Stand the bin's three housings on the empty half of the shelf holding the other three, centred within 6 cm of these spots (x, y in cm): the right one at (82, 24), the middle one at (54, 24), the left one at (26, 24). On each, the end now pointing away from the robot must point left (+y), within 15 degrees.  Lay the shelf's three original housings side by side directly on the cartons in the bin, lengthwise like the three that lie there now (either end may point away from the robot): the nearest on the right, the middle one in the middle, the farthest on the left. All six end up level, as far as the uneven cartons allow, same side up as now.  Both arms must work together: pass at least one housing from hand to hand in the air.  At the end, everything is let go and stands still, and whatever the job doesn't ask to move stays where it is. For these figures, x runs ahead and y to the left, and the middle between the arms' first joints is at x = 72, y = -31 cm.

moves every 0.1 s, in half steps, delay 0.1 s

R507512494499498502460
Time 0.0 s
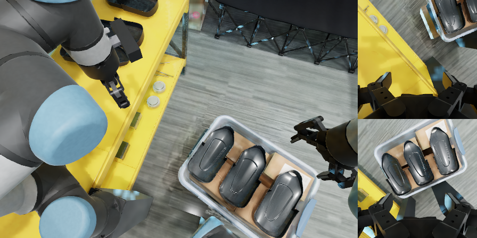C569 R574619269498600500546501411085 L459616312502600500549499413085

R514522489499498502460
R532554473496494503460
R544578463496492505467
R562610448492486507483
R570624440491486509491
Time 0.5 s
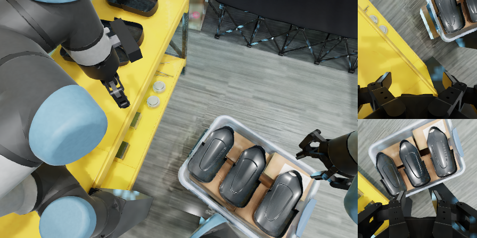C569 R580628264496600498550500413041 L459616312502600500549499413085

R577634435490484511500
R575634434490484511500
R574632436490484511500
R574634436489484508500
R575632434489484508500
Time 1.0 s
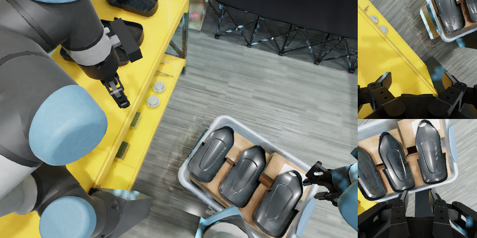C569 R598657251490599491560499420036 L459616312502600500549499413085

R574634433489484508500
R573632435489484508500
R571634434489484508500
R564638439489486508500
R558644443489488508500
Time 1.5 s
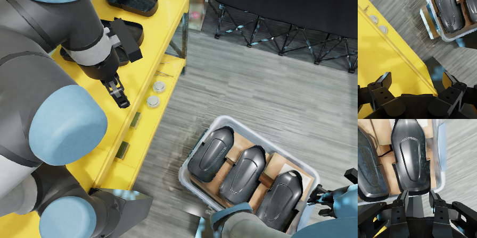C569 R615686237487597482569496428036 L459616312502600500549499413085

R538636461493490506500
R524626472496492505500
R507590486
R500564491
R495526496
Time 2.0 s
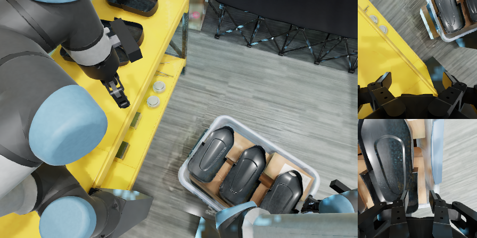C569 R623713230485596477574496433036 L459616312502600500549499413085

R495512497
R495500497
R495500497
R496500498
R496500498
R496500498
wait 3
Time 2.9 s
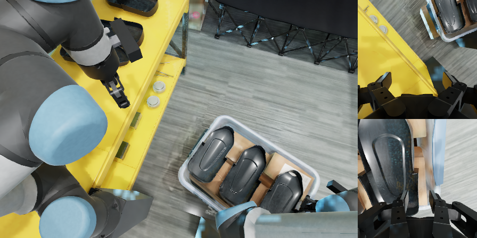C569 R623715230484596477574496433036 L459616312502600500549499413085

R494510493499502502500
R492520485
R485548475496502503500
R482570472496502505500
R485578480
R492570489
R498552499
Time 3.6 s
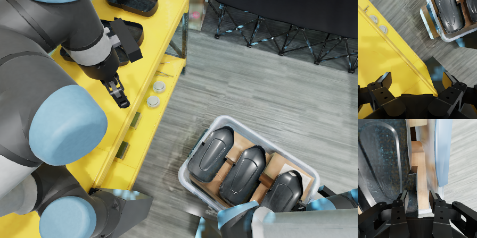C569 R620728225482595475573496432036 L459616312502600500549499413085

R500542500
R500524500500500500464
R500516500500500500464
R502506501501500498465
R500504500500500500480
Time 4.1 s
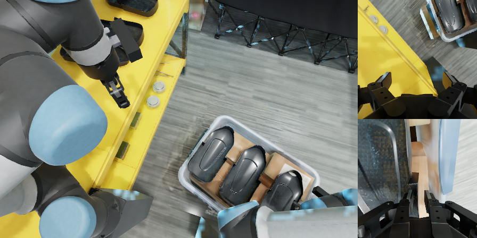C569 R620734225482595475573496432013 L459616312502600500549499413085

hold
hold
hold
hold
R502486501 L504504495500494500460
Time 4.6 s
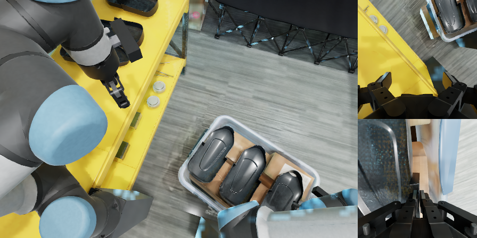C569 R620734225482595475573496432005 L459616312502600500549499413085

R502472501 L509508491500486500460
R499432502 L520520476500468500460
R494404504 L529528467500454500467
R470378521501492498496 L542540453499436502482
R445376538501486498496 L546546449499426502492
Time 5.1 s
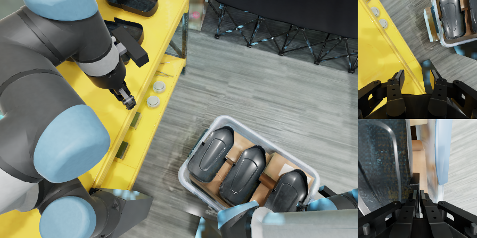C569 R619719226482595475573496432005 L464620307502600500570499429037

R408394565503478499496 L551550444499420502500
R391416577502476501496 L549550443499420502500
R377434588502474501496 L551548442499420502500
R378438586502472501496 L551548442499420502500
R375438587503472499496 L546544449500430500500
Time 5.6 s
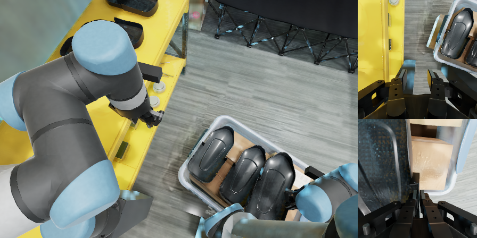C569 R598700241486595473584496445005 L474630295500600500597500478036

R374440584504472502496 L538540456500438500500
R376438585502472501496 L525526470500458500500
R377438588504472502496 L518516480500470500500
R377438588503472499496 L509506491500488500500
R377438588504472502496 L504504495
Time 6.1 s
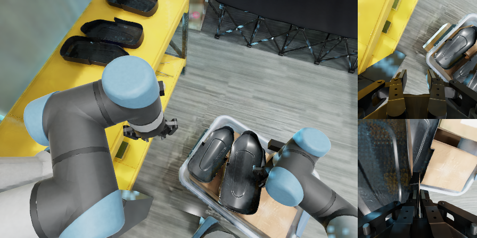C569 R568686262493596472595498467005 L481637287500600500599500517036

R377438588502472501496
R377436588504472502496
R375438587502472501496
R376438585502472501496
R375440587502472501496
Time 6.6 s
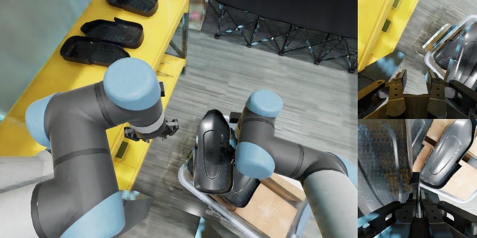C569 R543673279498596472599499487005 L482637287500600500599500517036

R376438585502472501496
R386444577501476503496
R399450570501478503496
R429468548501486503496
R452478532502490501496
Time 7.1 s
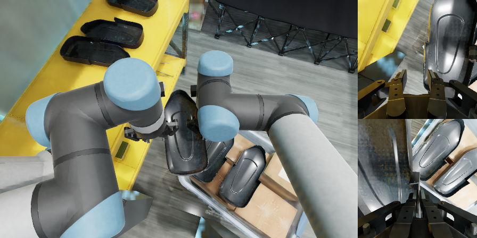C569 R519661297502596473600499507005 L482637287500600500599500517036

R479490512
R489494506
hold
hold
L499514502
L499528506
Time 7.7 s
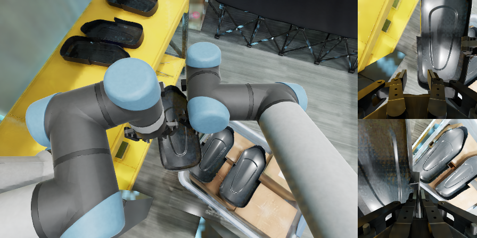C569 R514659299503597474600500509005 L482638287500600500599500517036

L499566513503500499500
L499592517
L499600513
L498584508
L499560502500498500487
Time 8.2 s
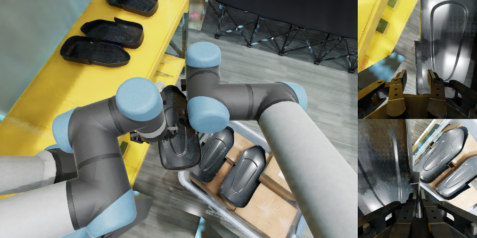C569 R514659299503597474600500509005 L482654289500600501599499517036

L499546502500498500487
L499524502500500500475
L499512502500500500487
L497502501500500500478
L497502501500500500489
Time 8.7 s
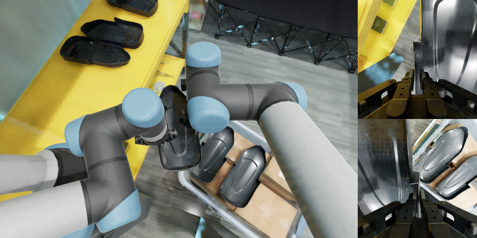C569 R514659299503597474600500509005 L482661290500600501599499517011

L497502501500500500490
hold
hold
hold
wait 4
R500498500500498500532
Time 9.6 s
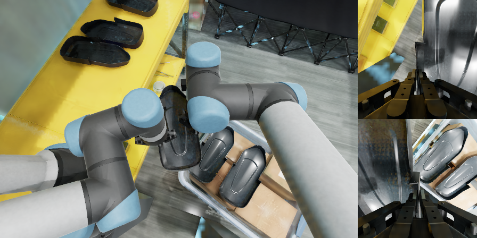C569 R514659299503597474600500509005 L481662290500600501599500517003

R500498500500498500532
R500486500500500500532
R500474500500500500520
R503438499500500500506
R507412499
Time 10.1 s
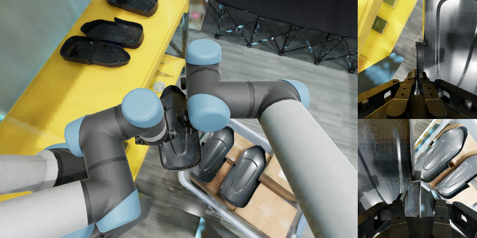C569 R514656299503596474600500510037 L481662290500600501599499517003

R530412492500508500500 L489498506500498500497
R552434487500516500500 L476498513500496500497
R596476474498528499500 L442500530500488500497
R621504468499534497500 L414502541499484502497
R640540455499540497500 L377502555499476502497
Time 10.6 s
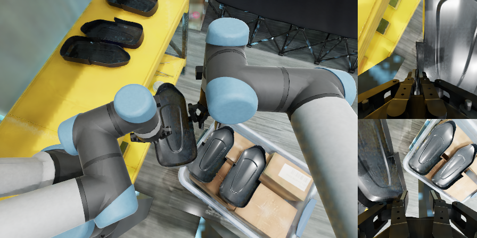C569 R528643296499596473600500496036 L473661294500600501597499523003

R637556449499540497500 L361500561499474502497
R627578441498538499500 L347502563500470500497
R618588438498534499500 L348502559500472500497
R604604434499532497500 L346502551500470500497
R598610433497530496500 L346502545499468502497
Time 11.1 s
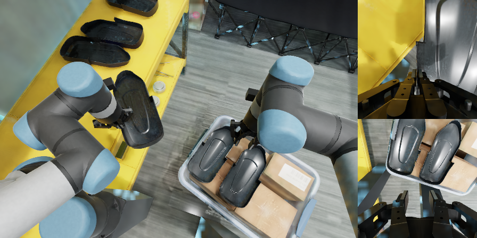C569 R553658285492596473595499469036 L444661307500600501591499541003

R592616431496528498500 L343502532499464502497
R592616431496528498500 L342502525500464500497
R589618429498528499500 L340502502500460500497
R589618429498528499500 L341502485498458499497
R582622433497526501500 L357502442498456499497
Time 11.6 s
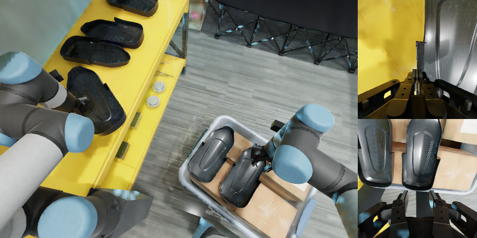C569 R575686269487596475585498447036 L405662311500600501574500568003

R579626435496524500500 L371504413498458499497
R556622451496518498500 L407504374500460500497
R540616461498512499500 L427504360500464500497
R518584480 L446502347500466500497
R509558486 L446504347500466500497
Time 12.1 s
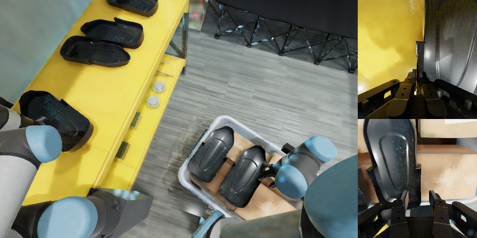C569 R587710261484596476577497436036 L385662289500600501552500585003

R501524494 L453518361498470499497
R501512494 L458534374498474499497
R500502496 L474568415498484499497
R500500496 L485592447500488500497
R500500496 L496590480
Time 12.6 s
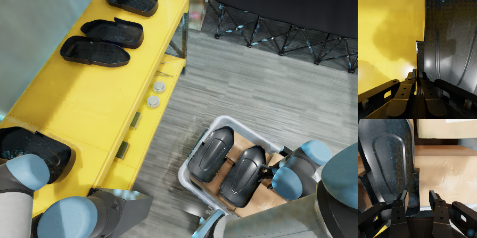C569 R587715260483596476577497436036 L375670263500600500534500594003

R501500494 L498570490
R502500496 L502544496
L502536496
L502520496
L502512496
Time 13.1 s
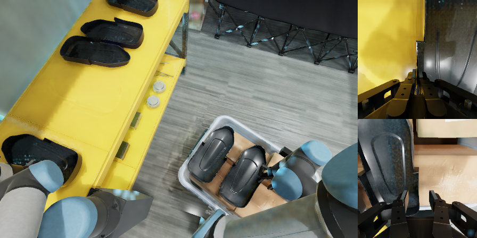C569 R587715259483596476577497436036 L375683261500600501533499595003

L502504496
L502504496
L502502496
L502502496
hold
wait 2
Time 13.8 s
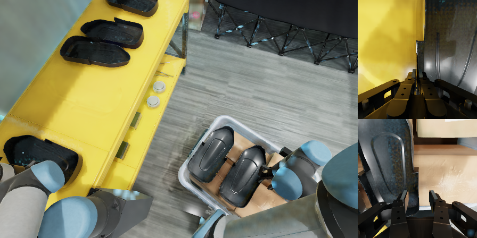C569 R587715259483596476577497436036 L375683261500600500533500595003

hold
R496510494 L500498500500500500533
R493520488 L500496500500500500533
R490550480 L500488500500500500533
R489570477501502503500 L499478502500500500521
R491578482 L499448502500500500509
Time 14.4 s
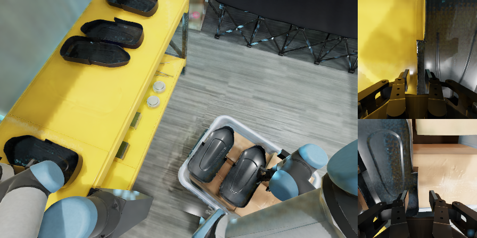C569 R586720257484596476577497436036 L375682260500600500533500595032

R494568490 L499422502
R496550498 L499402502
R498540499 L498402504
R499524502500500500464 L498426504
R499516502500500500464 L498448504
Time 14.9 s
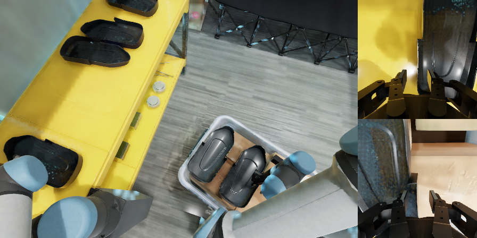C569 R585733255482596476576498436036 L375665260500600500533500595036

R499506502500500500465 L499478502
R500502500500500500480 L499488502
R499502502
hold
hold
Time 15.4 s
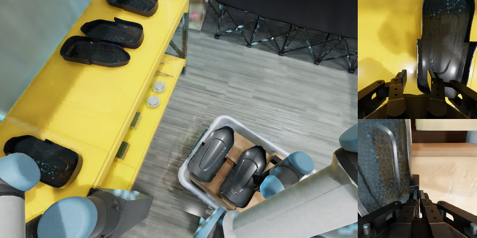C569 R585734256483595476576498436003 L375661261500600500533500595036

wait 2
R500488500 L505496513500504500500
R500476500 L509494524500506500500
R499440502 L521488554500516500500
R497416501 L530484576500522500500
R481384513500492500497 L551476608499532502500
R463374522500488500497 L562470622499536502500
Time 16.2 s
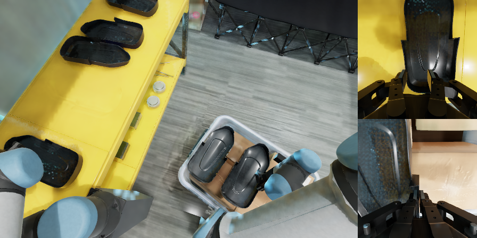C569 R585723256482595476577498436003 L379658271500600500542500591036

R431378543503478499497 L581468624500542500500
R413394554503472499497 L589468617500542500500
R394410565503466499497 L607468601500544500500
R393414567502466501497 L617466590500544500500
R391418568502466501497 L630468566498544499500
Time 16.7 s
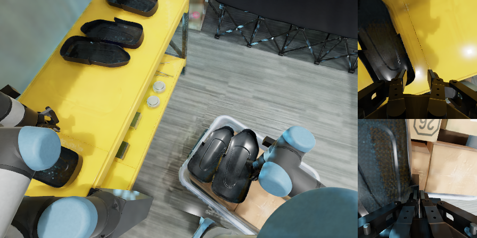C569 R566697267488596473589498454003 L401650298500600501571500570036

R393418569502466501497 L637468551498542499500
R390418570503466499497 L646470527499540502500
R391418568504466502497 L649472513500538500500
R391418568504466502497 L650476491500536500500
R391418568502466501497 L648476481500532500500
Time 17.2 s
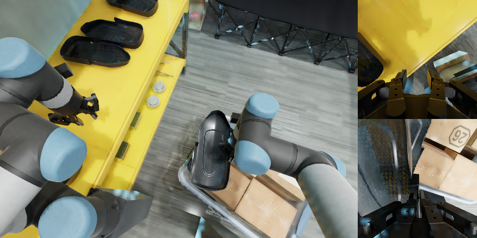C569 R541679282495596472598499480003 L433643304500600500589500545036

R391418568502466501497 L649478466500530500500
R389418567502464501497 L648480459500528500500
R404428559502468501497 L641482449500526500500
R414438550502472501497 L639482444500522500500
R444460534500482500497 L620486446500518500500
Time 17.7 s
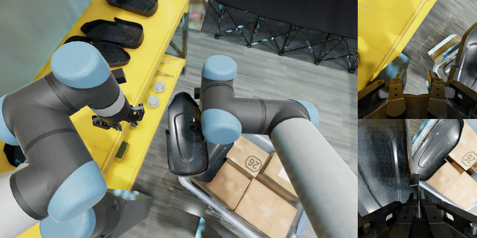C569 R521663295501596473600500503003 L462639296500600500596500526036

R460472523500488500497 L607488451500516500500
R484488510 L572494465499512502500
R492494503 L549496475499508502500
L520500490
L511500496
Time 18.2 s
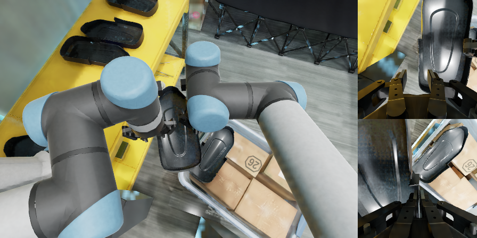C569 R514659299503596473600500510003 L481637288500600500599500516036

hold
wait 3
L502514501
L501528503
L499566506
L498592508499498502500
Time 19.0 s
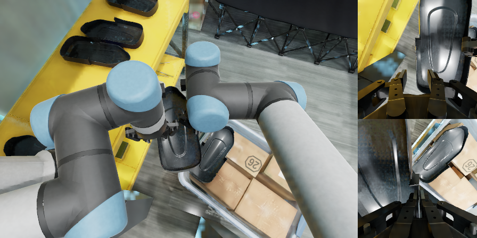C569 R514659299503596473599500510003 L482640288500600500599500516036

L497598505
L496584503
L496560500500500500487
L496548500500500500487
L498526499500500500475
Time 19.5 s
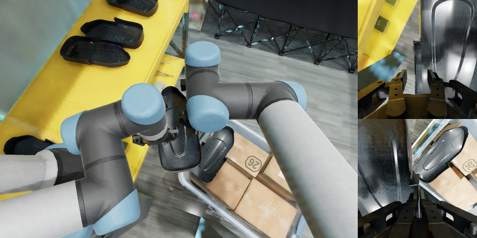C569 R514659299503596473599500510003 L482658289500600500599500517030

L498516499499500502487
L496508498499500502477
L496508498499500502488
L498506499500500500490
hold
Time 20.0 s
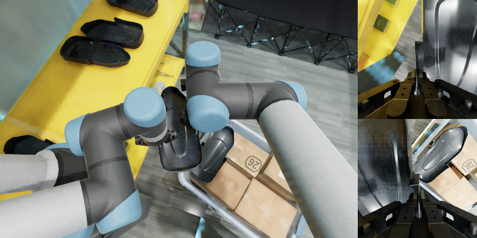C569 R514659299503596473599499510004 L481661289499600500599501517003

hold
hold
hold
R497498501499500502533
R497498501499500502533
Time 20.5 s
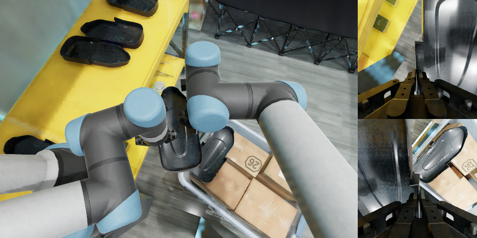C569 R514659299504596473599499510004 L481661289499600500599501517003

R497486501501500503533
R499476502502500501521
R502442501500500500508
R504418502
R524414496500508500500 L487500505500498500497
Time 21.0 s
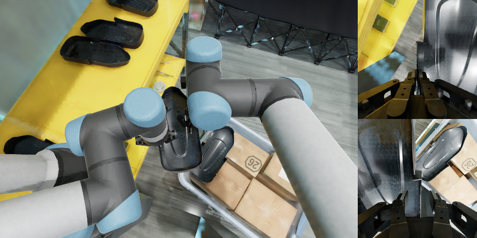C569 R514650299503596473599500510036 L482661289499600500599501517003

R544430492502514501500 L475500510500496500497
R584470482500526500500 L443500528500490500497
R609496476500532500500 L421500540500484500497
R626540467499542502500 L386500555500478500497
R624562466499546502500 L369500558500476500497
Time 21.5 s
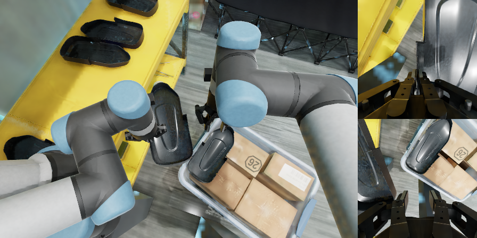C569 R532644294497596473600500491036 L469661295499600500597501526003

R599600467499548502500 L352500556498472499497
R577620472498546499500 L351500549498472499497
R547642476499542502500 L348500537500470500497
R534648480499540502500 L348500528500470500497
R524652482499538502500 L345498511500468500497
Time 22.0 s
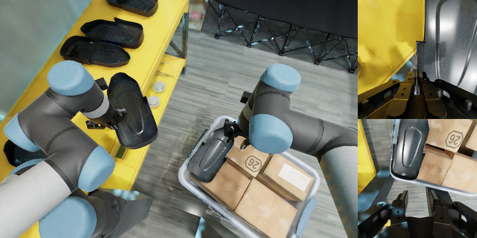C569 R548671288487596475591501458036 L436661306500600499589500546003

R521652483497538501500 L345498500500468500497
R518652484497534501500 L348498475500468500497
R514652484499530502500 L353500460500468500497
R510636489499522502500 L361500433500470500497
R506620492499516502500 L371500417502470501497
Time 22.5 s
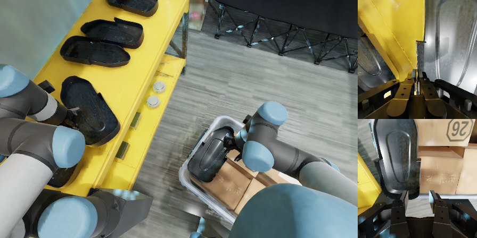C569 R551701285481596478579501438036 L405661301500600499576501565003

R504582495499508502500 L387500394502472501497
R502556496 L398500383500474500497
R501524498 L414500369500478500497
R501514498 L423500362500480500497
L437502356500482500497
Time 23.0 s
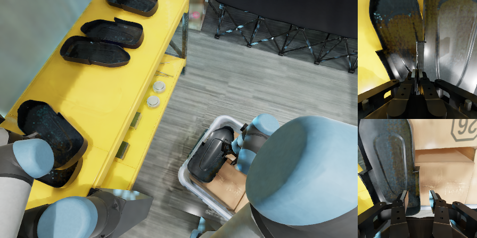C569 R552716285480596479576502435036 L381661277500600500561500579003

L443502354500482500497
L448502352500482500497
L450502353500484500497
L451502351500484500497
L450500353500484500497
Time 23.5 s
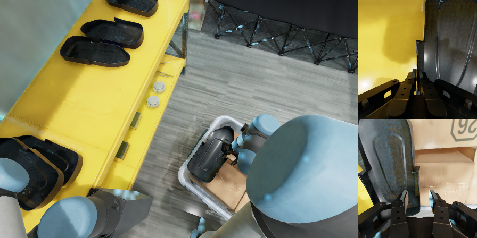C569 R552716284479596479575502434036 L369662244500600500550500587003

L448500352500482500497
L449500354501484498497
L449502354501484498497
L448502356500484500497
L456524378500486500497
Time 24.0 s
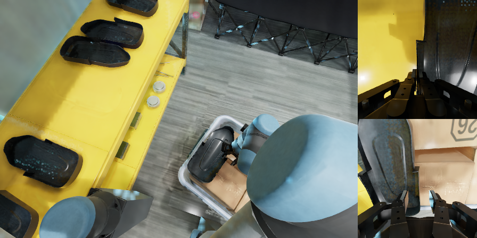C569 R552716284479596479575502434036 L358662212501600500539499592003

L465546400500488500497
L481578442500494500497
L488594468
L497586492
L500564496
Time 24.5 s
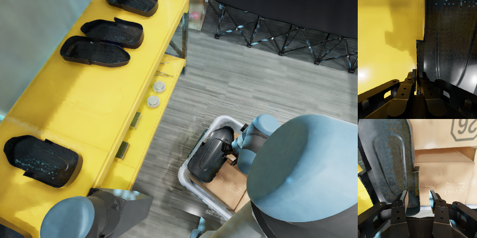C569 R552716284479596479575502434036 L351678195500600500533500595003

L501540498
L501532498
L501516498
L503508499
L504502500
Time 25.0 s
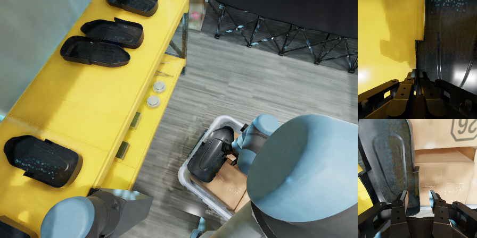C569 R552716284479596479575502434036 L351684195500600500533500595004

L504502500
L504502500
L504502500
L504502500
L504502500
R495508496 L504500500501500498532
R494518490498500499500 L504500500501500498532
R488546483496500500500 L504490500501500498532
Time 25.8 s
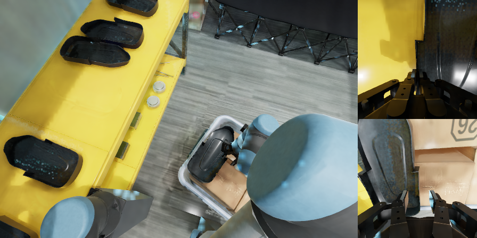C569 R552717284479596479575502434036 L351684195500600500533500594010

R487568481494500499500 L503480499500500500521
R490574484 L501446498500500500509
R494566493 L500422500
R499548497 L498402499
R500538500 L498404499
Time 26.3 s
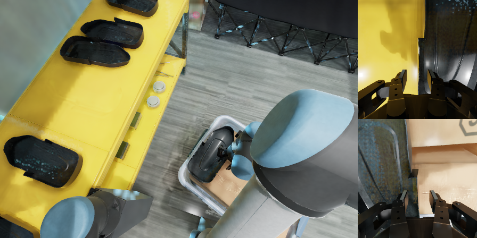C569 R550732281479595477575500434036 L352672195501600501533499594036

R502520501500500500464 L496426498
R503512504500500500464 L498448499
R503504504500500500464 L499476497
R501502503500500500479 L499486497
R501500503500500500495 L498496499
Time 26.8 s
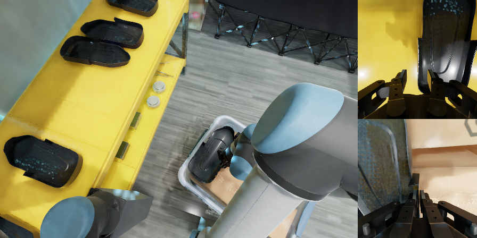C569 R550735281479595476575500434005 L352662195501600501533499594036

hold
hold
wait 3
R500488500 L506498511
R500476500 L510496525500502500500
R500444500 L523492559500508500500
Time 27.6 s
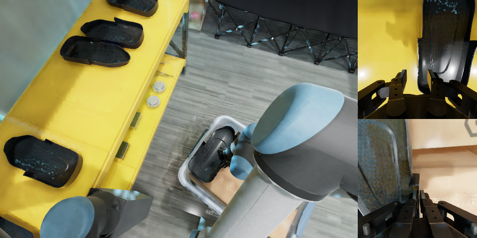C569 R550734281479595476575500434005 L352662196501600501533499594036

R500420500 L532490586500512500500
R489386506501492498496 L545486621500518500500
R478370509501484498496 L551486637498520499500
R458364520503470499496 L555484650498522499500
R445368527503464499496 L556484648500520500500
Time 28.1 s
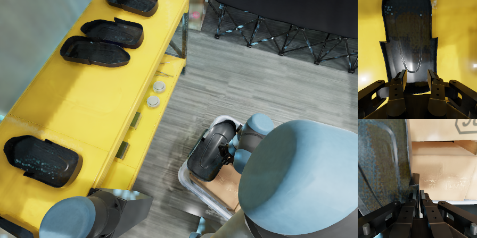C569 R547712282481595475579500439005 L360659219501600500543500590036

R430376536504454497496 L556484648500520500500
R426378540504452497496 L557486646500520500500
R423382541504448497496 L559486647498520499500
R423382541505448498496 L560484645500520500500
R422382539505448498496 L568482642500522500500
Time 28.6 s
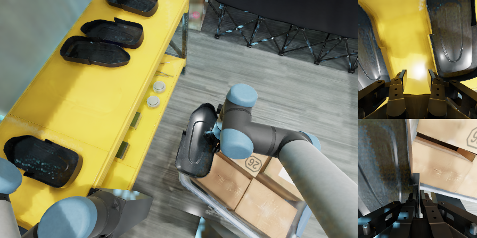C569 R532685290491596472595500470005 L373655252500600500557500582036

R424382539504448500496 L571482640500524500500
R433396535503456499496 L583480634500526500500
R443410531503462499496 L589480630500526500500
R461440522503474499496 L603478619500526500500
R473456514503482499496 L612478610499528502500
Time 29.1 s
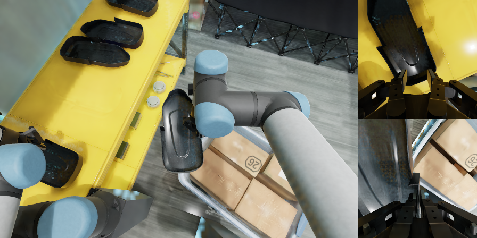C569 R516662298501596473600500504005 L390650282500600500572500570036

R489480506503492499496 L627476593499530502500
R496490503 L634476581500530500500
L645478557498530499500
L651478540498530499500
L656478516499530502500
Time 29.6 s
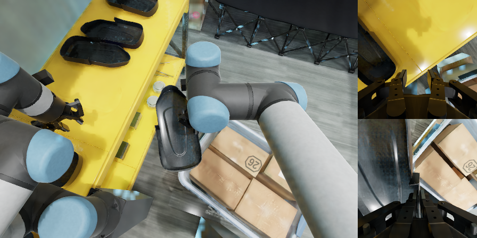C569 R514659299503596474600500510005 L423644302500600500587500549036

L657478501500530500500
L655480480500528500500
L654482469500526500500
L652484454499524502500
L649484446499524502500
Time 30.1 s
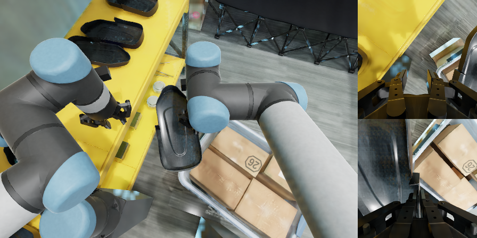C569 R514659299503597474599500510005 L458639298500600500596500530036

L632486445499520502500
L616488446500518500500
L578494461500512500500
L552496474500508500500
L522498491
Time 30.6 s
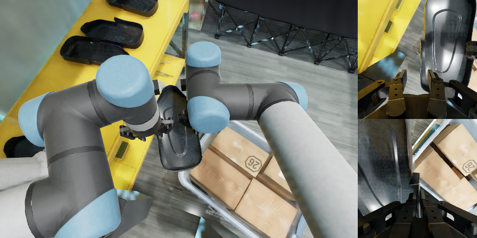C569 R514659299503597474599500510005 L479637288500600500598500518036

L511500494
hold
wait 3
L501516503
L501530507
L499566513501500498500
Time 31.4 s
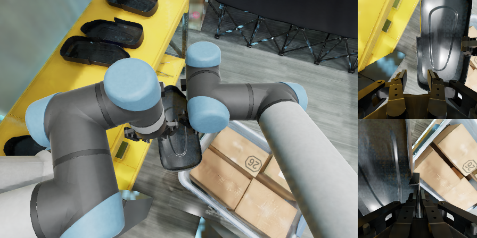C569 R514659299503597474599500510005 L482639287500600500599500517036

L497594516
L497600512
L497588505
L497562501500500500487
L496548500500500500487
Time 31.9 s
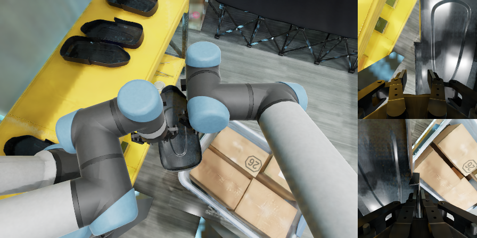C569 R514659299503597474599500510005 L482657289501600501599499517036

L497526501500500500475
L498516499499500502487
L498506499499500502478
L498506499500500500489
L497504501500500500490
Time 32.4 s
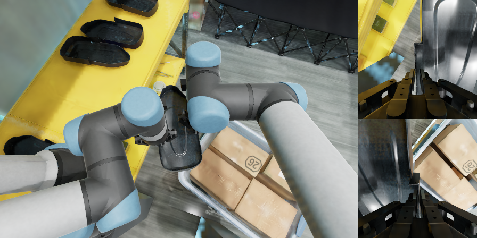C569 R514659299503597474599499510005 L481661289500600500599500517003

hold
hold
hold
hold
R498498499499500502532
R498496499499500502532
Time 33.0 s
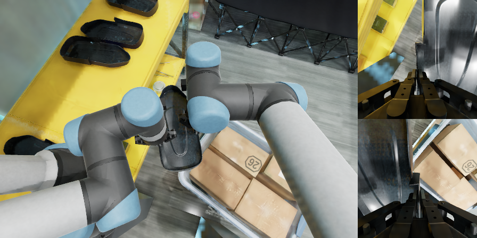C569 R514659299503597474599500510005 L481661290501600500599499517003

R497486501499500502532
R499476502500500500520
R501444503500500500506
R501418503
R519408516 L489500506
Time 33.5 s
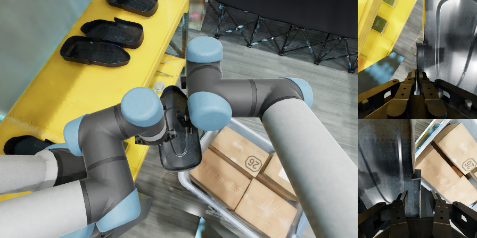C569 R514651299502596473599500510036 L481661290501600500599499517003

R536418528500504500500 L474500512500496500497
R573448552500506500500 L440500529500490500497
R596470567498508499500 L414500541500484500497
R617492584498508499500 L380500554500478500497
R619496589498510499500 L364500555500474500497
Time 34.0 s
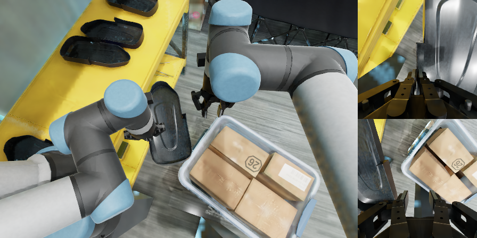C569 R527639308501596473600501507036 L470661295501600501597499524003

R609504602498512499500 L348500550500470500497
R597510614498512499500 L345500542500470500497
R572518629496512498500 L341500527499470502497
R557522637496510498500 L340500515499470502497
R535526642496512498500 L341500494500470500497
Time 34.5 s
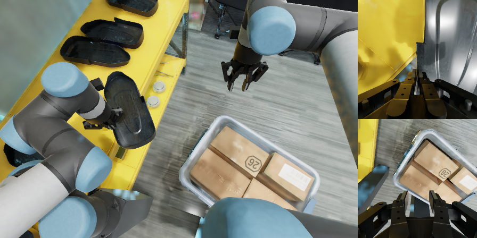C569 R548641336499596471600500498036 L433661305500600500588500547003

R521532643497512501500 L344500480500470500497
R509532626497510501500 L349500454500472500497
R502530609497508501500 L354500438500472500497
R498520574498506499500 L366500413500474500497
R498516552 L374500401500476500497
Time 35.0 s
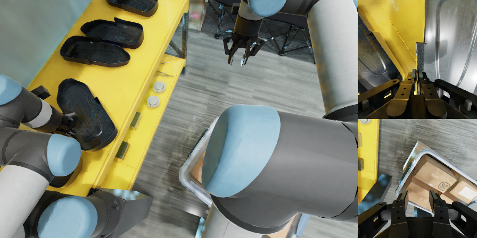C569 R550646361497595470600501491036 L403661297500600500577499564003

R501508522 L392502383500478500497
R502506510 L399502375500480500497
R500504500 L416502363500482500497
R500504500 L422500360500484500497
L434500354500486500497
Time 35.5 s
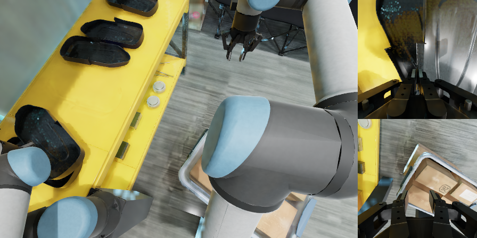C569 R550647365497595470600501490036 L379661270500600501566499575003

L440502350498488499497
L445502348498488499497
L448502347500488500497
L447500349499488502497
L447500349499490502497
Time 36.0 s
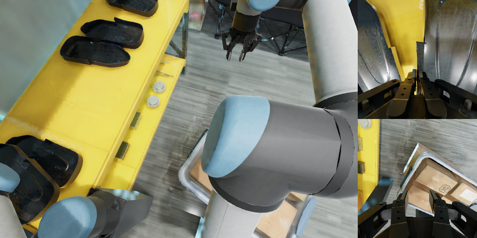C569 R550648365497595470600500490036 L365662233500600501557499582003

L447500349500488500497
L447500349500488500497
L447500349500488500497
L446500351498490499497
L445500348500488500497
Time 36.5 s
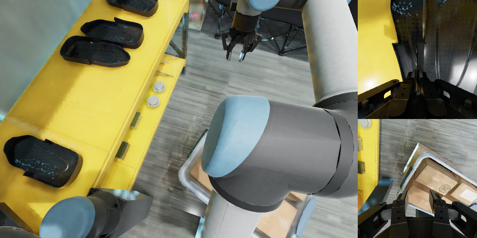C569 R550648365497595470600500490036 L354662203500600500551500586003

L445500348500488500497
L446500347500488500497
L447500349500490500497
L447502349500488500497
L447502349500488500497
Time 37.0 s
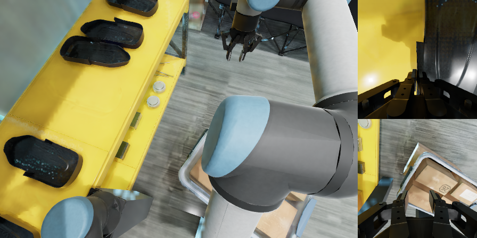C569 R550648365497595470600500490036 L341662166500600500542500591003

L447502349500488500497
L448500347500490500497
L453518365500490500497
L460536384498492499497
L475572426499494497497
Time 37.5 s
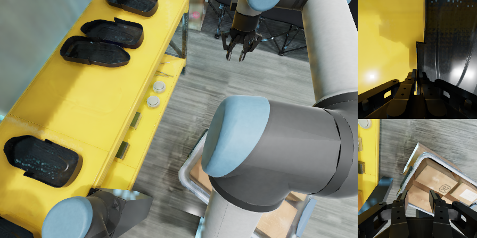C569 R550648365497595470600500490036 L330665135500600500534500594003

L486592454
L496588485
L499568493
L502544501
L502536501
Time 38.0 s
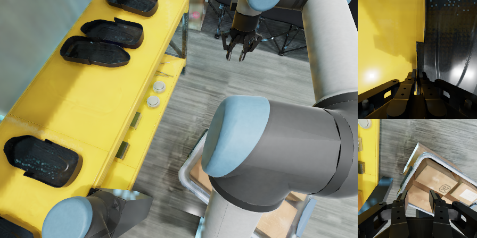C569 R550648365497595470600500490036 L328681129500600500533500594003

L502518501
L502510501
L502504501
L502504501
L502504501
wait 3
L502502501500500500533
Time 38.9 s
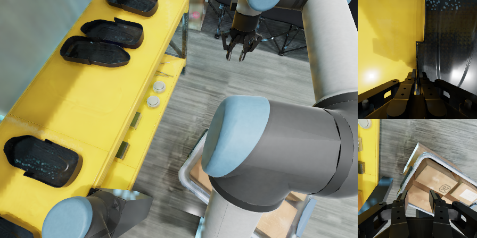C569 R550648365497595470600500490036 L328683129500600500533500594003

L502500501500500500533
L502488501500500500533
L500474500500500500521
L498438504500500500509
L497410505
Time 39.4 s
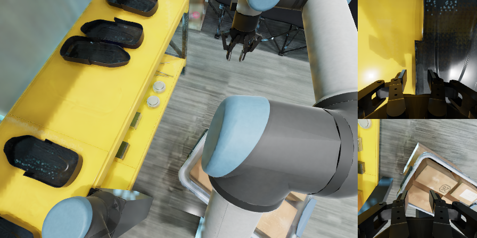C569 R550648365497595470600500490036 L328680129501600500533499594036

L486406533
L478426560500498500500
L464460605500498496500
L458480631501498494500
L453494652501500494500
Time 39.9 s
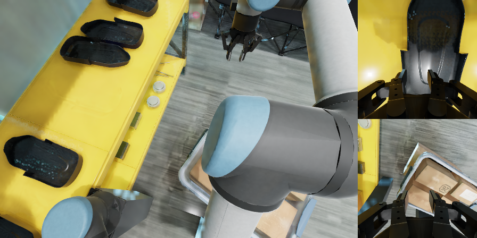C569 R550648365497595470600500490036 L324667142503600501532498595036

L453496657501500494500
L451496660501500494500
L453496661501498494500
L456496663503498495500
L461496663503498495500
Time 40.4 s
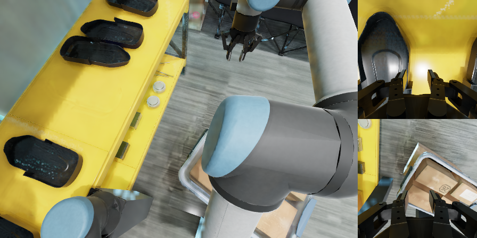C569 R550648365497595470600500490036 L314667177509600501532496595036

L469496664503500495500
L475496665503500495500
L485496668
L492496668502498496500
L502496669
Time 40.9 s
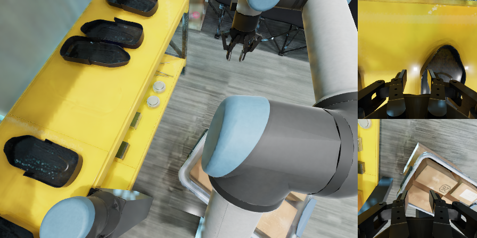C569 R550648365497595470600500490036 L308668217513599503531493595036

L507496669504498497500
L517496667
L521496667505498498500
L530496667
L535494665504498500500
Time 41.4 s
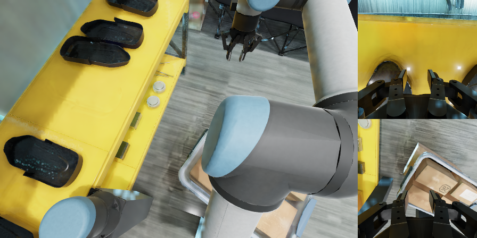C569 R550648365497595470600500490036 L311668251515599505530490595036

L543494662504498502500
L548494662505498503500
L553494660
L556494659505500503500
L563494658
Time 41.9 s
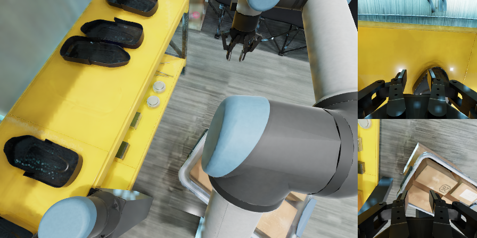C569 R550648365497595470600500490036 L321668287515599508528488595036

L566496657505498503500
L572498653505498503500
L572498653507498503500
L577496651505500503500
L580494650505500503500
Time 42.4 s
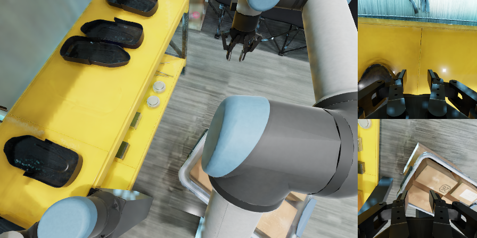C569 R550648365497595470600500490036 L336668321513599512528485595036

L583494647505500504500
L586496646506498505500
L589496644506498505500
L593494641506498505500
L596494638506500505500
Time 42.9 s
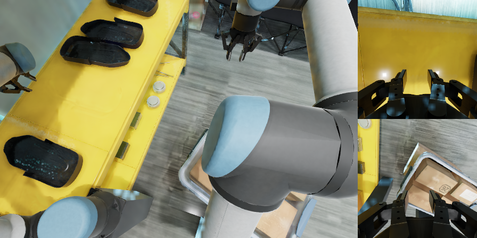C569 R550648365497595470600500490036 L355667353509598516528482594036

L599494637506500505500
L603494634506500505500
L606494632506498507500
L610494629506498507500
L611494630506500507500
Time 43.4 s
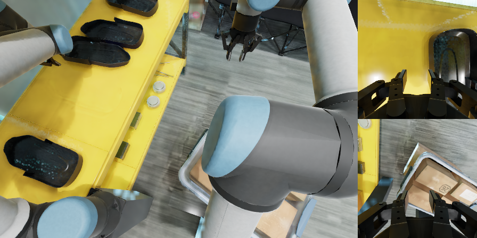C569 R550648365497595470600500490036 L378666383505598520528480594036

L612494628506500507500
L612494628507500508500
L611494625507498508500
L611494625506500505500
L611494625506500507500
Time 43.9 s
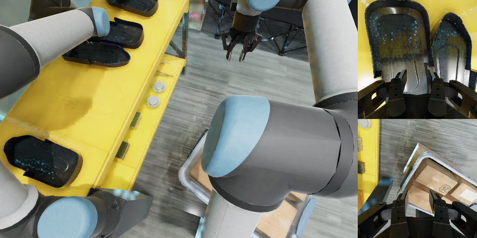C569 R550648365497595470600500490036 L402665411499597525529477593036

L613496626506500507500
L611496625506500507500
L608496622506500505500
L608496619506500507500
L608496619506500507500
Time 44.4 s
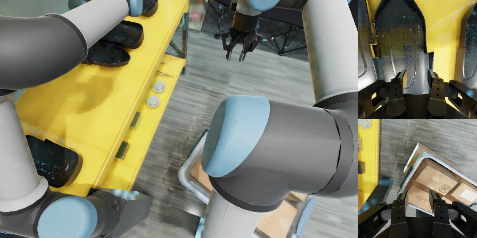C569 R550648365497595470600500490036 L427664439494596529530474592036

L597496608504500506500
L586498594505500504500
L559498563
L541500544
L518500517
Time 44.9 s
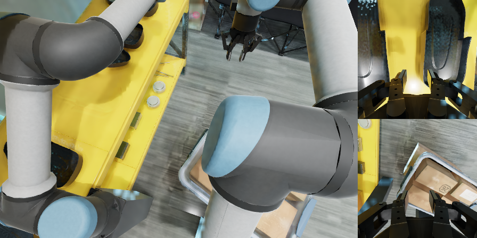C569 R550648365497595470600500490036 L445664460491594532531472591036

L509500509
hold
hold
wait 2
L493506510499502502500
L483514517496504503500
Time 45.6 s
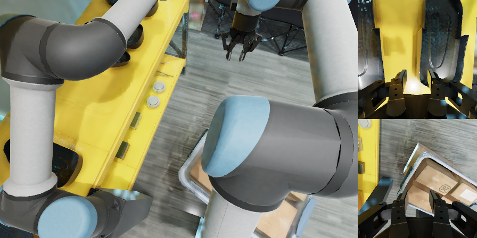C569 R550648365497595470600500490036 L446664462491594532531472591036

L463540536490510506500
L448560549486512507500
L456574548489510506500
L472574531495504502500
L488560516
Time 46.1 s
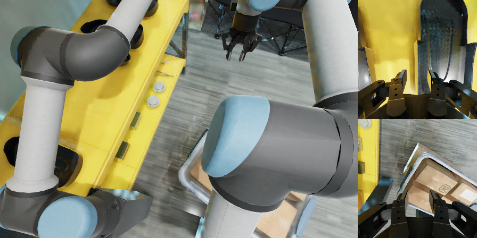C569 R550648365497595470600500490036 L439674470489596526538480590036

L490546511
L495524506500500500490
L496514503500500500490
L497506501498500499464
L497506501498500499473
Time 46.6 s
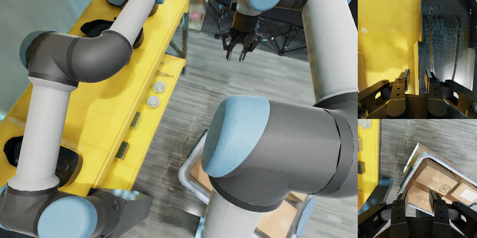C569 R550648365497595470600500490036 L438682471489596526538480590026

L497504501500500500475
L497504501500500500490
hold
L499496502
hold
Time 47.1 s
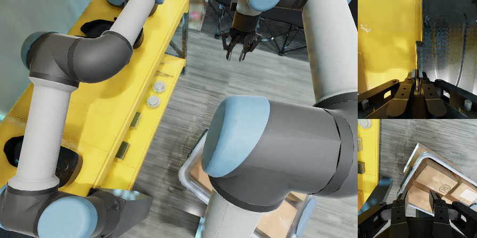C569 R550648365497595470600500490036 L438682471489596525538481591003

hold
L497486496
L496474494
L494436484
L491406476
L495384464502502501497
L500382458502506501497
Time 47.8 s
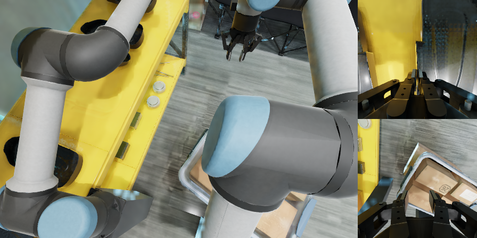C569 R550648365497595470600500490036 L437672468489596525538481591003

L527412438500516500497
L551442420498526499497
L580478396497536501497
L591484386499542502497
L602490378499544502497
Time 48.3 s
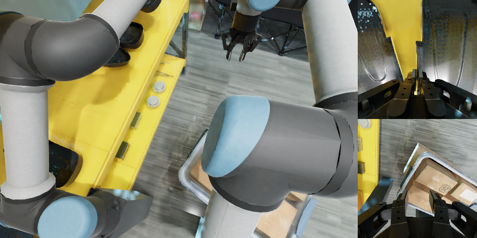C569 R550648365497595470600500490036 L448660449493597525556483581003

L602490378499546502497
L602494378497544501497
L598498376499544502497
L598500376499540502497
L597502373499540502497
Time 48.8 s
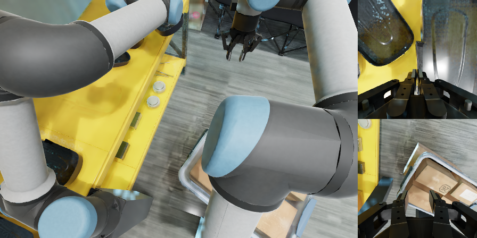C569 R550648365497595470600500490036 L467661424499597524578486561003

L597504373498540504497
L594508372499540502497
L593510373501538503497
L592512371499536502497
L592512371499536502497
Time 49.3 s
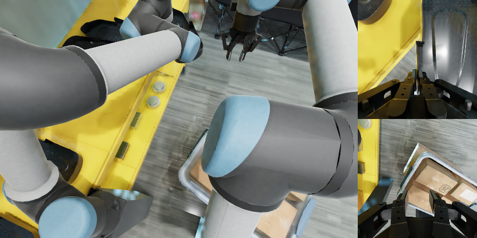C569 R550648365497595470600500490036 L490665392504597522594489532003

L589514372499536502497
L589514372501536503497
L589516372501536503497
L579514384501532503497
L570514398501528503497
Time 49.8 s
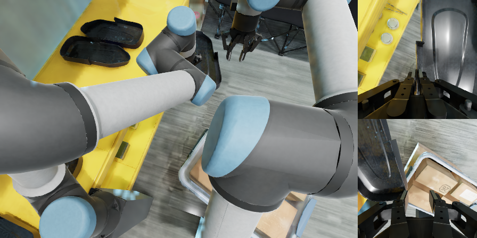C569 R550648365497595470600500490036 L509670364507598520599491506003

L548508430502518501497
L534502452500512500497
L514498480
L509496491
L503496499
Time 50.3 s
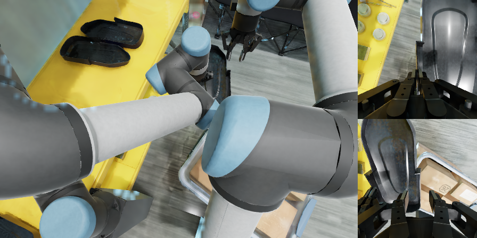C569 R550648365497595470600500490036 L515671354508598519600492497003

L503496499
L503496499
L503496499
L501496498
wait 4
R502512492
R503524484498500499500
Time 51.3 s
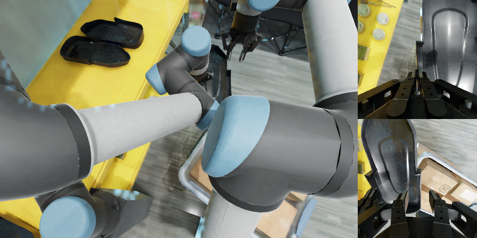C569 R550648365497595470600500490036 L516671354509598519600492497003

R504556464494500499500
R507578452492500498500
R504588462
R504578482
R501556498500500500487
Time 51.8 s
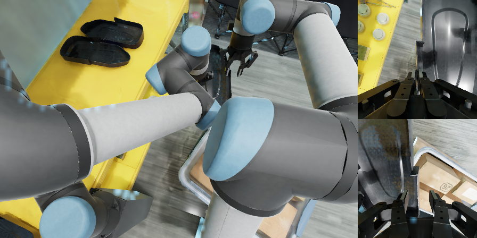C569 R551664358497594466599500490036 L516671354509598519600492497003

R501544498500500500487
R500524500500500500476
R500514500500500500487
R501506498500500500478
R499506497500500500488
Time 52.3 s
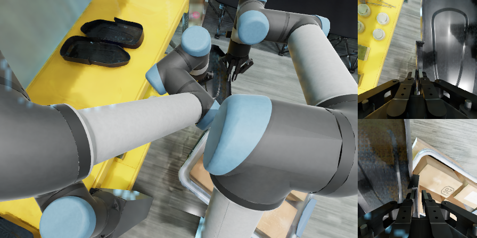C569 R551670358497594466599500490011 L516671354509598519600492497003

R500504500500500500490
R500500500500500500495
R500500500500500500495
R500500500500500500495
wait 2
L499498502500500500533
L499496502500500500533
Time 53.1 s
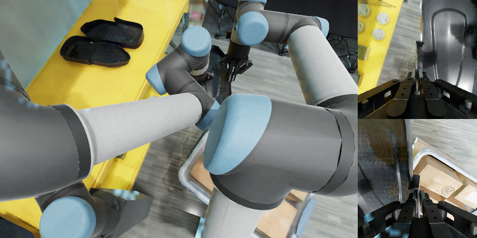C569 R551670358497594466599500490005 L516671354509598519600492496004

L499486502500500500532
L500474500500500500521
L498444504500502500508
L497420507
R501506489500502500495 L477426529500514500500
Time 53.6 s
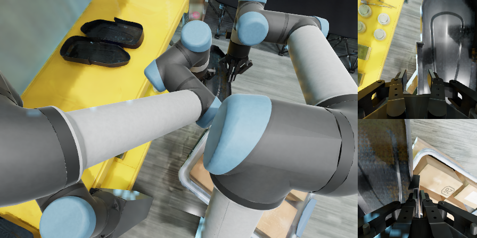C569 R551670358497594466599500490005 L515665354508598519600492496036

R502510477500506500495 L460448547500524500500
R502524444502512501495 L427482580499544502500
R503534419502518501495 L412496598499552502500
R503548386503524499495 L396508613498560504500
R503554371503528499495 L396510613496560503500
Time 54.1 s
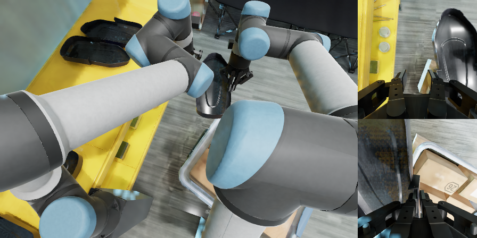C569 R552676347494594467598500482005 L502656368512598516595493470036

R504558360503530499495 L395510614496562505500
R504560360504530500495 L395512616498562504500
R504560360503530499495 L395514614498562504500
R504560360504532500495 L393516615498562504500
R504560360502532501495 L393516615497562505500
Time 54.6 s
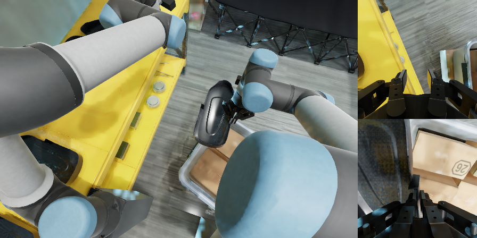C569 R553690316488595471592499460005 L478657394515598508571495429036

R504560360503532499495 L393518615500562504500
R503566362503530499495 L394520613500562504500
R503572367503528499495 L395520614500562504500
R502598393502524501495 L394520613500562504500
R501618412502518501495 L393520615500562504500
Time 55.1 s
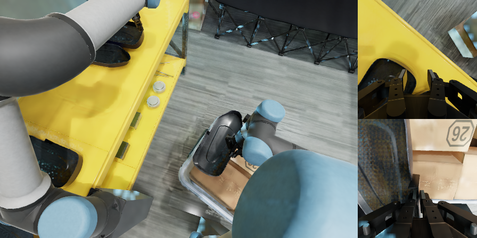C569 R554707283482595476579500439005 L452659422513599501525497403036

R501626452502512501495 L391522614501562503500
R498620472 L393522615501562503500
R498590495 L404522601501556503500
R497568496 L416522589501548503500
R500538500 L441520560499534502500
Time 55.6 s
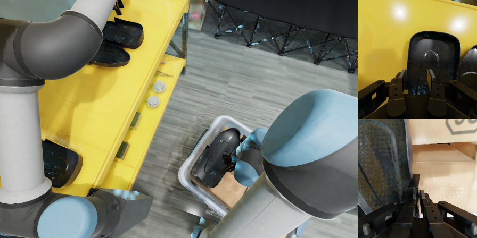C569 R554730276481596478576500435005 L431661444511599497484499401036

R497532501 L460520543499522502500
R497516501 L483516517499510502500
R499508502 L492516507
L498514499
L499508502
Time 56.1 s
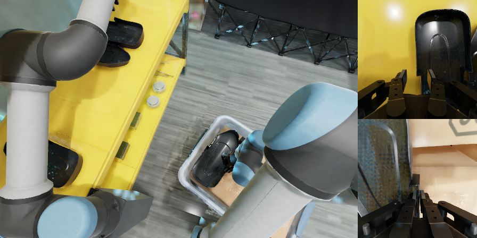C569 R554735276481596478576500435005 L424662451509599496471499404036

L500508500
L500510500
L500508500
L500504500
hold
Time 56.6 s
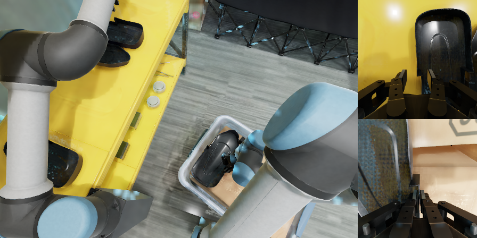C569 R554735276480596478576500435005 L424663451509599496471499404036

hold
R500502500
R500504500
R500506500
R500500500
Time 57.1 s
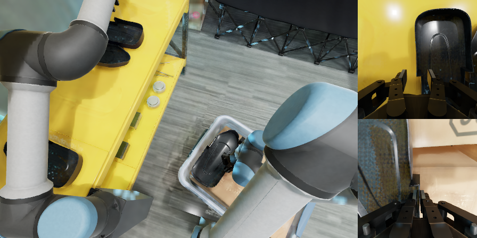C569 R554736276480596478576500435005 L424663451509599496471499404036

R500500500
hold
hold
hold
hold
R500498500500500500531 L503510499
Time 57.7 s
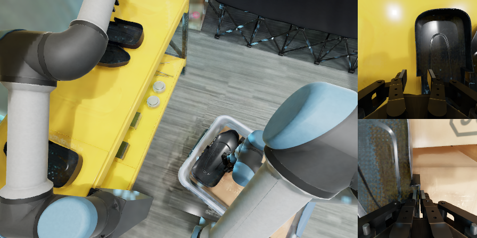C569 R554736276480596478576500435005 L424663451509599496471499404036

R500498500500500500531 L507522499
R502488501500500500531 L510552498503500499500
R505478504500500500519 L513570500
R510446511500500500506 L512572499
R515424516 L508556502
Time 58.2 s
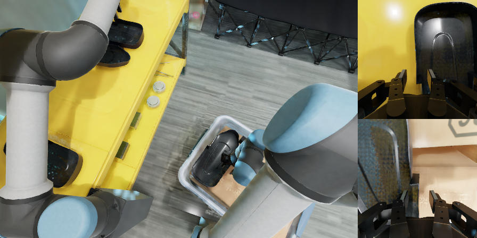C569 R555733277480595478576500435036 L425674451510599497471500404036

R520404523 L504544500
R520406523 L504540500
R517426519 L505528498501498498464
R512450512 L505522498500498500464
R508478506 L504512497500500500465
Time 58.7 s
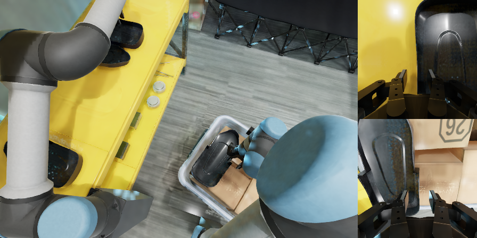C569 R558715281480595478576501435036 L426682451510599498471501404028

R505490503 L503502499500500500480
R504498500 L503502499498500499495
hold
hold
hold
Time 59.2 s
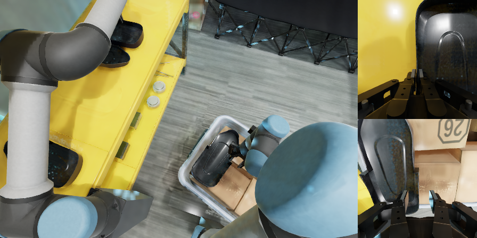C569 R558713281480595478576501435036 L426683451510599497472500404004

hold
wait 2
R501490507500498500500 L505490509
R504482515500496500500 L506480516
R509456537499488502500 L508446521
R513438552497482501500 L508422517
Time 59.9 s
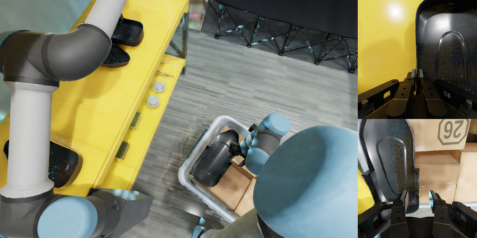C569 R559711283481595477577500436036 L427680453510599497472500404004

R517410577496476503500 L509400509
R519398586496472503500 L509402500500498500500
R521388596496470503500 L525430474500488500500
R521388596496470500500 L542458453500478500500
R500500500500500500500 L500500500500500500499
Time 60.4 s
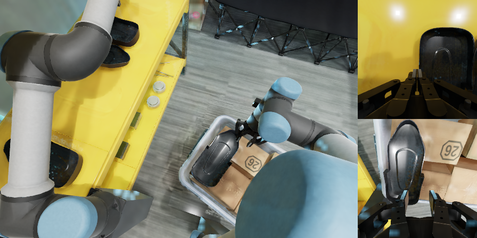C569 R564690300484594471588500452036 L429661452510599498476500403001

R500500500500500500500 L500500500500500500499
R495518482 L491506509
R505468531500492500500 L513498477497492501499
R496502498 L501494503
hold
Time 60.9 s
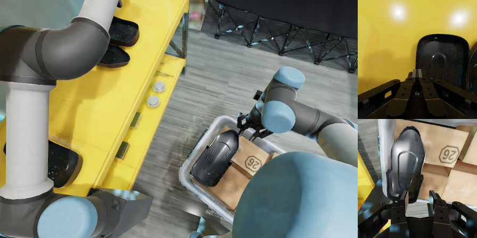C569 R564688303485594470589500454036 L431661451510599498478500402001

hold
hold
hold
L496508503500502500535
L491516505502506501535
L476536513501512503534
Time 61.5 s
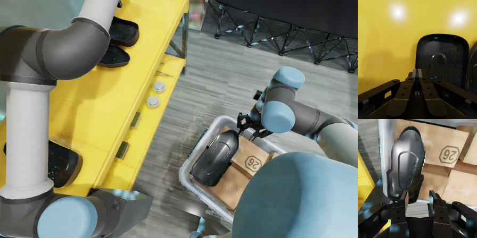C569 R564688303484594471589500454036 L431661451510599498477500403008

L465552519501516503522
L459570521501516503510
L461582517501514503500
L470576512501508503500
L479566508
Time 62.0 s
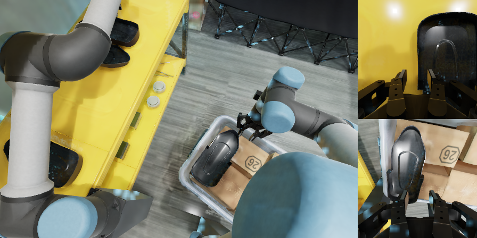C569 R564688303484594471589500454036 L424673454508600498467501406036

L488546503
L488538501
L491526500498500499490
L494520499498500499490
L496514498498500499464
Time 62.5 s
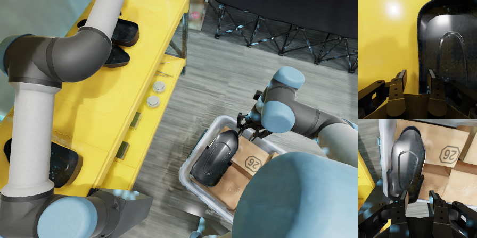C569 R564688303484594471589500454036 L422681455508600498466501406026

L496512498499500502473
L496510498499500502475
L496510498500500500490
L497506496498500499495
L497506496498500499495
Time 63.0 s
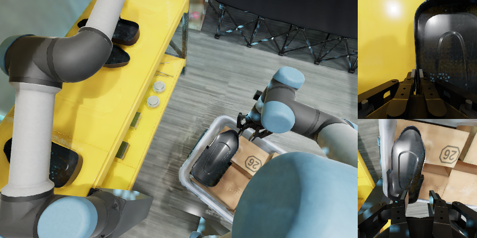C569 R564688303484594471589500454036 L422682456507600498466501406005

L496504498498500499495
L496506498
L496506498
L497506496
L498504499
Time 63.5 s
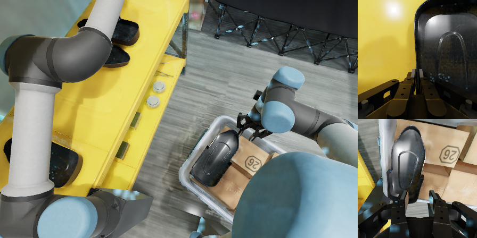C569 R564688303484594471589500454036 L422682455508600498466501406005

L498504499
R498490508500498500500 L501494498
R495478515498494499500 L503486495
R490448540497486501500 L513462491
R486424558497480501500 L522442491502500501496
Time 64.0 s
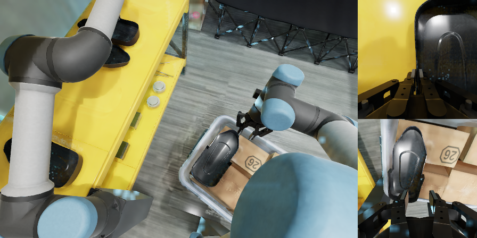C569 R563685305485594469590500457036 L422681455508600497466500406004

R478398585497474501500 L542412480507498499496
R473390595496470500500 L555396473510498498496
R466388610496470500500 L569402448508486497496
R462394613496472500500 L573418435507474499496
R455406620496478500500 L580452401503452499496
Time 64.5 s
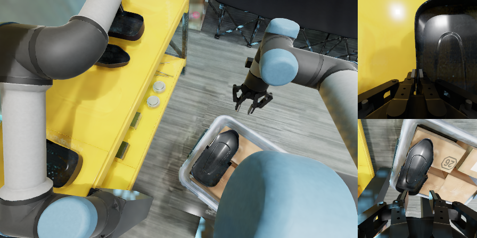C569 R556661326491593463597500476036 L434664446509600502473504404004

R449416626496480500500 L583470384500438500496
R448442619498486499500 L587484371498430499496
R449460609500490500500 L587486371498428499496
R463480573 L589488372498432499496
R475488552 L590492370498432499496
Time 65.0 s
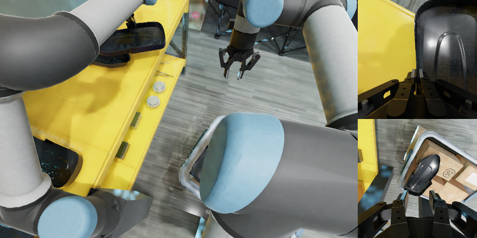C569 R546649349494592461599500486036 L450662421507600504519502402004

R490496522 L591496373498438499496
R497496512 L591500373499438497496
L594502374501442498496
L594506374501442498496
L596508375500446500496
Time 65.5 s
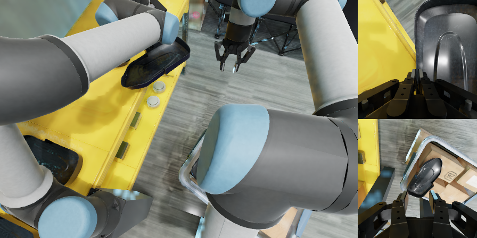C569 R543649354495592461599500487036 L473665389505600505566500425004

L595510377501446498496
L597512378501448498496
L597514378501448498496
L596514381501452498496
L592514384503454499496
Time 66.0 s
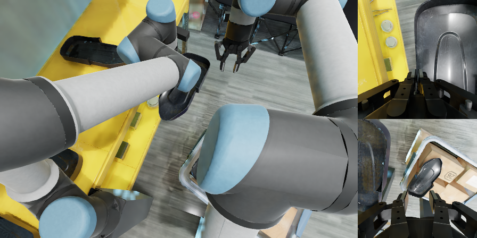C569 R543648354495592461599500487036 L494669360503600506591500458004

L578510404503462499496
L566508421500468500496
L544502450501480498496
L530500465501486498496
L516496485503494499496
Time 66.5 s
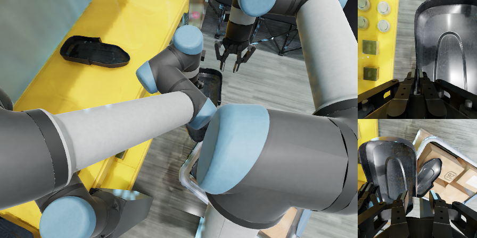C569 R543648354495592461599500487036 L506672344502600507598500479004

L509494495
L504492502
L502494501
L502494501
L504492502
L504494502
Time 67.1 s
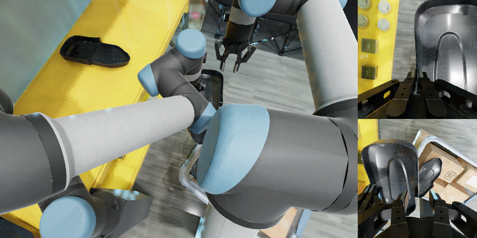C569 R543648354495592461599500487036 L507672343501600507598500480004

L502496501
hold
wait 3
R499508493
R498514486
R496534465497500496500
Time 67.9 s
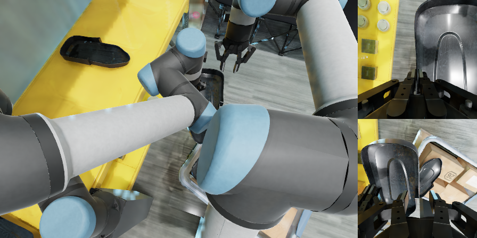C569 R543649353495592461599500487036 L507672343502600508598500480004

R496550452495500496500
R495572449495500496500
R495582460
R495574478
R496562489
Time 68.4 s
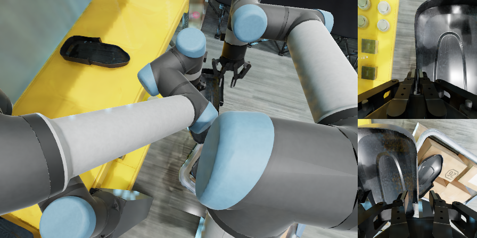C569 R543664344497591459599498487036 L507672343502600508598500480004

R497544496498500499487
R497540496498500499487
R497526496498500499475
R497518496498500499487
R497512496498500499477
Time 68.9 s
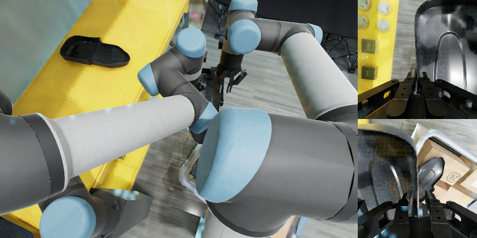C569 R543669344497591460599497487017 L507672343502600508598500480004

R497512496498500499488
R497512496500500500490
R497510496
R497508496
R499506497
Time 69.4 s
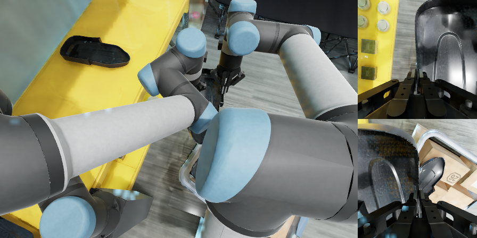C569 R543670344497591460599497487003 L508671343502600508598500480004

R499506497
R499504497
R499504497
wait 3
L500498500500500500532
L500498500500500500532
L500486500500500500532
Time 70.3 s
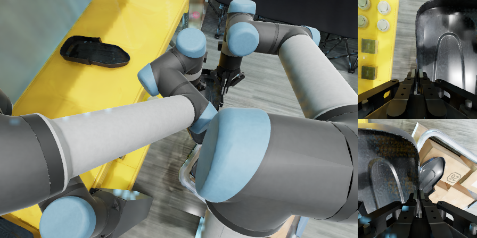C569 R543671344497591459599497487003 L507671343502600508598500480016

L502476501500500500520
L498444504500500500508
L496420505
R507504490500502500497 L475422521501510498500
R514508480 L455446534501520498500
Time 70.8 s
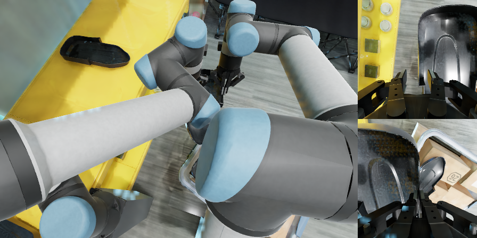C569 R543671343497591459599497487003 L506662344501600507598500480036

R534522452500508500497 L417478558503534499500
R548528432502512501497 L398490571503540499500
R566540403502518501497 L379500584504546497500
R573544391502520501497 L378502586502548496500
R580548381502522501497 L375504587504550497500
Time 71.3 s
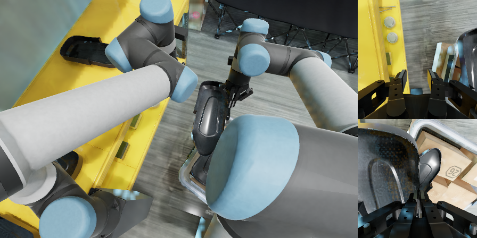C569 R554680326493591459597497477003 L482657360505600508587500451036

R581548384502522501497 L378506586504550497500
R581548384504522502497 L378508586504548497500
R582550382504522502497 L377508588502548496500
R582550382504522502497 L377508588502548496500
R582550382502522501497 L375510587502550496500
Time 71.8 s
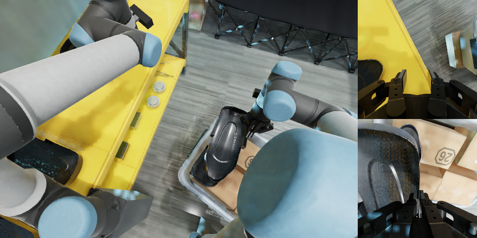C569 R570691302486591462592499462003 L457658377509599508566500424036

R582550382502522501497 L376512585502550496500
R582550382502520501497 L376514585502550496500
R581556384503520499497 L377514588500548496500
R580560387503520499497 L375514587500548496500
R567588405503518499497 L375514587499548497500
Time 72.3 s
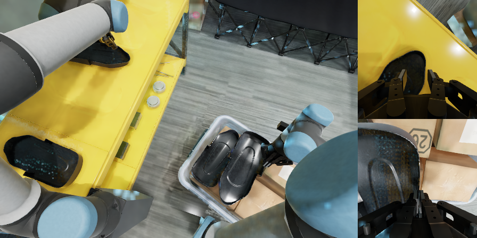C569 R588703275479592466585499447003 L428660396515599505533500405036

R554610422502514501497 L376516585500548496500
R532626455500508500497 L378516586500548496500
R518620475 L376518585500548496500
R504592495 L389516576499544497500
R503566499 L402516567499538497500
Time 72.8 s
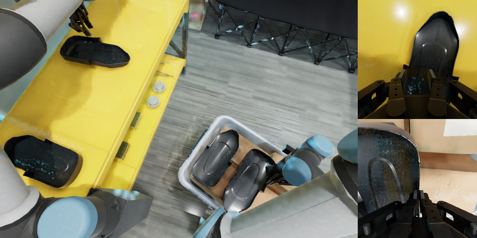C569 R596728262476592468580500440003 L400662415518598499496500400036

R504538502 L436514547499526497500
R505530503 L458512533499518497500
R504516502 L484510515499508497500
R503508504 L495508506
L502508501
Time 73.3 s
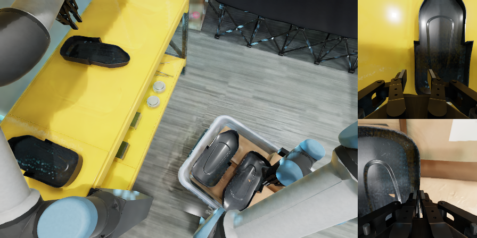C569 R596736262477592468580499440004 L387663424519598496480500402036

L504506502
L504506502
L504506502
L504506502
L502504501
hold
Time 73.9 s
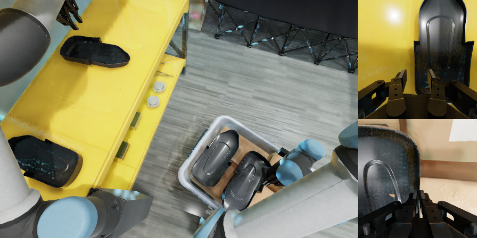C569 R596736262477592468580499440004 L387663424519598496480500402036

hold
hold
R501498503502500501532 L508512502497500501500
R501498503502500501532 L514522502496502503500
R504488506502500501532 L521552503494502504500
R508478511500500500521 L523572502492502503500
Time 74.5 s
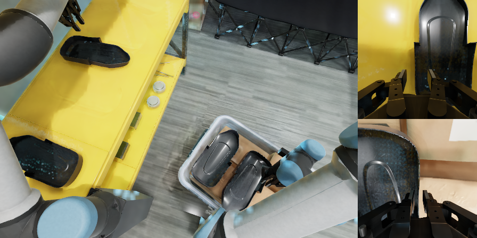C569 R596736262476592468580500440029 L389667424518598494479498402036

R515446520500500500508 L517578501493500501500
R519422529 L508568502
R526404534 L500550500
R526402534 L500542500
R520424527 L499524497499500502464
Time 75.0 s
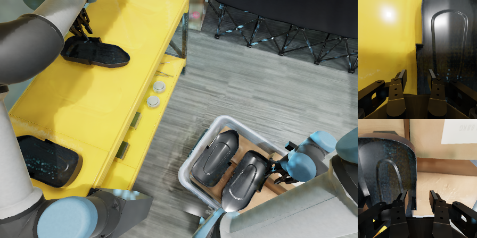C569 R600722266476591467580500440036 L391680425518598491479495402036

R514446522 L498516499499500502464
R507478512 L499506497500500500464
R505488509 L500504500500500500479
R502496505 L500500500500500500494
R502496505
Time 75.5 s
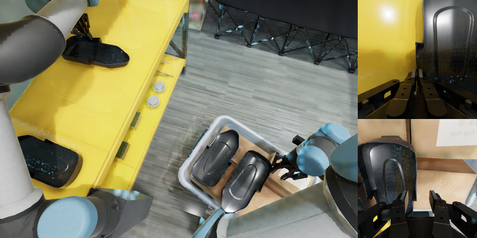C569 R602714268476592468580500440036 L391683424518598491478495403003

R502496505
R503498504
hold
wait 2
R495490511500498500500 L500486500
R491482520503496499500 L500474500
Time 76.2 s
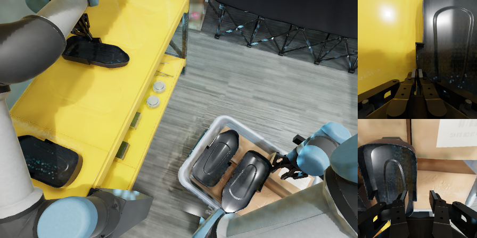C569 R602713269476592468580500440036 L391683424517598490478494403003

R475458548503490499500 L500436500
R465442565503486499500 L499408502
R451420594504480497500 L504386500502498501497
R445410602504478497500 L507388499502496501497
R440402613504476497500 L532416484503484499497
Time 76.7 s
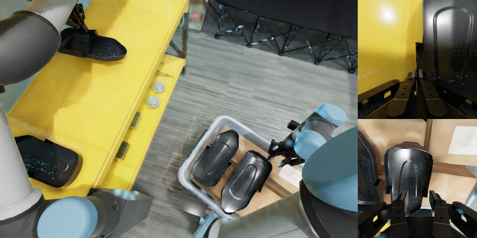C569 R595702283480593468586500448036 L392669424517598490479494402003

R441402611504476497500 L556446471503476499497
R440402613505476498500 L595476449504460500497
R441402611505476498500 L615486439504450502497
R440402613505476498500 L633492430504442500497
R440404613505476498500 L635490429504442500497
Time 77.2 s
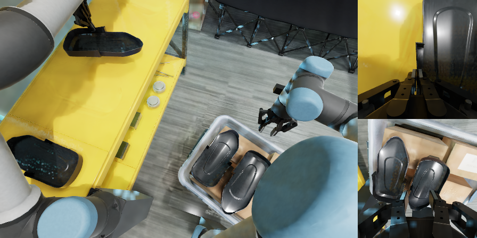C569 R582680308488594468594500465036 L408661414519598496506495400003

R439408615504478500500 L636492427504442500497
R437412616503478499500 L636494427503442499497
R435420620503480499500 L634498426503444499497
R431424622503480499500 L634500426503446499497
R431436627502484501500 L632504425504446502497
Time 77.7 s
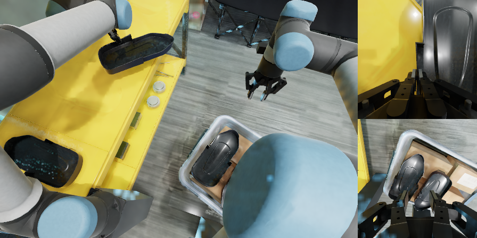C569 R568659334494595470598500482036 L438662398518598506549496413003

R429444628502486501500 L632504425504446502497
R433464619500492500500 L632506425502448501497
R439476606 L634506426503448499497
R458492575 L632510425503450499497
R472498551 L632510425504450502497
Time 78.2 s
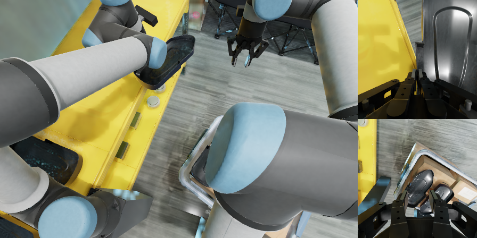C569 R553647361497596471599500490036 L468664381513598514580498440003

R488504521 L632512425502452501497
R493506510 L632512425502450501497
R498508499 L632516425503452499497
R498508499 L631516424502452501497
R500506500 L617514435502460501497
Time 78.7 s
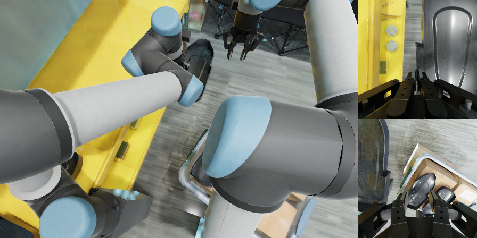C569 R551647365497596471599500490036 L497668364505598518597500475003

R500506500 L601514441500464500497
R500504500 L569510462500476500497
L549506472500482500497
L522502491500492500497
L511500494
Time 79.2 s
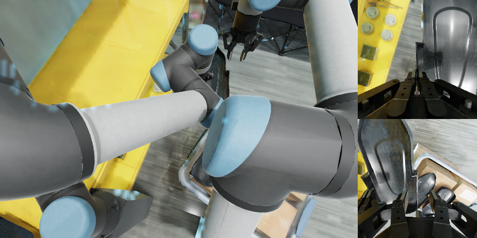C569 R551647365497596471599500490036 L515671354500598519600500497003

hold
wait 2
R499508493
R500516487
R498536471498498504500
R497548459496498505500
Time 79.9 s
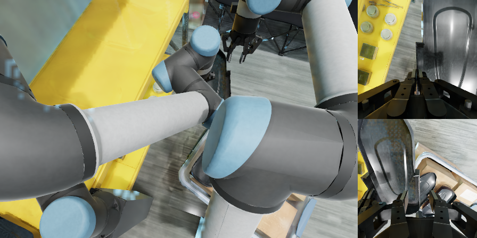C569 R550651363496595470599501490036 L515671354500598519600500498003

R498566457
R500574467
R503566484
R503552493
R504536500499500502487
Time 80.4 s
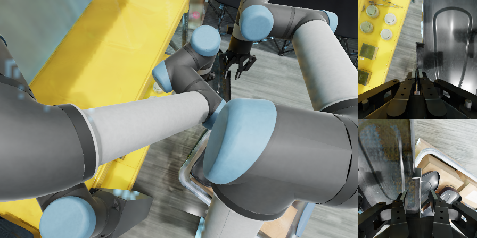C569 R550666357495595468600502490036 L515671354500598519600500498003

R503530499499500502487
R504518500500500500475
R504508502502500501487
R504504502500500500477
R502502501500500500488
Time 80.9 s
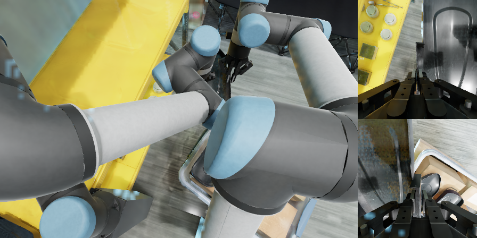C569 R550670357494595468599503490012 L515671354500598519600500498003

R503502499500500500489
hold
hold
hold
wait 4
L500498500500500500533
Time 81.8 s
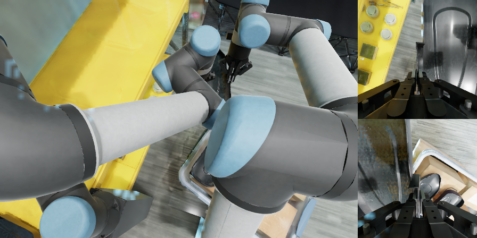C569 R550671357494594468599503490005 L515671354500598519600500498003

L500498500500500500533
L500484500500500500533
L500472500500500500521
L497438505500500500509
L494416508
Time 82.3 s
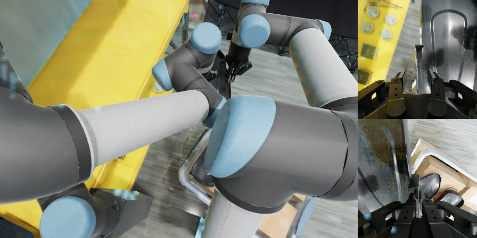C569 R550671357494594468599503490004 L516667354500598519600500498036

R508500488 L473424538
R514504476501502498496 L455450563
R532514442501508498496 L435482591
R547520418501512498496 L433494596
R567528386501516498496 L444504577
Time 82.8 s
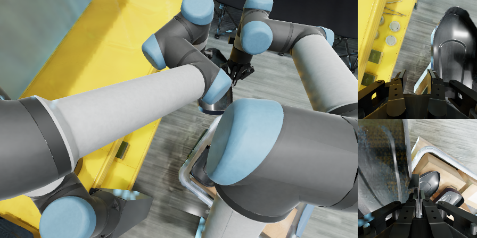C569 R554673348493595468599503487004 L507655368501598519600500497036

R575532374501516498496 L462504553
R580536363501518498496 L481504522
R579536365501518498496 L489506510
R580536363502520496496 L494506499
R580536363502518496496 L496506500
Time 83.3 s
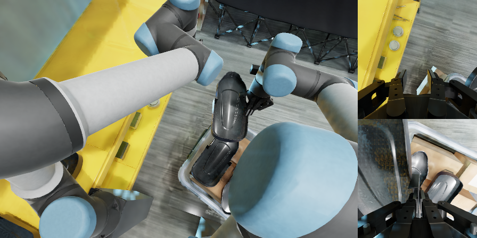C569 R569681321490595469597502475004 L502655375501598520600500497036

R580536363501518498496 L496506500
R580536363501518498496 L494506499
R580536363501518498496 L496504498
R581536361502518496496
R581536361501518498496
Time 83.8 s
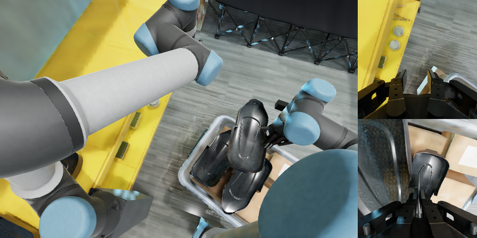C569 R586689290486595472592502461004 L502656375500598519600500498036

R581536361501520498496
R580536363501518498496
R579538360499518497496
R579538360499518497496
R579538360499518497496
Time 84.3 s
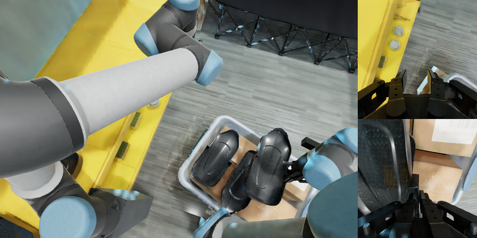C569 R603698259483595475586501448004 L502656375500598519600500498036

R576542361499518497496
R576548361499518497496
R565576380498516499496
R554602399500514500496
R531622439500508500496
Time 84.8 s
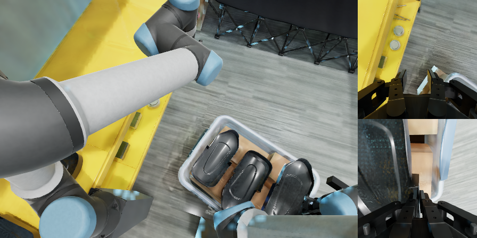C569 R620712229481596477577500437004 L502656375500598519600500498036

R516624466
R502598490
R501572494
R502542496
R504534497
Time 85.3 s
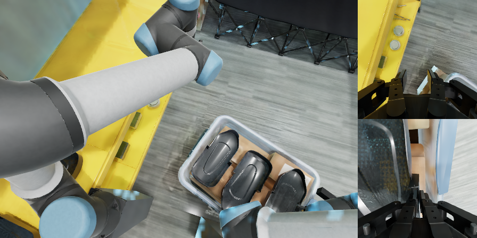C569 R622732225481596478576500435004 L502656375500598519600500498036

R504518497
R504508497
R504502497
R504502497
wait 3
R501498498500500500532
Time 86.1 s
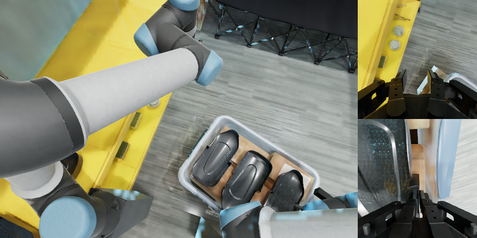C569 R622735225481596478576500435004 L502656375500598519600500498036

R500496500500500500532
R504486502500500500532
R504478506500500500520
R510448511500500500507
R514424518
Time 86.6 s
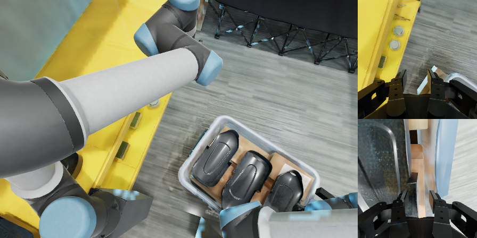C569 R623731225481596478576500435036 L502656374500598519600500498036

R523388526
R525372532
R525374532
R520390527
R513428519
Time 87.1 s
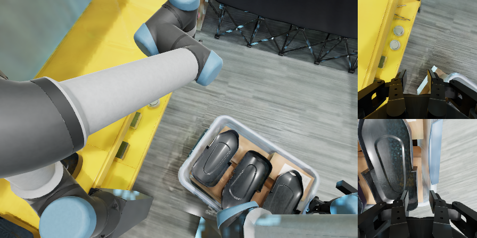C569 R628706230481596477576500435036 L502656374500598519600500498036

R508450515
R502480510
R501488507
R498498504
R498498504
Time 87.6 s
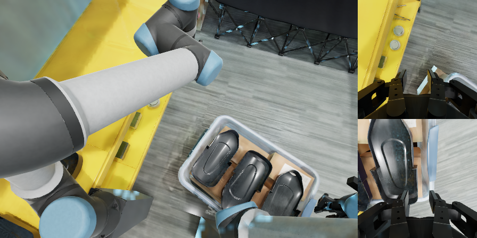C569 R629700232481596477576500435036 L502656374500598519600500498036

R498498504
R498498504
hold
hold
hold
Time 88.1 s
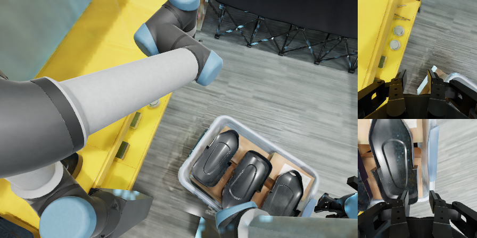C569 R629700232481596478576500435036 L502656374500598519600500498036

hold
hold
hold
hold
hold
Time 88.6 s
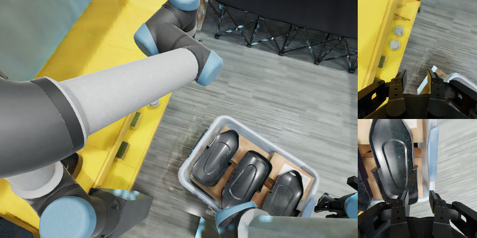C569 R629700232481596478576500435036 L502656374500598519600500498036

done
